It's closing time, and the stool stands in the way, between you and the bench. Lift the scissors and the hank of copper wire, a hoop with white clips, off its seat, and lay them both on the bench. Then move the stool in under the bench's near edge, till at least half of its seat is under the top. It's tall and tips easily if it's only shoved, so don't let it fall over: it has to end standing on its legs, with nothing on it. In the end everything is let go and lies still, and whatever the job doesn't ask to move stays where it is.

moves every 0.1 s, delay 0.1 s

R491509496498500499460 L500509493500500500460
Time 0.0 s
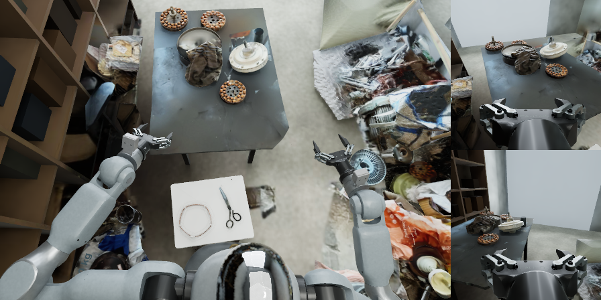C569 R598758363476528593597498526101e626766208 L442757370526558577594501467101e376708235

R483517491495499499460 L500517486501500500460
R475523487494498499460e513483492 L502524481500501499460
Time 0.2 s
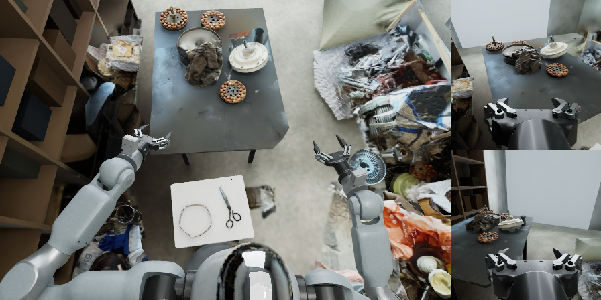C569 R596760362477531592597497525082e627765207 L442758369526558578594502467081e376712233

R475523487494498498467e518478493 L503526479500501499466
R474525487493498497478 L502522481501501499478
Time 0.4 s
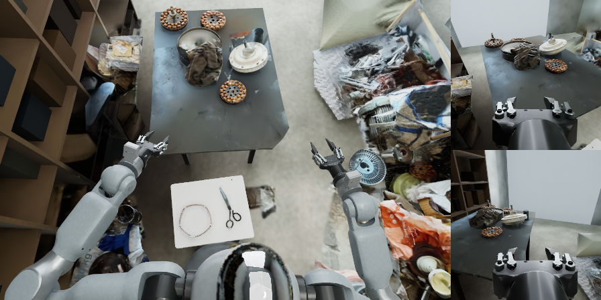C569 R592765359476535591596498526055e629762206 L442764365526558577594502467055e377719228

R474523487493498498489 L503522480501501499489e503510478
R473522487494498498500e513484502 L502522480e502501479
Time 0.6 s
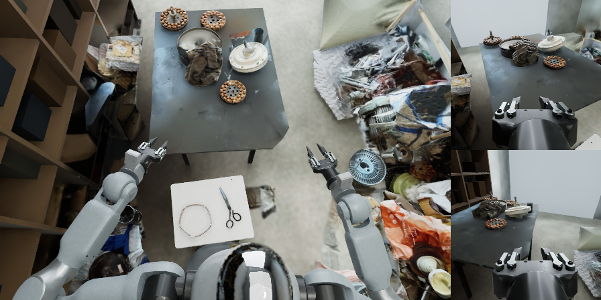C569 R587770356476540588596497527040e631760205 L442769361527557578594502466040e378724223

R476520488495498498500e517480504 L502521481501501500500
R475524487493498498500 L502521482
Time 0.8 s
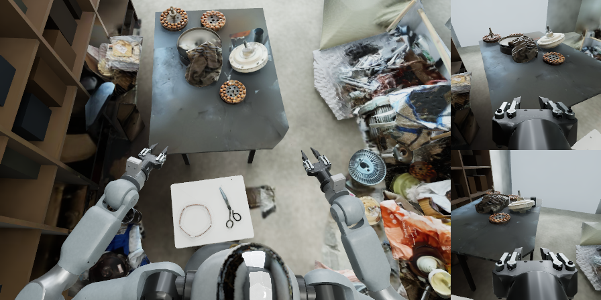C569 R582774354476544587596497528039e633758206 L442774357527556578594502466039e379725219

R474524487493498498500 L501523481501501499500
R473520488494498499500e511489511 L502524480e503497482
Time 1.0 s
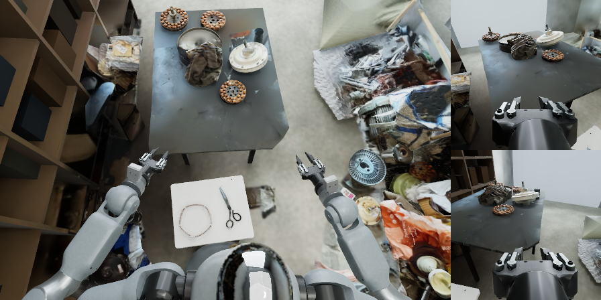C569 R579779352476548585596497529039e634756207 L442777355527556579594503466039e380726216

R475520488495498498500e514486513 L501525480e502494484
R475522487494498497500 L501522481
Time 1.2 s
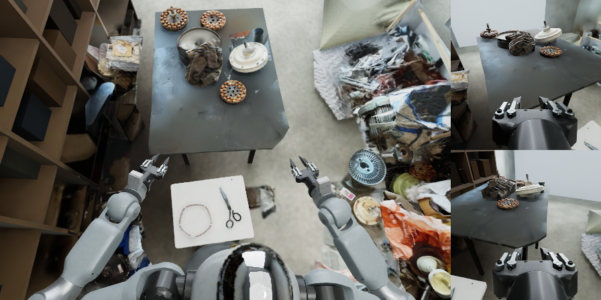C569 R573785348476553581595497530039e636755209 L442783350528555579594502465039e381727211

R475522488494498499500 L502522480
R474520489495498499500e504499516 L503524479
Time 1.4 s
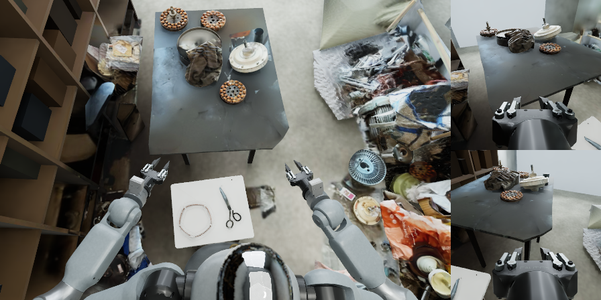C569 R568790346476557579595496531039e636755212 L442787346528555579594503465039e382727208

R476522488494499498500e506498519 L503524480
R475521487494498498500 L503525480
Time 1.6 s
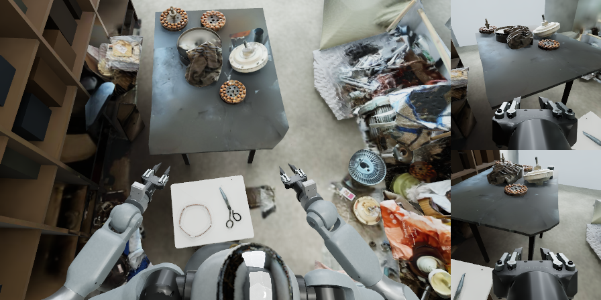C569 R563794343476561576595497532039e637756214 L442792342528555579594503465039e383727205

R474520488494498499500 L503524480497500500500
R475521488495498499500e503500521 L502526479496499500500
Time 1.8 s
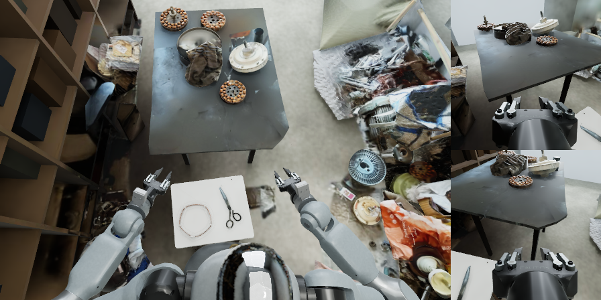C569 R558799340477564573594497533039e636757218 L443797338528555578593503465039e384727202

R477521488495498498500 L502523480497499501500
R478523487494499498500 L503524479496499501500
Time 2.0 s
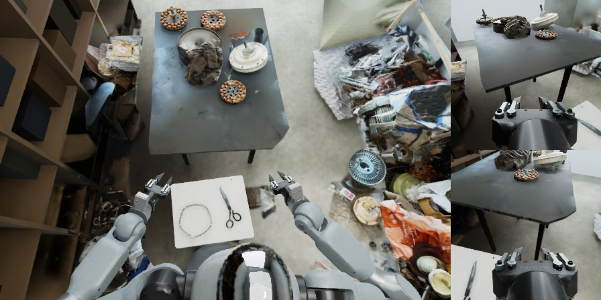C569 R553803338476567570594497534039e636757222 L443802335527557577594502465039e384727201

R476523487494499498500e498505523 L504523480495498500500
R477523488494498498500e498504524 L504523480495498500500
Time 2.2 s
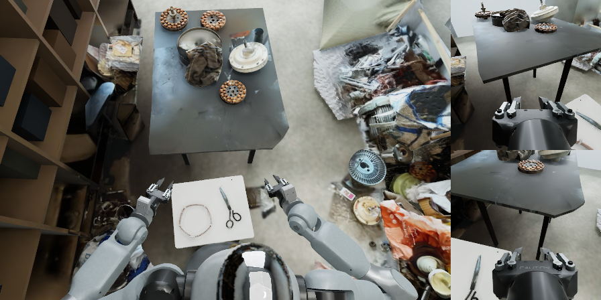C569 R549808334477571567594497535039e635759225 L444806331526560576594502466039e384726200

R477522489495498498500 L504523480494498501500
R477524487495499498500 L505524479494498502500
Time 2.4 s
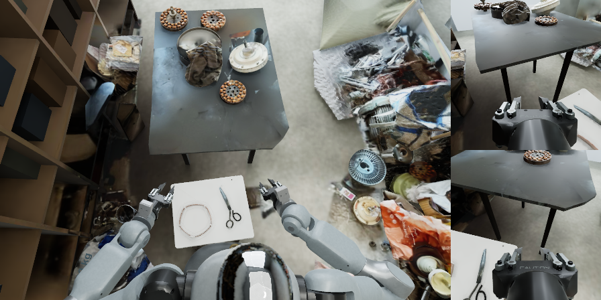C569 R544813332478574564593497536039e634760230 L445811327525563574595501467039e385727200

R477524486494499499500 L506522480494498501500
R478523487494498499500e492508519 L506522480493497501500
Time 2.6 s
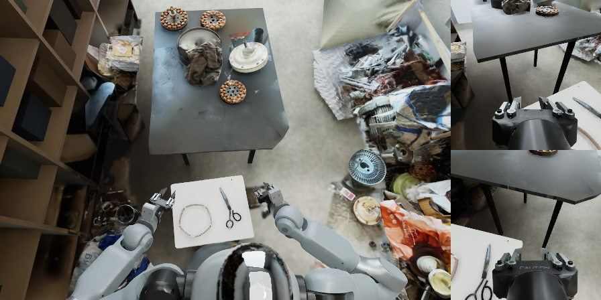C569 R539818329478577560593498537039e632763233 L445816322523566571595501469039e385727200

R479523488495498498500e490509519 L506522481492497502500
R479523488495499498500 L508521481492497501500
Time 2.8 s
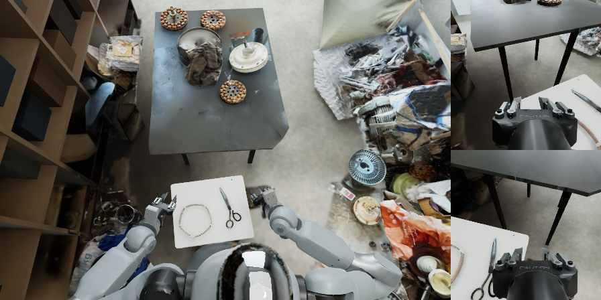C569 R535823326478579557592498538039e630765236 L446821318520571568596500471039e385728200

R478524487495499498500 L507520481492497501500
R478525487495499498500e486510518 L507522479492497502500
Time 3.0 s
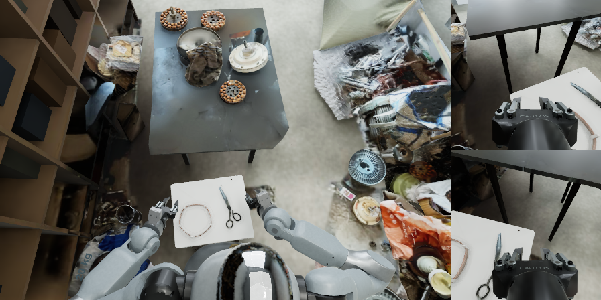C569 R531827323479581554592498539039e627768239 L447826314518575564596500473039e385730201

R479524487494499499500e488507520 L508521481492497502500
R480523488495499498500 L508521481491497501500e500511510
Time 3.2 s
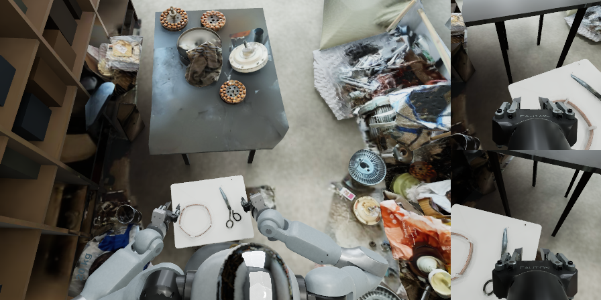C569 R526832320479584550592499539039e623770242 L448831310515579560597500476039e386732202

R480523488495499498500 L507520481491496502500e499510513
R480522487495499498500e486506518 L506520482492497503500
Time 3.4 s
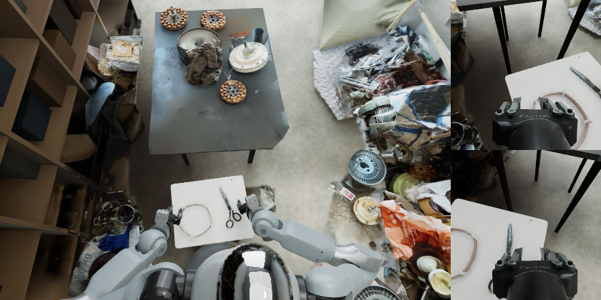C569 R522837317480586547592499540039e620772245 L450835306512583555598499479039e386735203

R489515492497500499500e496497522 L506513489495499501500
R491511496498499499500 L503511491496499500500e498502509
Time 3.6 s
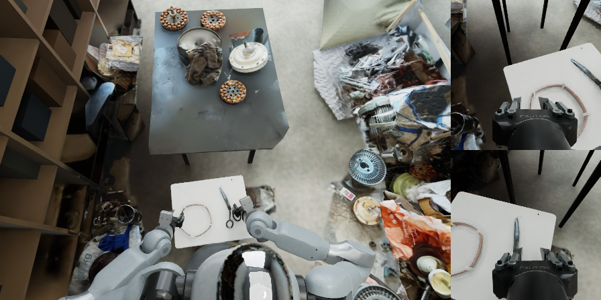C569 R519840315481588544592500540039e618774247 L451838304510585551598500480039e386737204

R492512495498499498500 L501511491496498501500e496500512
R490511494497499499500e494498517 L501510490496498501500
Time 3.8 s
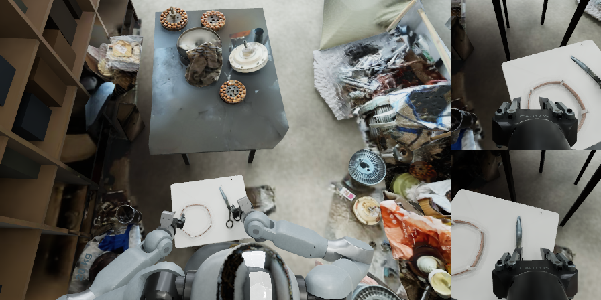C569 R516843314481588543591499541039e616773251 L452840301510587548598499481039e386738206

R493509495e498494522 L502508492497499501500
R496506500 L502507494497499501500
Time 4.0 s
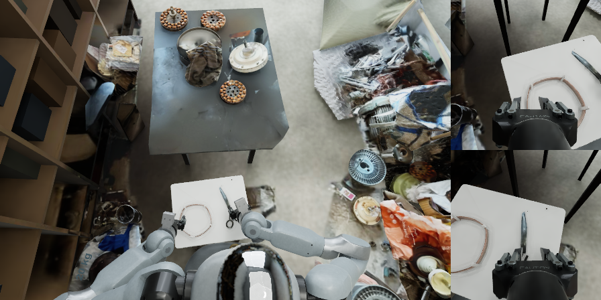C569 R514845312481589541591500541039e615773254 L452842299509588546598500482039e386739207

R495506497499500499500 L501506496e496499514
R496506498e497494519 L501505496498499500500e493495517
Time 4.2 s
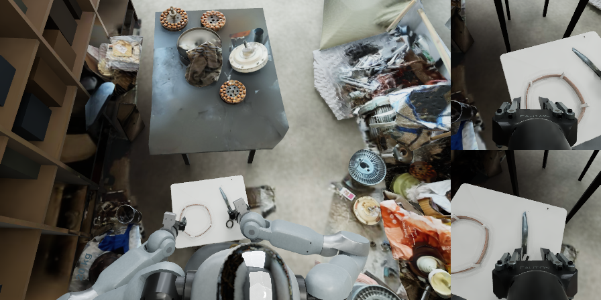C569 R513846311481590541591500542039e615773257 L453844298508589545599500483039e386740208

R496506498498500499500e499490524 L499506495
R498505500 L501505496498499501500
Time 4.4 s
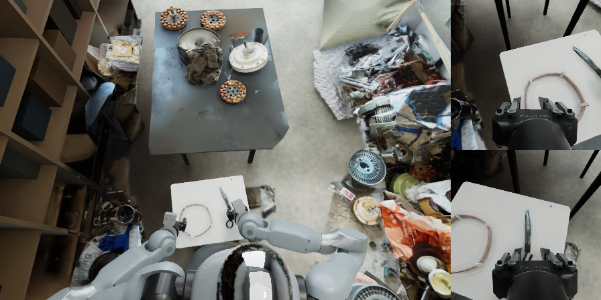C569 R512848310482590539591501541039e614772260 L453845297508590543599499484039e385739211

R496504500 L500505497
R499503499e500495510 L501502498e497498509
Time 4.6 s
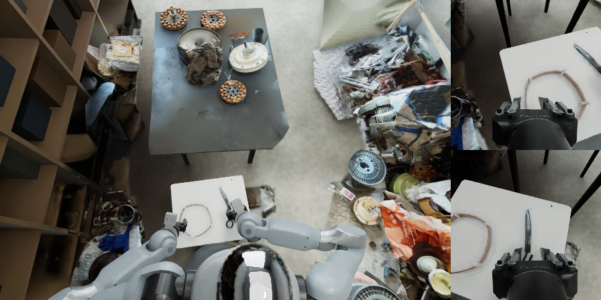C569 R511848310482590539591500542039e613771263 L453846297507590542599500484039e385740211

Re501494510 Le496495510
R502499502
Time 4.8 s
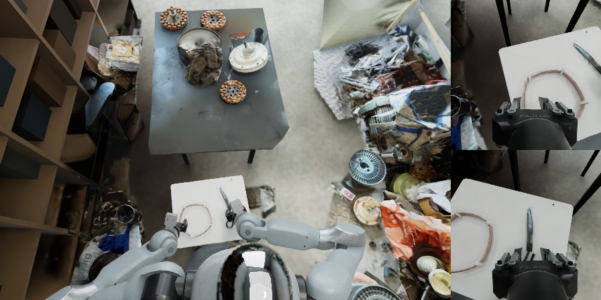C569 R511849310482591538591500542039e613770264 L453846296507590542599500485039e385740212

hold
hold
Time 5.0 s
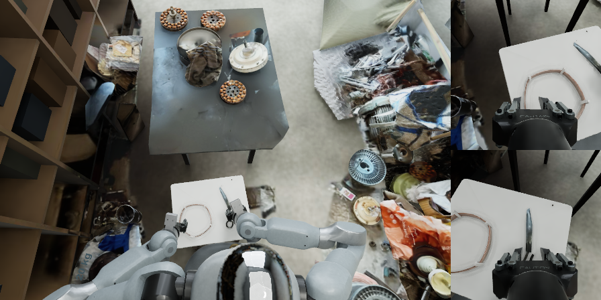C569 R511849310482591539591500542039e613770265 L453846296507590542599500484039e385740213

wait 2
R499503501 L500503502
R498505502 L499506503
R498506502500499500500e499493513 L499506502
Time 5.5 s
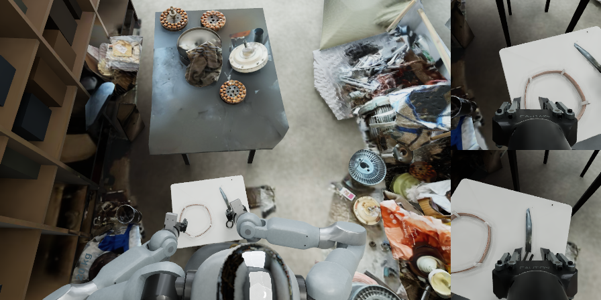C569 R511849310483591539591500541039e613769265 L453846297506590542599500485039e385740213

R498506502e499491516 L499506501e497499509
R498506504 L499506502e497498511
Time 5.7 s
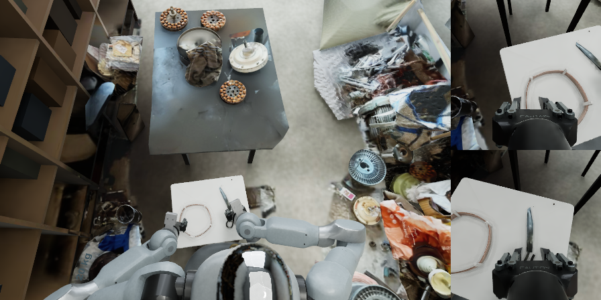C569 R510850310482591538591500542039e613769267 L453847297506590542599500485039e385741213

R498505502 L497506501
R498506502 L499506500
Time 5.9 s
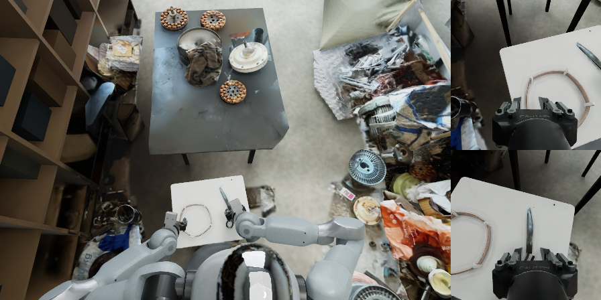C569 R510852311482591539591500542039e612768269 L452849298506590542599500485039e384740215

R498507503e497495511 L500507501
R498506502e498493512 L500506502
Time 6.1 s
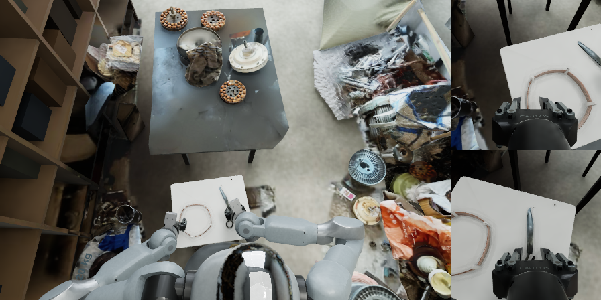C569 R510853311482591538591500542039e612768270 L452850298506590542599500484039e384741216

R499505503500499499500 L499506501e499500507
R498507502 L500507501e499500508
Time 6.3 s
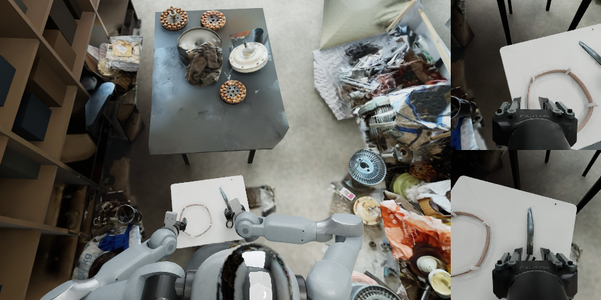C569 R509854311482591539591500542039e611767272 L452851299506590542599500485039e385741216

R499506501 L499507500
R500506501 L499506500
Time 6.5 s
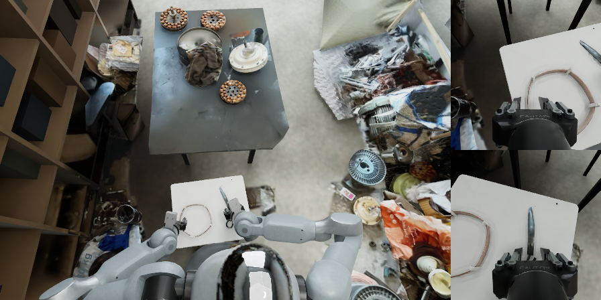C569 R509855312482591538590500543039e611767272 L452852299506590542599500484039e384741217

R499507501e499497505 L500507501
R499507500e499496506 L501506501
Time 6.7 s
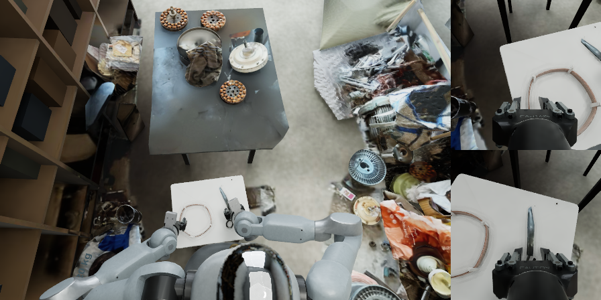C569 R509856312482591538590500543039e610767273 L451853299506590542599500484039e385742217

R499506501 L501506500
R499507501 L501507500
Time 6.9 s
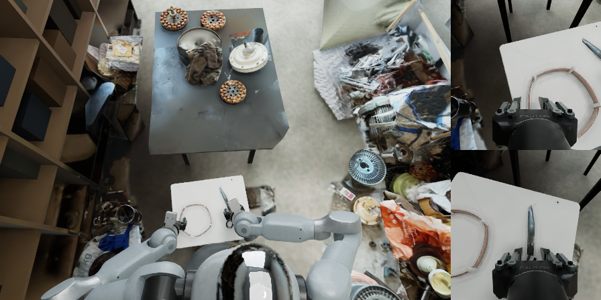C569 R509857312482591538590500543039e610766274 L451854299506590542599500485039e385743217

R499506501 L500507500e500501505
R500506500 L500504500e498499507
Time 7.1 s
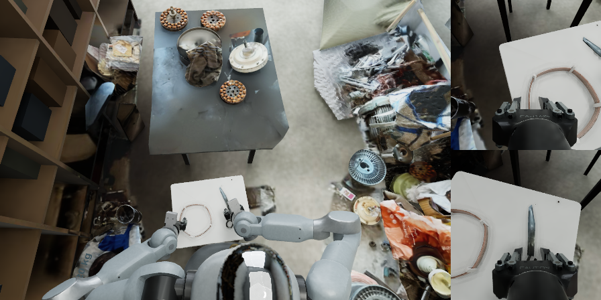C569 R509858312482591538590499543039e609766274 L451856299506590542599500485039e385743218

R499506499
R500506499
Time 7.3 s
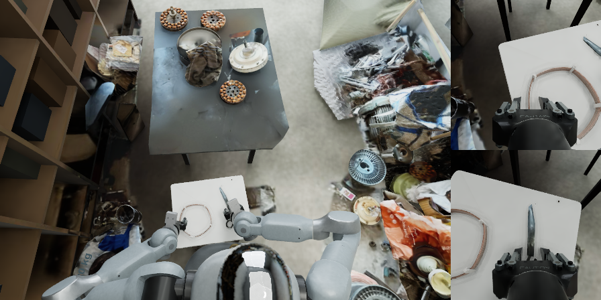C569 R509859312482591538590499543039e609766274 L452856299507590542599500484039e385743219

R499506499
R500500500
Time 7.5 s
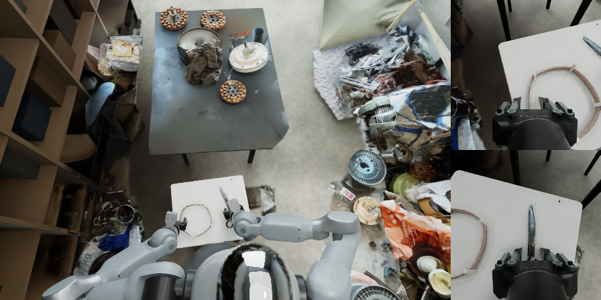C569 R508860313482590539590500543039e609767274 L452856299507590542599500484039e385743219

R500500500500500500500
hold
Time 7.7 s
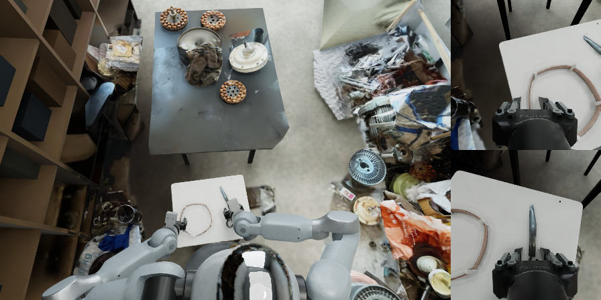C569 R508860313482590539591500543038e609767274 L451856299507590542599500484039e385743219

hold
hold
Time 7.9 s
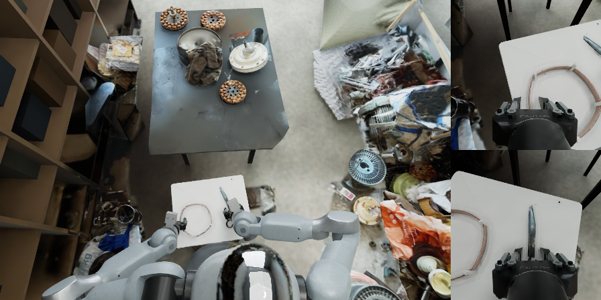C569 R508860313482590539591499543038e609767274 L451856299506590542599500484039e385743219

hold
hold
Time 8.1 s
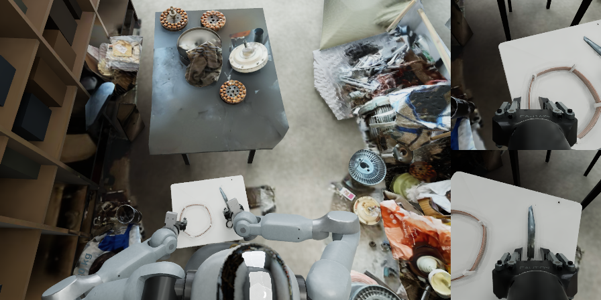C569 R508860313482590539590499543038e609767274 L451856299506590542599500484039e385743219

hold
R500501499500500500462 L500500500500500500461
R500501499500500500462 L500500500500500500461
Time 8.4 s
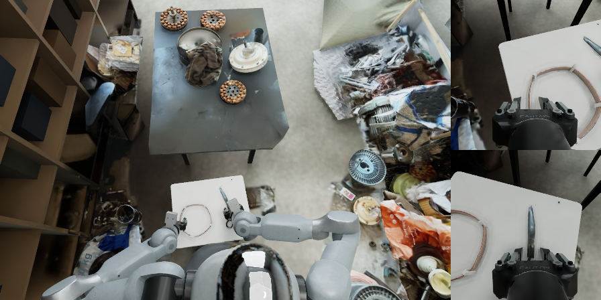C569 R508860313482590539590500543032e609767274 L451856299506590542599500484032e385743219

R501500500500500500475 L500500500500500500474
R500500501500500500487 L500500500500500500493
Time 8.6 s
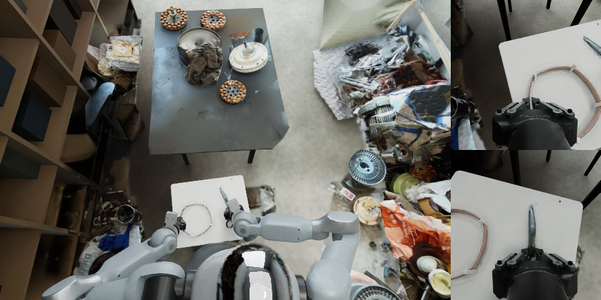C569 R508860313482590539590500543015e609767274 L451856299506590542599500484005e385743219

R500500501500500500486
R500500501500500500486
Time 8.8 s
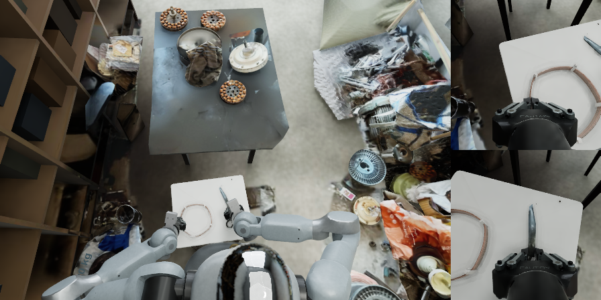C569 R508860313482590539590500543015e609767274 L451856299506590542599500485003e385743219

hold
R500494501 L501494500
R500489501 L501489500
R499479501 L501479501
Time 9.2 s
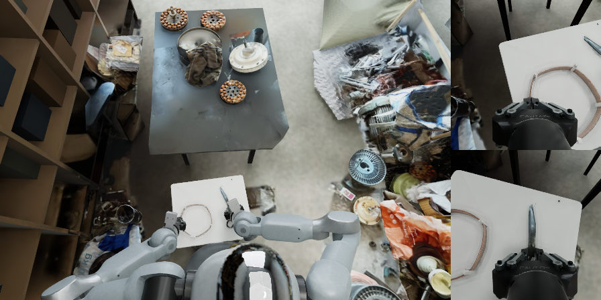C569 R509859313483591539591499542015e609766274 L451855299507591542599500485003e384742219

R498472500 L500474501
R496462501 L501464502
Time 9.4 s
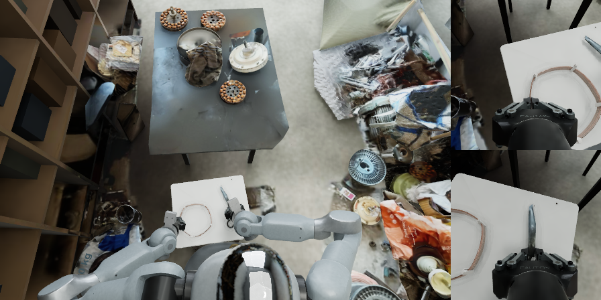C569 R509855313483591539591499542015e610765275 L451851299506591542599500485003e383739220

R496455501 L501456501
R495469501 L503470502
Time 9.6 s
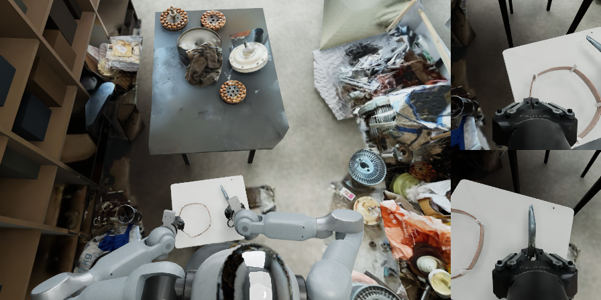C569 R509848313483591538591499542015e611764275 L451844299506591541599500485003e381733222

R496488501 L504489502
R499498499
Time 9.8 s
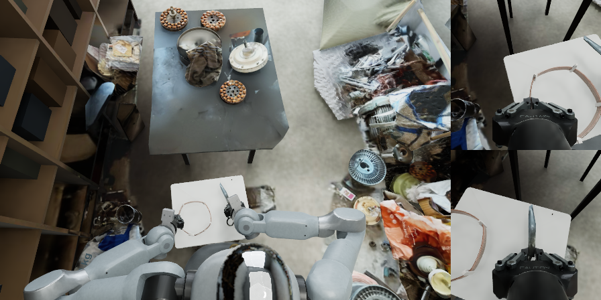C569 R509843313482590539591499542015e612763276 L451839299507590542599500484003e379729224

hold
R498499499
R498499499
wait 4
R499488505 L500490508
R499477511 L499480515500499500497
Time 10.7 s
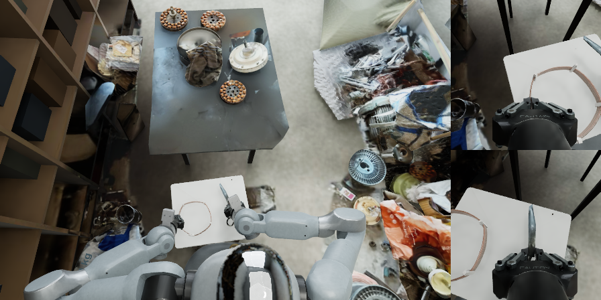C569 R508842313482591538590500543015e612762276 L451838299507591541599500485003e379729224

R499462521 L499466528502498500497
R499456524e501475525 L499460532501497500497
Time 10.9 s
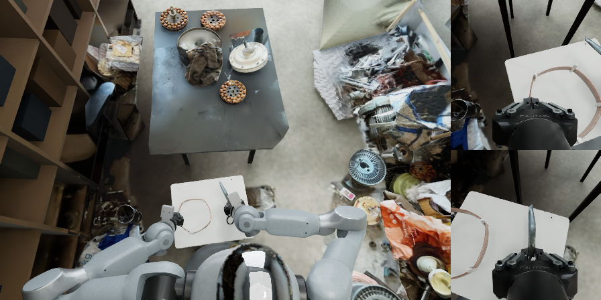C569 R508838314482591538590500543015e612761278 L451835301506591541599500486003e379728225

R498452527e500468530 L500456535502497500497
R499451528 L500457535502498500497
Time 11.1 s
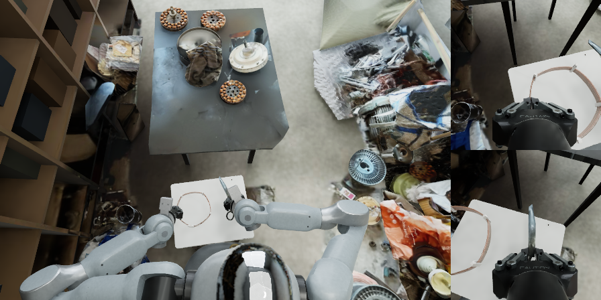C569 R508828319482591537590500543015e612755283 L451825309505591541599500489003e378727227

R499452527 L499457533501498500497
R499452527 L498457535501497500497e501502519
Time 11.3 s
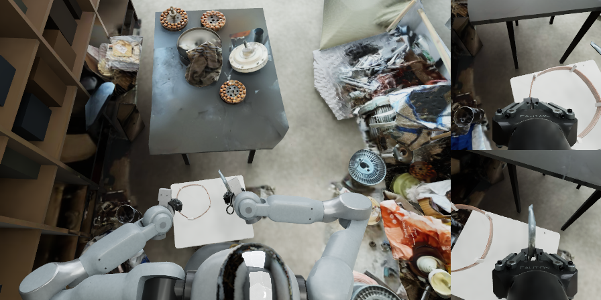C569 R508818324482591538590500543015e612750288 L450817315504591541600500490003e378727230

R499456531e498459526 L499459536502497500497e502508522
R498459536e498453527 L496463536501497501497
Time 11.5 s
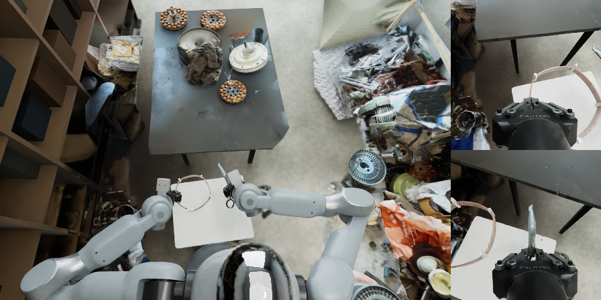C569 R507809329482591537590501543015e612744292 L450808322504591542600500492003e379729233

R501469541 L498472535500497500497
R500480538 L497479535501497500497e506511526
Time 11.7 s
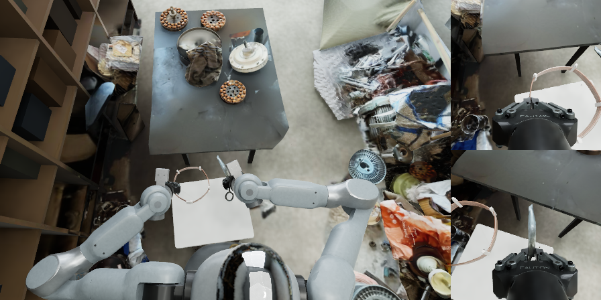C569 R507803334481591538590500543015e611737296 L450802327502591542600500494003e380732236

R501486533e495472513 L497485530e503498526
R501490535e495469513 L493489531500497501497
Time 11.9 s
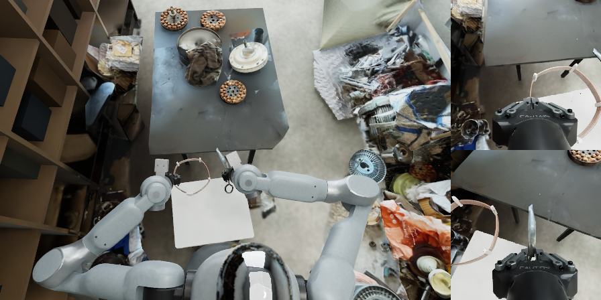C569 R506798342481591538590500544015e610731299 L450796336502590543600500496003e381735243

R502494540 L494493534500496500497
R502498537 L494495533500497500497
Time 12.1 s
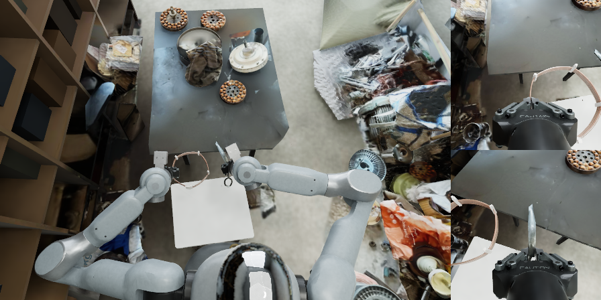C569 R505796349481590538590500544015e609726302 L449794342501590543600500498003e382735249

R501500537e490481510 L493499533500497500497e503487526
R500500539e488476511 L494502535
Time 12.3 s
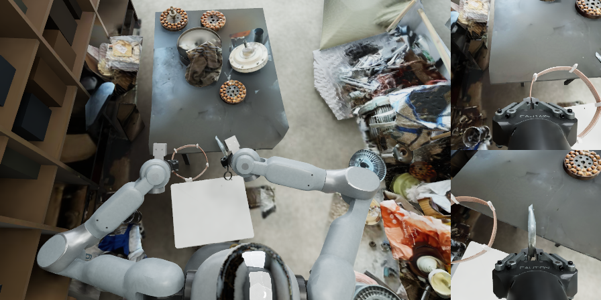C569 R504796355481591538590500544015e607724303 L448793349500590543600500499003e383734254

R503500539 L493503533499497500497
R503502538 L493503534499497500497
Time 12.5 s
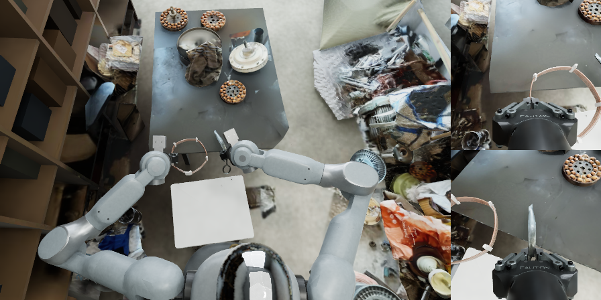C569 R504796363481590538590500544015e604720305 L447793356500590543600500501003e384732259

R502503538e485484510 L494504536500497500497
R502502537e484479510 L492504534
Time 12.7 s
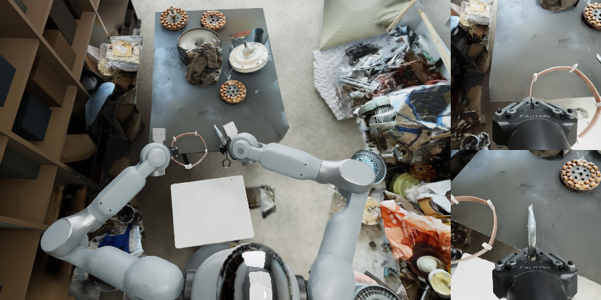C569 R503797369481590538590500544015e601718307 L446793363499590543600500502003e385730264

R504499539 L493504533499497500497e508484524
R503501539 L491503536500497501497
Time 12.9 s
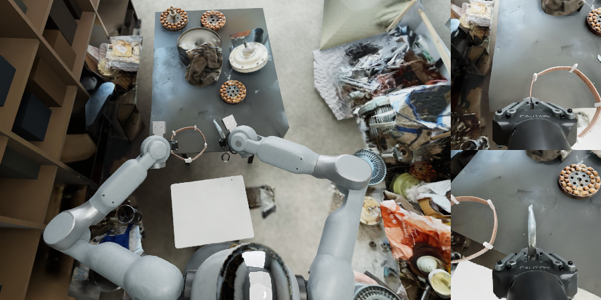C569 R503797376481590538590500544015e598714309 L445794370499590543600500504003e387729269

R502502538 L492503534500497500497
R503507536e477481509 L493508532
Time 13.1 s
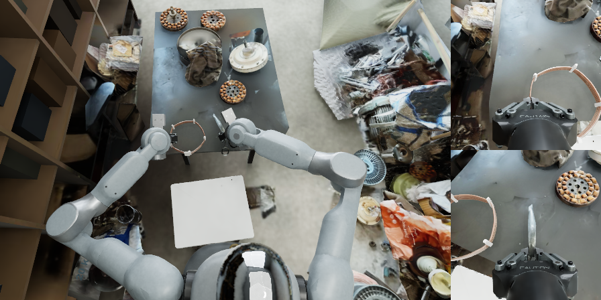C569 R502798383481590538590500544015e594713311 L444794377498590543600500505003e389726274

R504509534e477483508 L493510530500497500497
R506508530 L493512524
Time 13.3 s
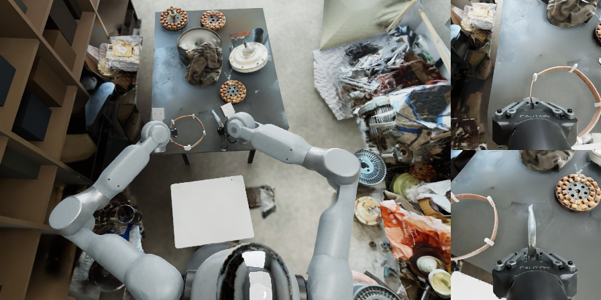C569 R501800389481591538590501544015e589710312 L443796383498590543600499506003e391725278

R505506524 L494509520e508492514
R504509516 L495508515e506489511
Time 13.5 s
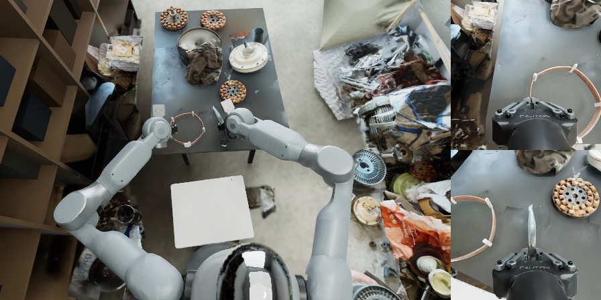C569 R501801395481590539590500544015e586709313 L443799387497591542600499507003e393724281

R504511511e488491503 L495509510
R503510507e488489503 L497510506
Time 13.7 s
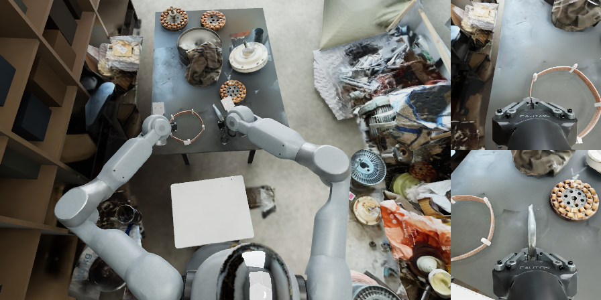C569 R501803397481590538590500543015e583708314 L442800390497590543600500508003e394723283

R505505509 L497507506
R503504508 L498507504e503489506
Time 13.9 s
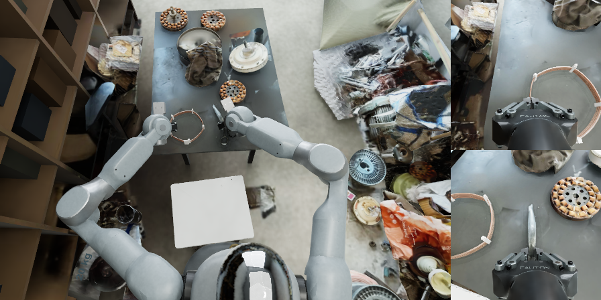C569 R501805397481591538590500543015e581707314 L442801391497590543600500508003e394723284

R502504505 L498505503e502485506
R502505504e493493501 L497503504
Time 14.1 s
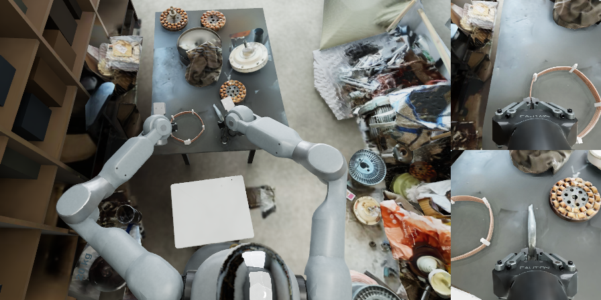C569 R502806399482590539590500543015e580707314 L442803391497591542600500508003e395721285

R502506504e491491502 L498506503
R503504506 L498506503
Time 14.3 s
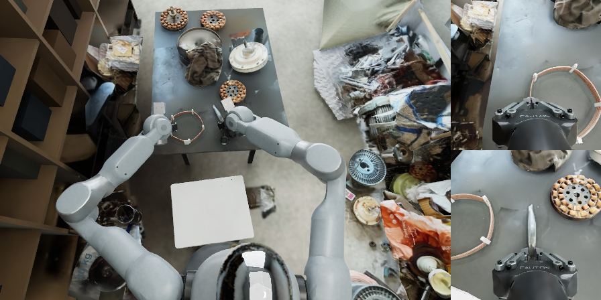C569 R501808399481591538590500543015e579706314 L442804392497590543600500508003e395720286

R503502505 L498504502e502492504
R502500503 L498502501e501491504
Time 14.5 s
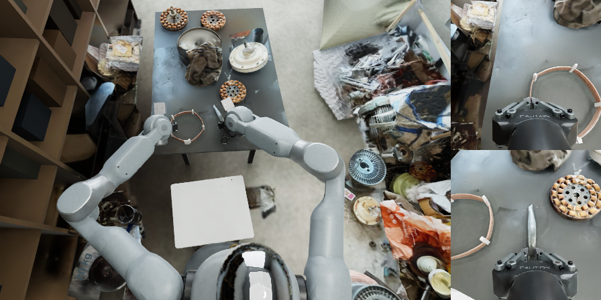C569 R502808399482591538590500543015e578705315 L442805392497590543600500508003e395720286

R502500502 L498499502
R501500502
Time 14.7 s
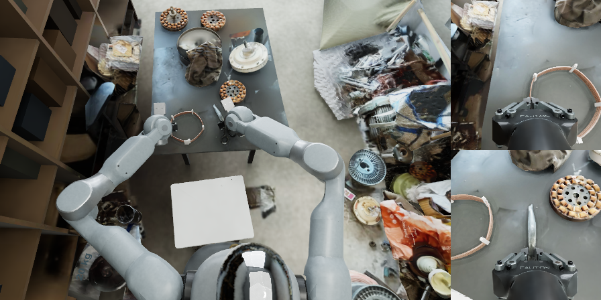C569 R502808400482590539590500543015e578705315 L441806392497590542600500508003e395718286

R501500502 L499499501
R502500502 L499499501
L499499501
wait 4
R500498500500500500540 L500498500500499500540
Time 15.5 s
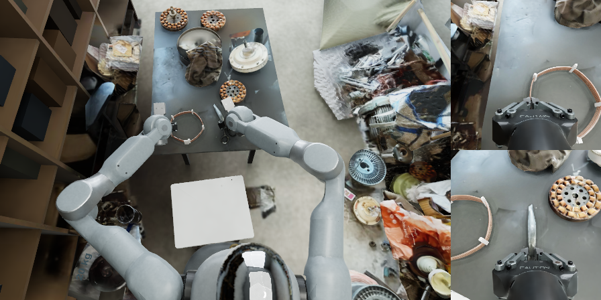C569 R502808400482590539590500543015e578705315 L441805393497590543600500508003e395718287

R500496499500500500540 L500495499500499500540
R499486496500500500540 L499486497500500501540
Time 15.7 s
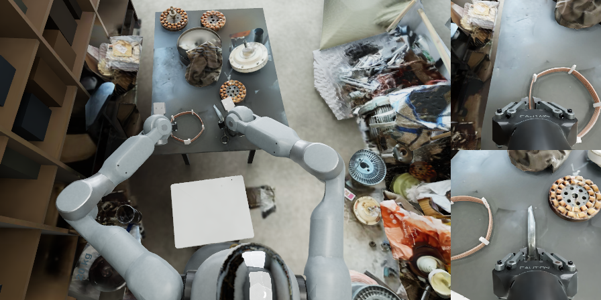C569 R502808400482590539590500543030e578705315 L441805393497590543600499509020e395717286

R498477493500500500540 L499478495500500501540e496483498
R504471481500500503533e523473493 L499471483501500498540e486479484
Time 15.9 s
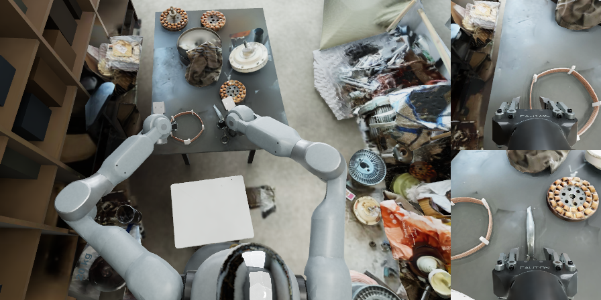C569 R503805399483590539591499542059e580703314 L441801392496590543600500509048e394715286

R512470468499501506521e539470488 L495472468501500496531
R519483465499501506508 L494487461501500495515
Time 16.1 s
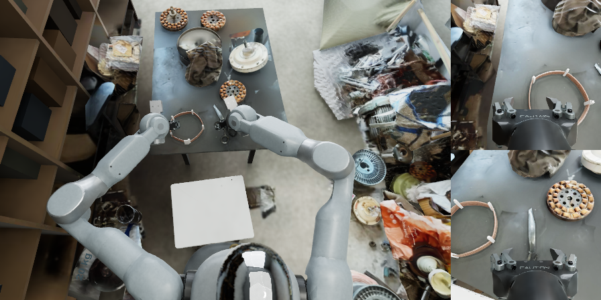C569 R504799396480590539591503541082e585698313 L440795388498590544599497510075e391711282

R516496464499501506500 L498497464502500494505
R515502464498501506500 L499504464502500494500
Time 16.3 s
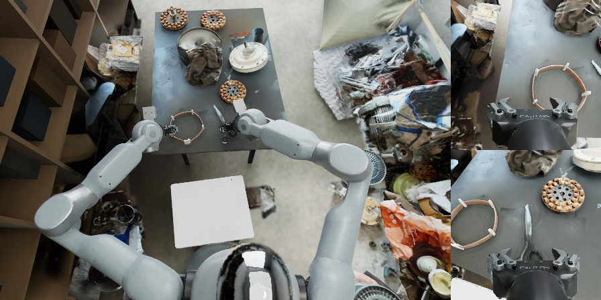C569 R509796390477589540592507539086e594694310 L439792381502589545599493511084e386710274

R515501465499501507500 L497504464502499494500
R516500466499501507500e534494481 L497504463502500494500
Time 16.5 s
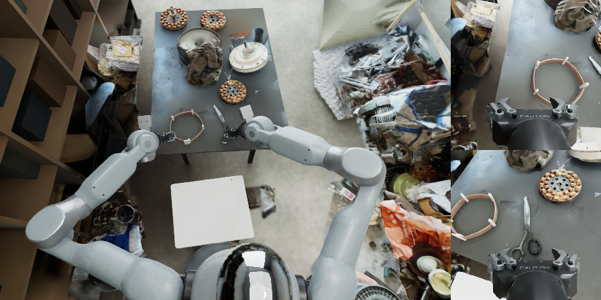C569 R513796383473588540592511537086e602694306 L438793374505588547599488512085e383710266

R516501465498501506500e531494480 L497504464502500494500
R516500467499501506500 L497505463501500494500
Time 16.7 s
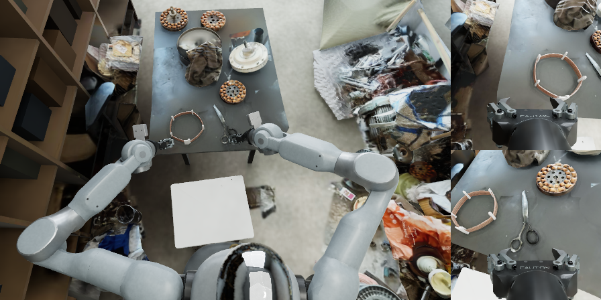C569 R517796377469587539592516536086e610694302 L437793367509587549598483512085e380710257

R516501466499501507500 L497506462501500494500
R516501466499502507500 L496505463501499494500
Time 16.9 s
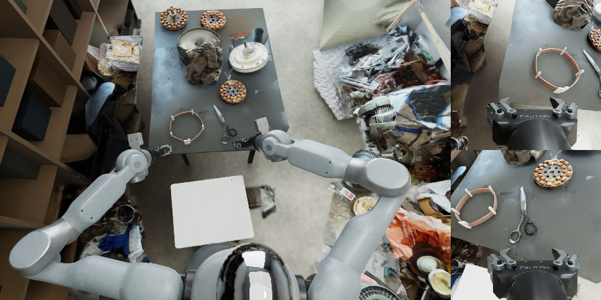C569 R521796372466585540592521534086e617693298 L436793360513585551597478512085e377709249

R516500467499502507500 L497505462501499494500
R516501466498501507500 L497505462501499493500
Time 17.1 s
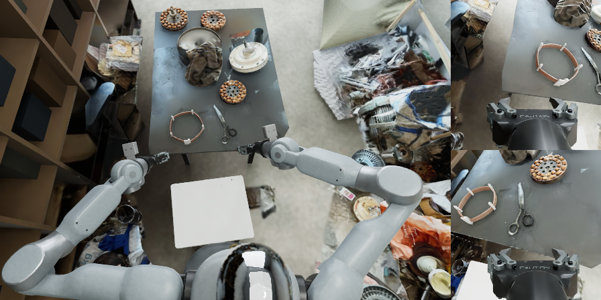C569 R525796366462583540591526532086e624694292 L435793353516584552596473513085e376708240

R516501467498501506500 L497507462501500494500
R516503467499502507500e529514465 L496508464502499494500
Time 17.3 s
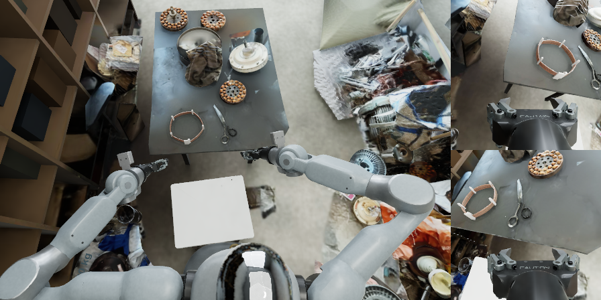C569 R530796360459582540590530531086e630696286 L434794346520582554594468513085e376706231

R515504466499502508500e529517461 L498510462501499493500
R514506465498502508500 L497512463501499493500
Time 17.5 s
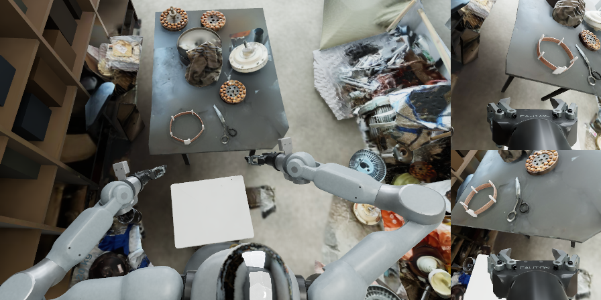C569 R534797354456580541589535529086e636698279 L434795340524579556592463513085e377704222

R510509467499502509500 L498515466501499493500
R510515466498503509500 L499520465501499492500e506481479
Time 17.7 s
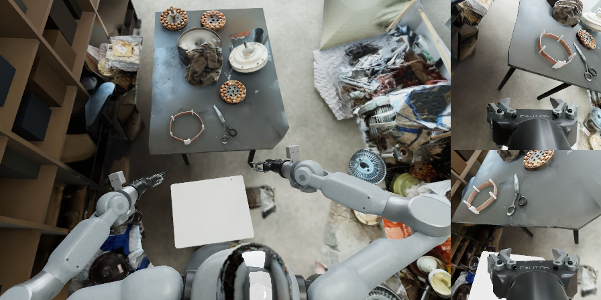C569 R537797348452577541587540527086e642701271 L433797333528577558590458513085e378701215

R510518466497503508500 L500520467501499492500e505480486
R505520470498503509500 L499523470501499493500
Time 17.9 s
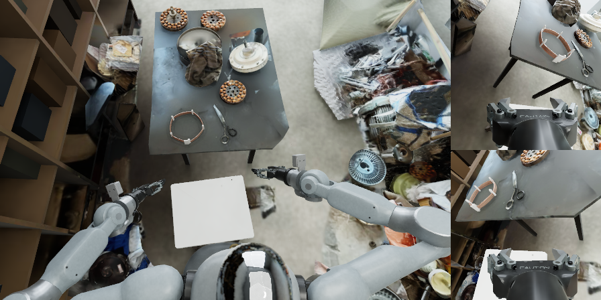C569 R540801342448575541585546525086e645703264 L433800327532574559587452512085e379698211

R502525472498503510500 L500527472502498492500
R502528472498503509500 L499530472501498493500
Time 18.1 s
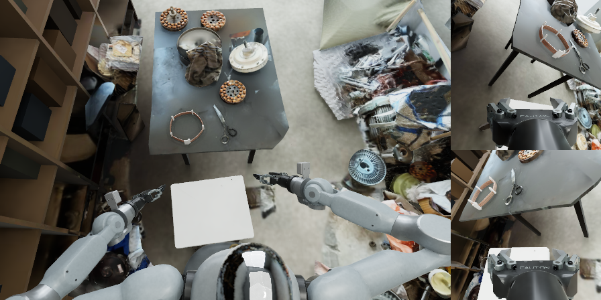C569 R541805337444571542582552522086e647706260 L434804322536570562584447511085e380695210

R501530476498503508500e503518488 L500532475500498493500
R499532478498503508500e501520494 L503533478501499493500
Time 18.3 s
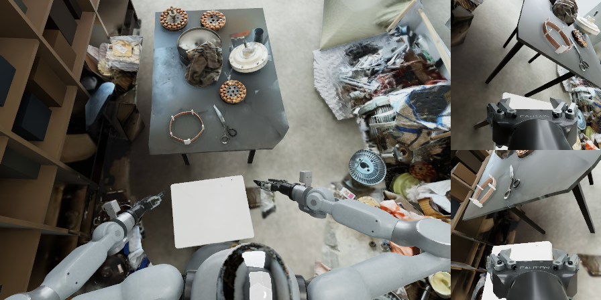C569 R541810331440567543579558520086e648709257 L434809317539566564580442512085e379695211

R498532481498503508500 L502534478501499493500
R498533481498503508500 L502534479500499493500
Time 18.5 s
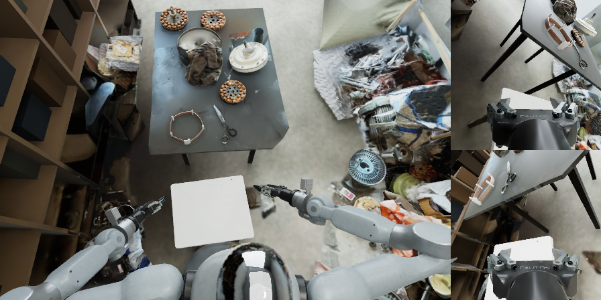C569 R540816328437564544576563518086e648712256 L435815314542563566577437511085e378696216

R497534481498503508500 L502535479500499493500
R498535481498503507500 L502535480501499494500
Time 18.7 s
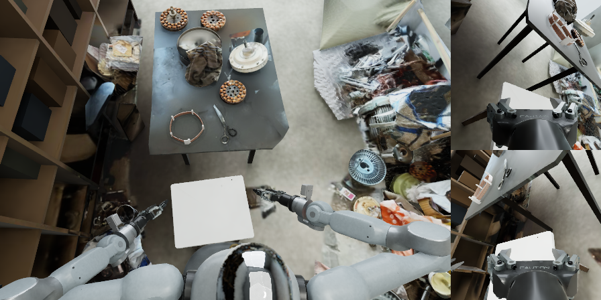C569 R540822324434560545572568516086e647716257 L436821310545559567573432511085e377699222

R498534482498503507500 L501536479501499494500
R498534481498503508500 L502535479501499493500
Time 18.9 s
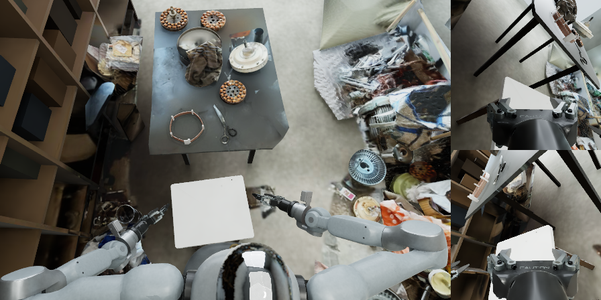C569 R539828321431556546568572514086e646720259 L437827307547555569569428510085e376704230

R498532483498502507500e494527500 L501533480500500494500
R500522488498501503500e496519497 L501523485
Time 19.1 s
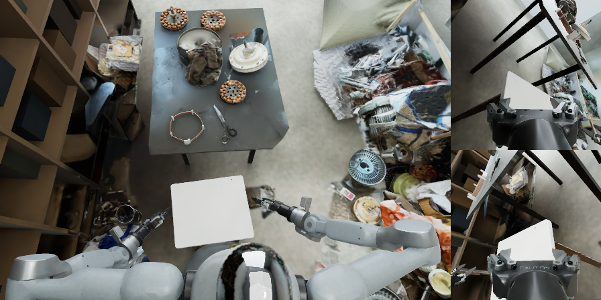C569 R538835317429553547564576512086e645725260 L438833304549551571565424509085e376709239

R499516493499502503500 L500518489500500498500
R497513494500502505500 L502516489501499496500
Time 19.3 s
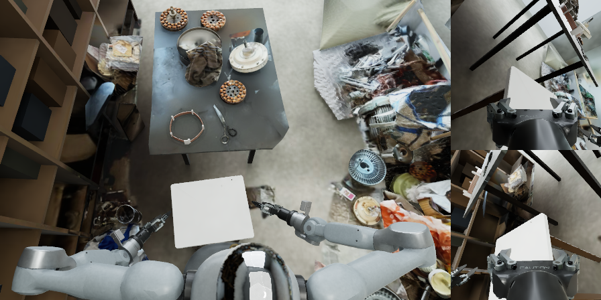C569 R539839315428551547562578510086e644729260 L438837302550549571563423509085e377713244

R498516491499501504500 L502518487e504520509
R499513494 L501515490499500498500e503516502
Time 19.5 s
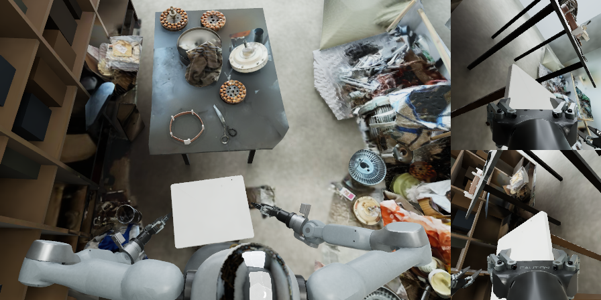C569 R538842313427549548560580509086e643732260 L438840300551548571561421509085e378717247

R499510496500501502500 L501509496
R499507497 L502508496501500498500
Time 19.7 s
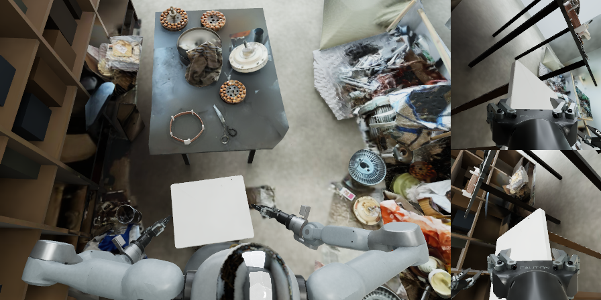C569 R538844312427548548559580509086e642734260 L438843298552547572560420509085e378720248

R499508496499501502500 L501508495
R498506497 L501509494500500498500
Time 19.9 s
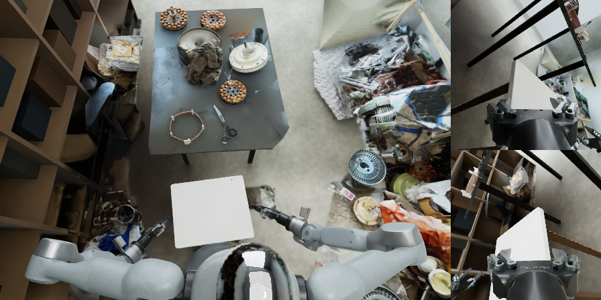C569 R538845312426547548558581508086e641735260 L439844298552545572559419508085e379722249

R499507497500501502500 L501507496
R499505498 L502508495
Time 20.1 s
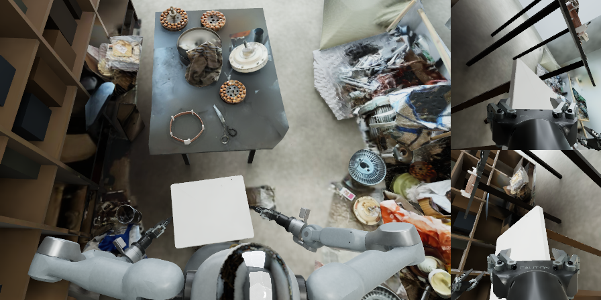C569 R538847311426546549557582508086e641737261 L439845297553544573558419508085e379724250

R499504498 L501504497
L501502498
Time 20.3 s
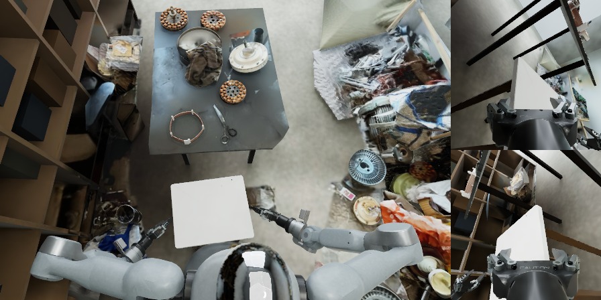C569 R538848310426546549556582508086e640738261 L439846297553544572558419508085e380726250

L501501499
L501501499
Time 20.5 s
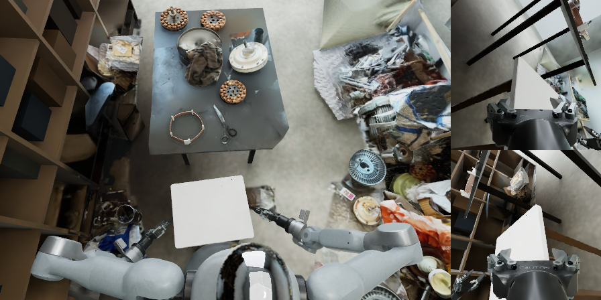C569 R538848310426546549556582508086e640738261 L439847296553544572558419508085e380726250

L501501498
L501501498
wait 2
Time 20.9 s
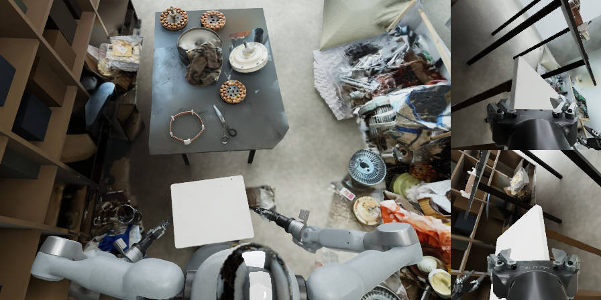C569 R537848310426546549556583508086e640738261 L439847296553544572558419508085e380726251

hold
R491510505 L506510508
R483520511 L512520515
R481522512 L514521519
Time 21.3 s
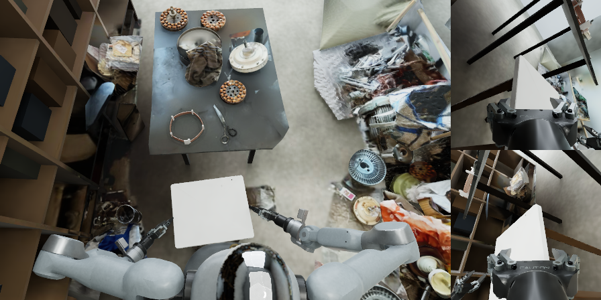C569 R535850312426545549556583508086e638741262 L441849298553544572557418508085e381729252

R487520510 L509518514
R490516508 L506515511
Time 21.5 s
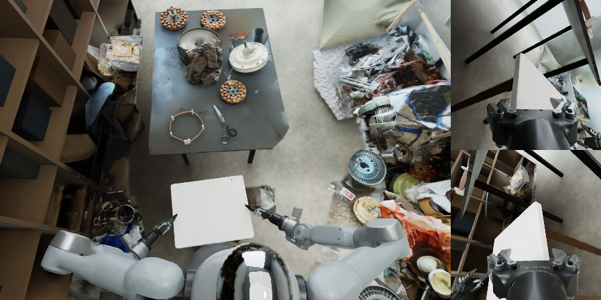C569 R531855314425545549555583508086e634745265 L444853302553544572557418508085e383733255

R495509505 L503509506e502509496
R496507504 L502507505e501507494
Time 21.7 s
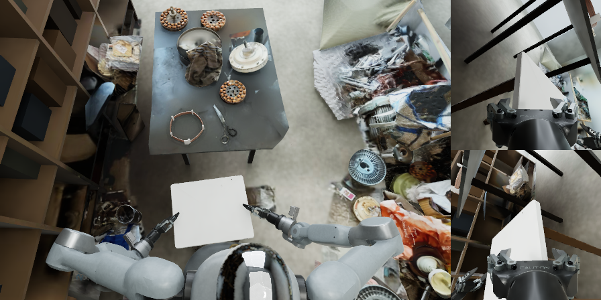C569 R529857315425545549555583508086e632748267 L446856304553544572557418508085e384735256

R495509504 L500507507
R494508504 L503507508
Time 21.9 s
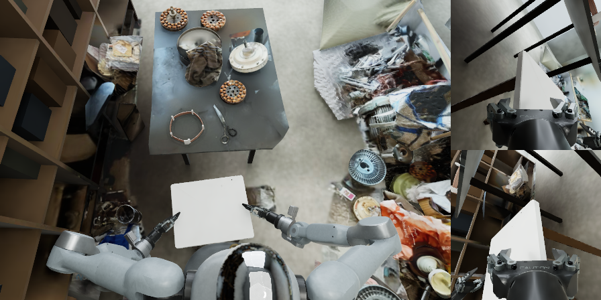C569 R528859316426545549556583508086e631749267 L446857305553544572557418508085e384737255

R496507503e496508498 L503507505
R497506503e497507497 L501506504
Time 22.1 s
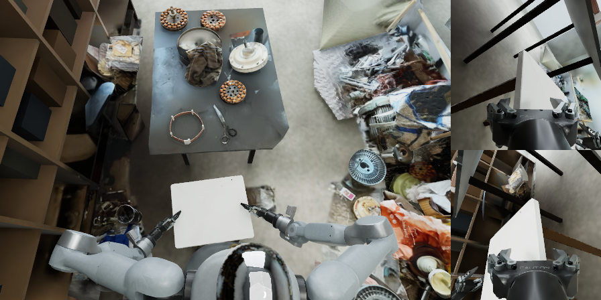C569 R527860317426545549556583508086e630750268 L447858306553544572557418508085e385738256

R497506503 L501506504
R496506503 L502506505e501506496
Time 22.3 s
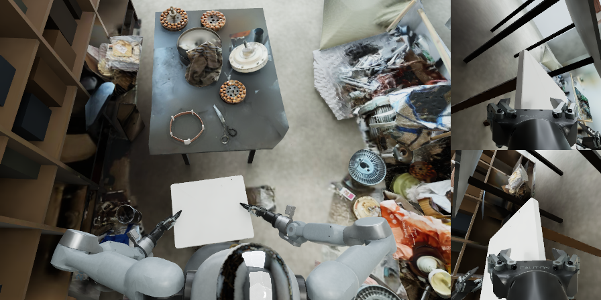C569 R526861317426545549556583508086e629752267 L447860307553544572557418508085e386739256

R496506502 L502505504e501506495
R498504501 L499502503
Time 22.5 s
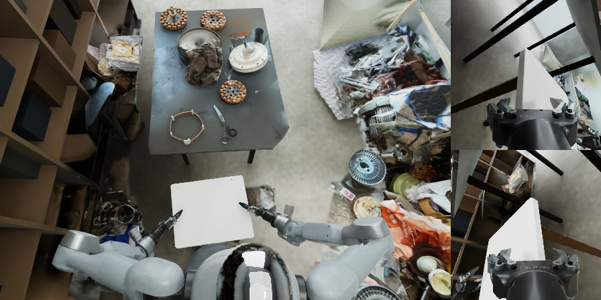C569 R525862318426545549556583508086e628753268 L448861308553544572557418508085e386740256

hold
hold
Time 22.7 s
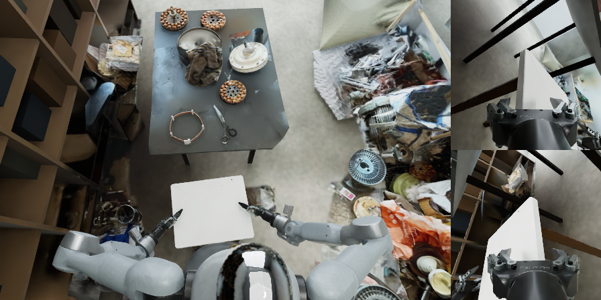C569 R524863318426545549556583508086e628753268 L448861308553544572557418508085e386741255

hold
hold
R501500500500500500460 L500501500500500499460
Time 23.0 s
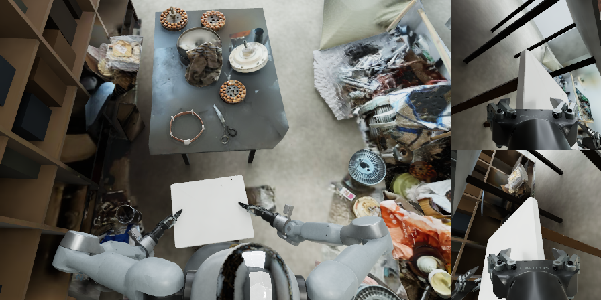C569 R524863318426545549556583508086e628753268 L448861308553544572557418508085e386741255

R501500500500500500460 L500500500500500499460
R500500500500500500460 L500499500500500500460
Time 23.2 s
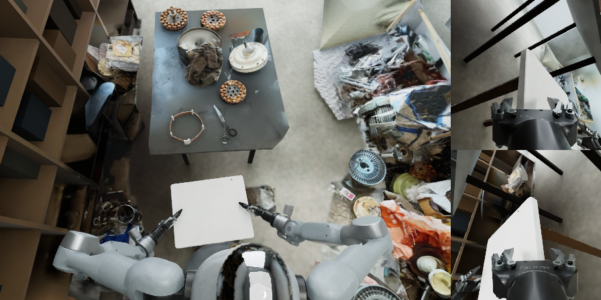C569 R524863318426545549556583508076e628753268 L448861308553544572557418508075e386741255

R500500500500500500460 L500499500500500500460
R499498499500500501460 L503496501501501499460
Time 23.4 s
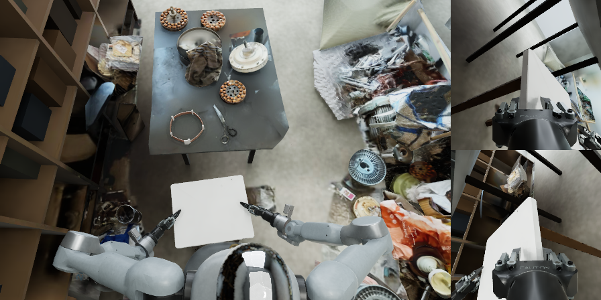C569 R525864318426546549556582507042e628753268 L447863307552546572558419510042e386741255

R496496500500499501463 L503495503502501499462
R496495501501499501463 L503495504502500499462
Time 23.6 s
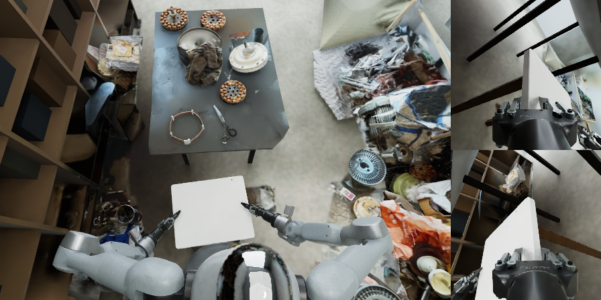C569 R526864318427547549557582506039e628753268 L447863307553546572558419510038e386741255

R496495501501499501463 L503496503501500499463
R496490501 L503492502
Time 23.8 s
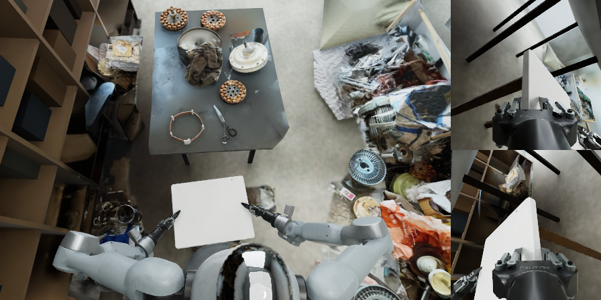C569 R526864318426547549557582507038e628753268 L447862307553545572558419509037e386741255

R496486501 L503487502
R496484501 L503486502
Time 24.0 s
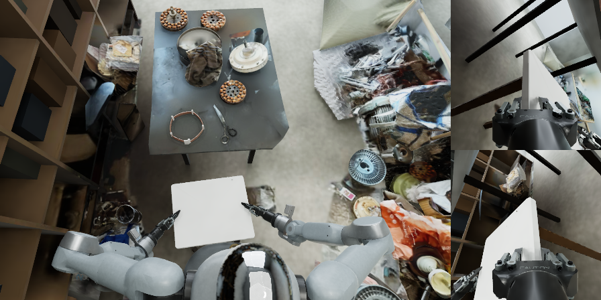C569 R526863318426547549557582507038e628752268 L447861307553545572557419509037e385740255

R496484500 L503487501
R496490499 L503492500
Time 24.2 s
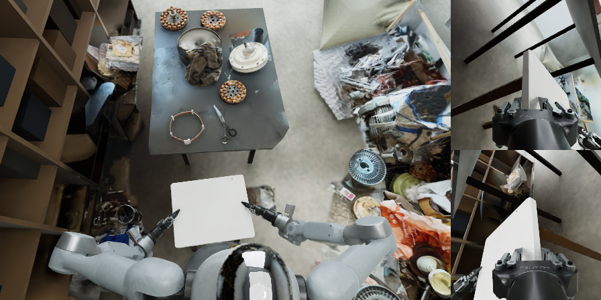C569 R526860318426547549557582507038e630751268 L447858308553545572557419509037e384737254

R496494499 L503497501
R496497499 L503499500
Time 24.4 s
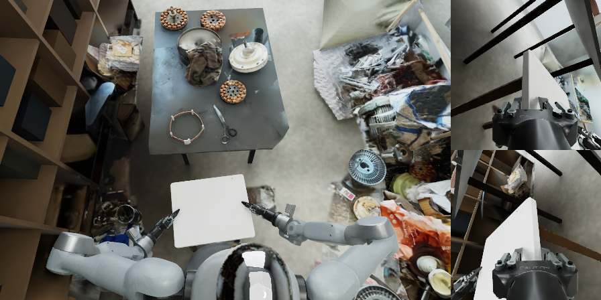C569 R526859318426547549557582507038e630750267 L447857308553545572557418509037e384736254

R496497500 L503499501
R496497500 L503499501
R496497500 L503499501
R496497500 L503499501
R496497500 L503499501
R497497504 L504499506
R498497508501500501490 L504499511
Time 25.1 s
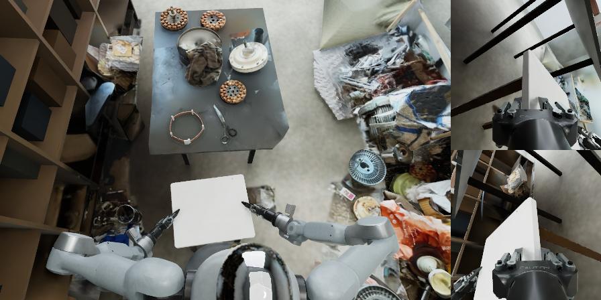C569 R526859318426547549557582507038e630750267 L447857308553545572557419509037e384736254

R500497515501501501490 L506499519501502500490
R501496520 L507499524
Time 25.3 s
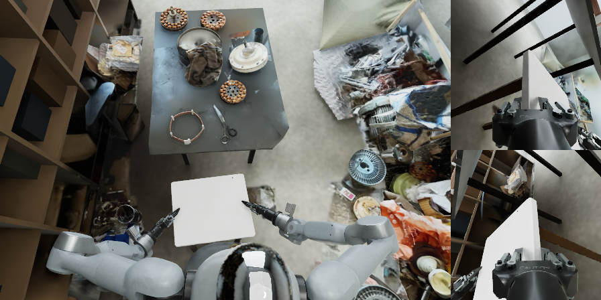C569 R526859319426547549557582507038e630750268 L447857309553545572557419509036e384736255

R502495527501502501490 L509498532501502499490
R503495531 L510498536501502499490
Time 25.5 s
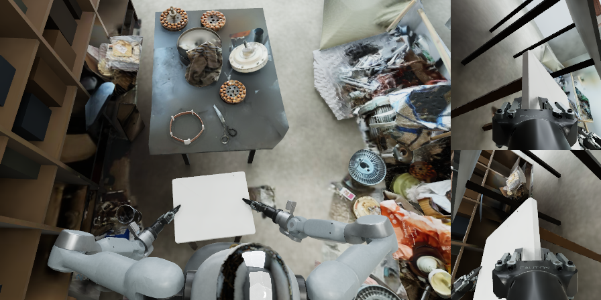C569 R527860323427547550557582506037e630750269 L448857314554545571558419508036e385736256

R503495533501502501490 L510498539502503500490e504506505
R503494533502502501490e497503501 L510497539502503500490e504506505
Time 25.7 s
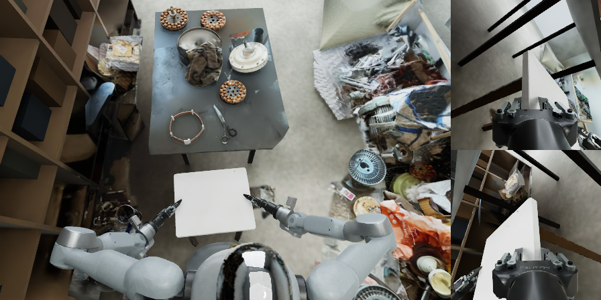C569 R529860329428547551557582505037e629750270 L449857321555545570557418507036e385737258

R503494532502502501490e497505500 L509497537
R504496531501503501490 L510499536501502499490
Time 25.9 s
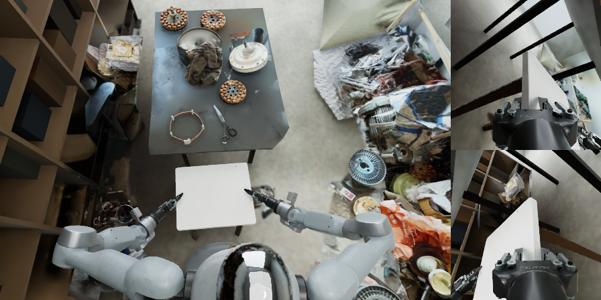C569 R530859335429546552557582505037e628751270 L450857329556544570558419505036e386738259

R503496531 L510499537501503499490
R503494534501502500490 L510498539
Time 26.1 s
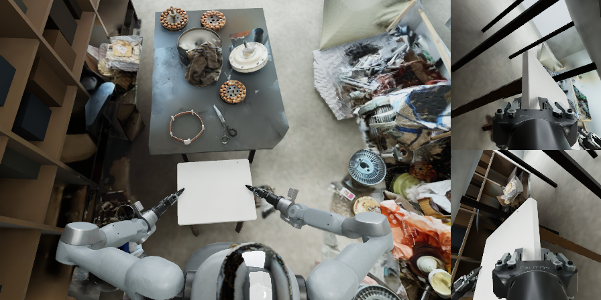C569 R531860340429547553557582503037e627751270 L452858335558545569557418505036e387739262

R503493536502502500490 L510496541502502500490
R503493536502503501490 L510496540
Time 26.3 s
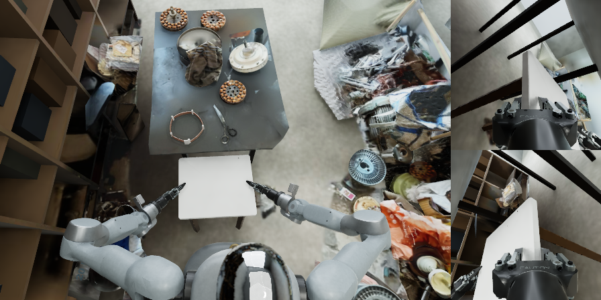C569 R533860346430547554558582503037e626751272 L453858342559544568557418504036e389740265

R501494535e491507505 L509497539501502499490e510511509
R501494536e491507505 L509497540e511512509
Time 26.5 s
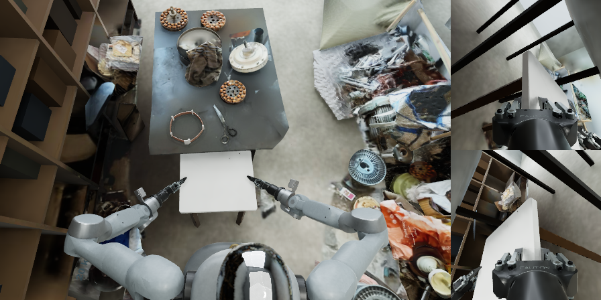C569 R534860352431547556558582502037e625752273 L454858349560544567558418503036e391742267

R500493538502502501490 L507496541
R500494537 L507496540501501500490
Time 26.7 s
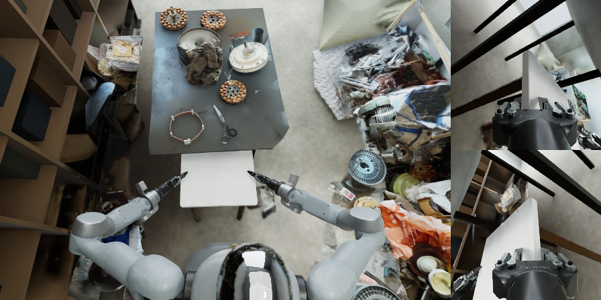C569 R534860358432547556558581502037e623754274 L455858356560544566557418502036e393744269

R498493539 L506495541
R498491542 L505494543
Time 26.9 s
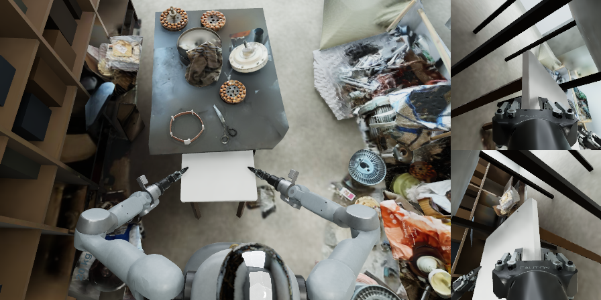C569 R535860364432547557558581502037e620755277 L455858362561545566558418502036e396746272

R497491539 L504494539
R496491534 L504494534e514512509
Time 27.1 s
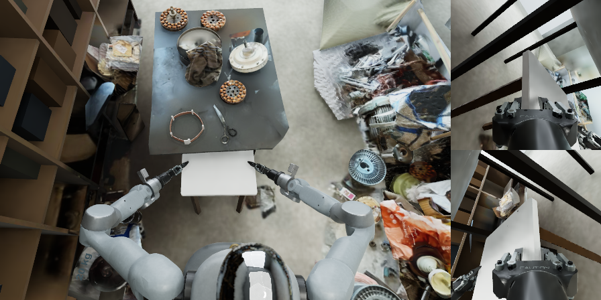C569 R535860371432547557558581502037e616756279 L455858370561545566558418502036e398747275

R496492522 L503495522e509509504
R496492519e491505503 L503496519
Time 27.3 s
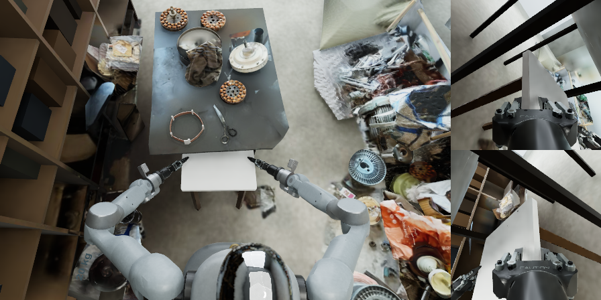C569 R535860376432547557558581502037e613756281 L455858375561544566558419501036e401749277

R496494519e490506503 L504498518
R496493517 L504496516
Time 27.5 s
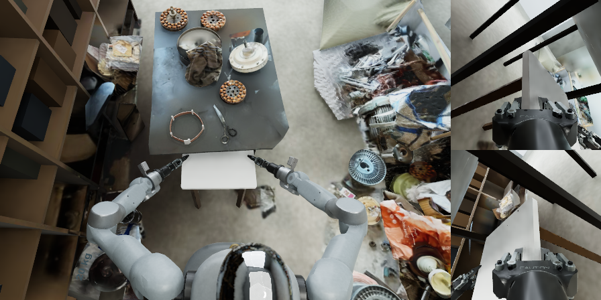C569 R535860378432547556558581502037e612757282 L455858377561545566558419502036e402750277

R497495513 L504498512
R497500510 L505502509
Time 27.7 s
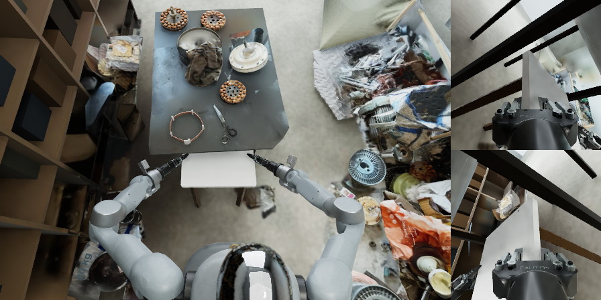C569 R535860380432547557558581502037e610758282 L455859379561545566558419501036e403751278

R497499507 L504501506
R496499505 L504502504
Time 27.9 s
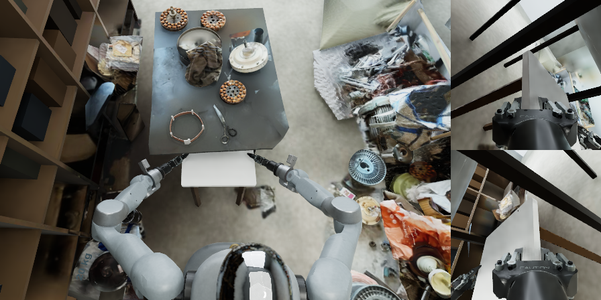C569 R535862381432547557558581503037e608759283 L455860380561545566558419501036e405752279

R496499505 L505502503
R497500504 L505503503
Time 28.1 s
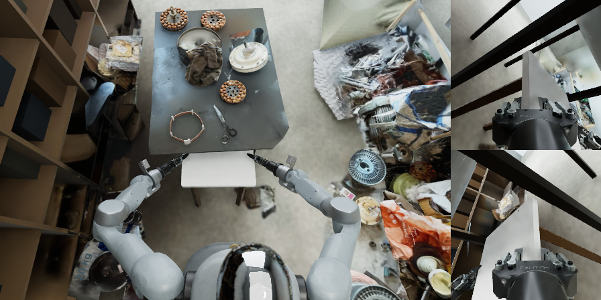C569 R535863381432547557558581503037e608760283 L455861380561545566558419501036e405753279

R497500504 L505503503
R497500504 L505503503
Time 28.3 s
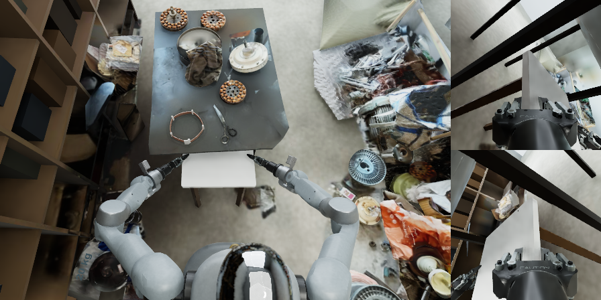C569 R535864381432547557558581503037e607761283 L455862379561544566558419501036e406754279

R496499504 L504502503
R496499503 L503502501
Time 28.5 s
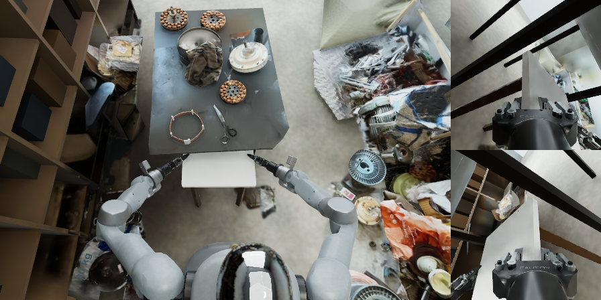C569 R535864381432546557558582503037e606761283 L455862380561544566558418500036e407755279

R495499502 L504502500
R496499501 L504502500
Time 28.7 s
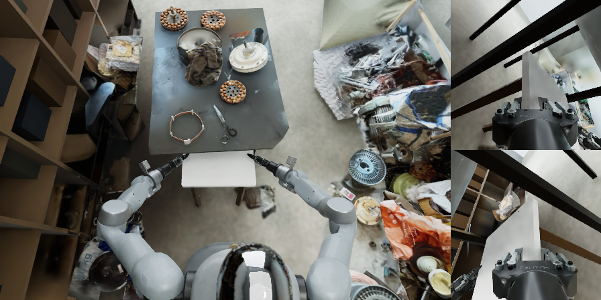C569 R535864381432546558558582503037e605762283 L455862380561543566558418500036e407755280

R496499501 L504502500
R496499501 L504502500
R496499501 L504502500
R496499501 L504502500
R496499501 L504502500
R496499501499501501540 L504502500500500499540
R496499501499501501540 L504502500500500499540
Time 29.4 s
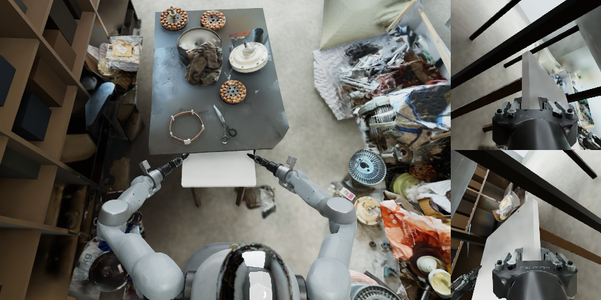C569 R535864381432545558557582503039e605762283 L455862380561543567557418500038e408755280

R497500501500501501535 L503503500499500500535
R505504500499501499516 L495507498498499502516
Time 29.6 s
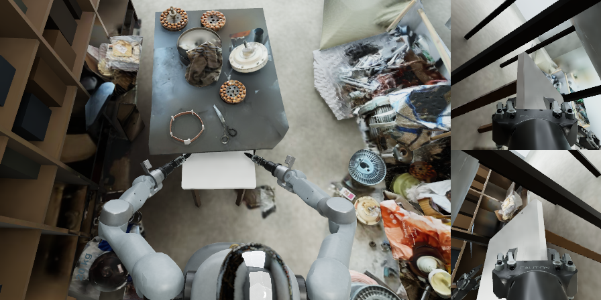C569 R532863382431544557556583503060e605762283 L457861381562541567556417498059e408756280

R508506499 L493506498
R505504499 L496504498
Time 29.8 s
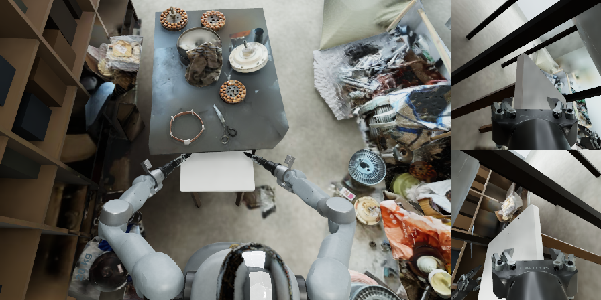C569 R533863382432544558556583503076e605762283 L457862381562542566556417500074e408756280

R501502500 L497503498
L498503499
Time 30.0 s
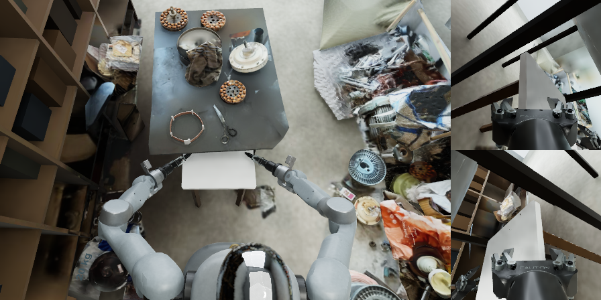C569 R533863382432545558556582503076e605762283 L457862381562542566557418500074e408756280

R505498495 L494499494
R510494491 L490495490
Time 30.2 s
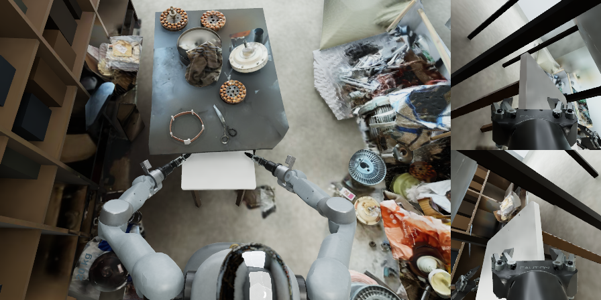C569 R533863382432545558557582503076e605762283 L456862381561543566557418500074e408756280

R517489486 L484491483
R517486483 L485488481
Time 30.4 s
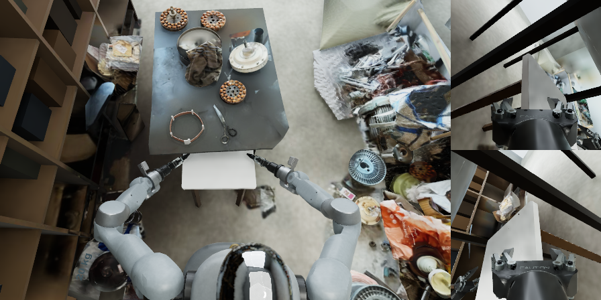C569 R536863380432545558557582502076e608760282 L454861379561543567557418501074e406754278

R515487484 L486489482
R505492491 L495492490
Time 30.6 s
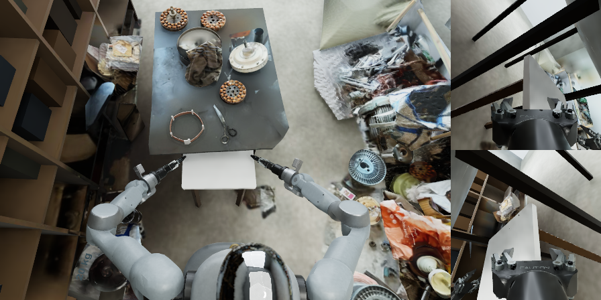C569 R541859376432545558557582502076e615757279 L449859374561543567558418501074e400750275

R503493493 L497493492
R506493492 L496492492
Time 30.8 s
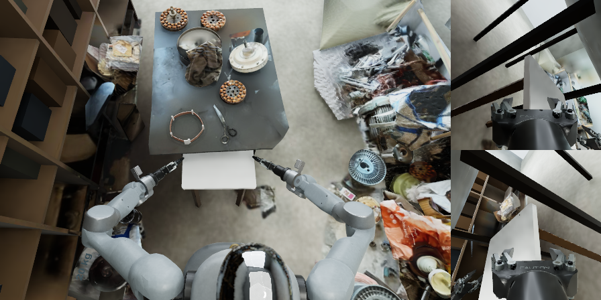C569 R542858374432545558557582502076e618756278 L447858372561543567557418501074e398749274

R510494492 L493493492
R506494493 L496494494
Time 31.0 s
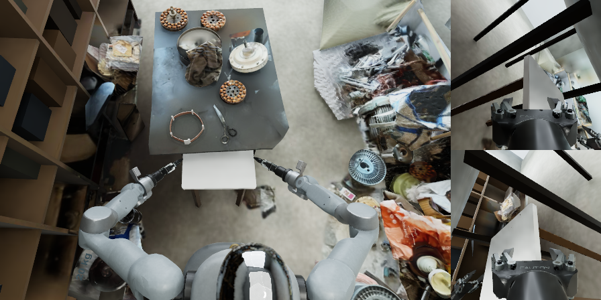C569 R544857373432545558557582502076e620755277 L446857370561543566557418501074e397747273

R504495495 L498494495
R504496496 L497495495
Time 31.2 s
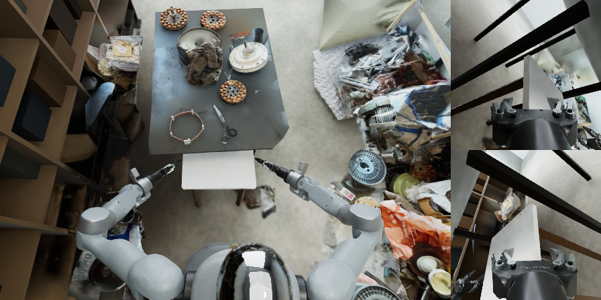C569 R546856372432545558557582502076e622753276 L445856369561543566557418501074e396746272

R504496496 L497495496
R504496496 L498495496
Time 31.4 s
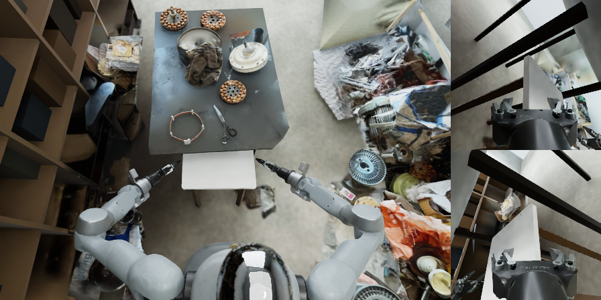C569 R547855371432545558557582502076e623753275 L444855368561543566557418501074e395745271

R504496496 L498495496
R502497498e504501494 L500496498
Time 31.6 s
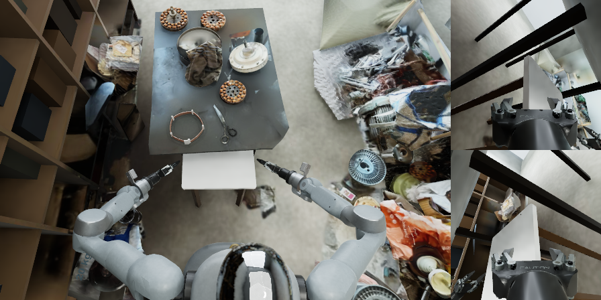C569 R548854370432545558557582502076e624752274 L443854367561543566557418501074e394745270

Re501503495 L501498500
L502498501
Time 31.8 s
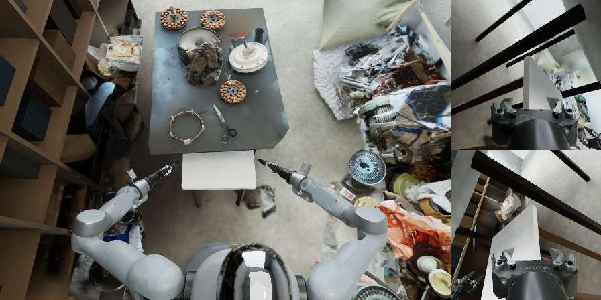C569 R548854370432545558557582502076e625752273 L443854366561543566557418501074e393744270

L502498501
L502498501
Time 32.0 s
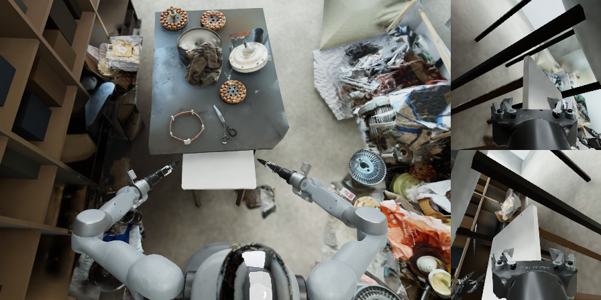C569 R548854370432545558557582502076e625752273 L443854366561543566557418501074e393744270

L502499501
L501499500
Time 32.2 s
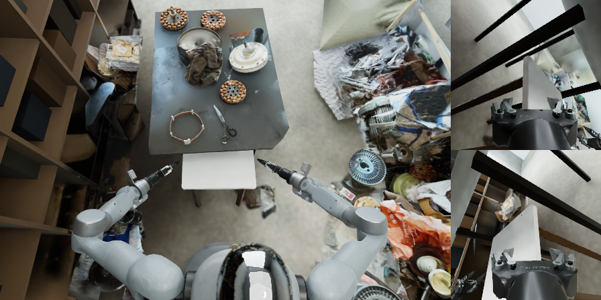C569 R548854370432545558557582502076e625752273 L443854366561543566557418501074e393744270

hold
hold
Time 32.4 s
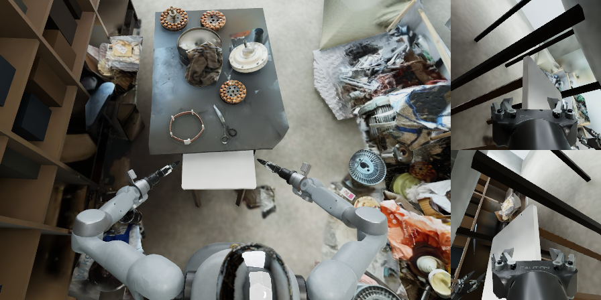C569 R548854370432545558557582502076e625752273 L443854366561543566557418501074e393744270

hold
hold
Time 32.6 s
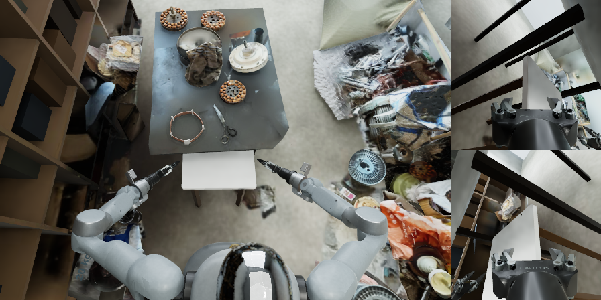C569 R548854370432545558557582502076e625752273 L443854366561543566557418501074e393744270

hold
hold
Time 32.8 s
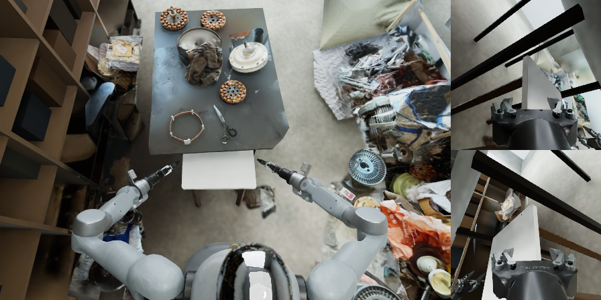C569 R548854370432545558557582502076e625752273 L443854366561543566557418501074e393744270

hold
hold
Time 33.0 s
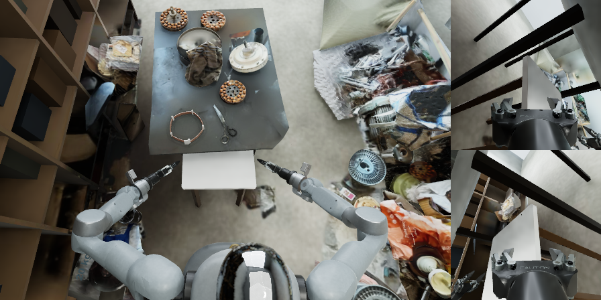C569 R548854370432545558557582502076e625752273 L443854366561543566557418501074e393744270

done
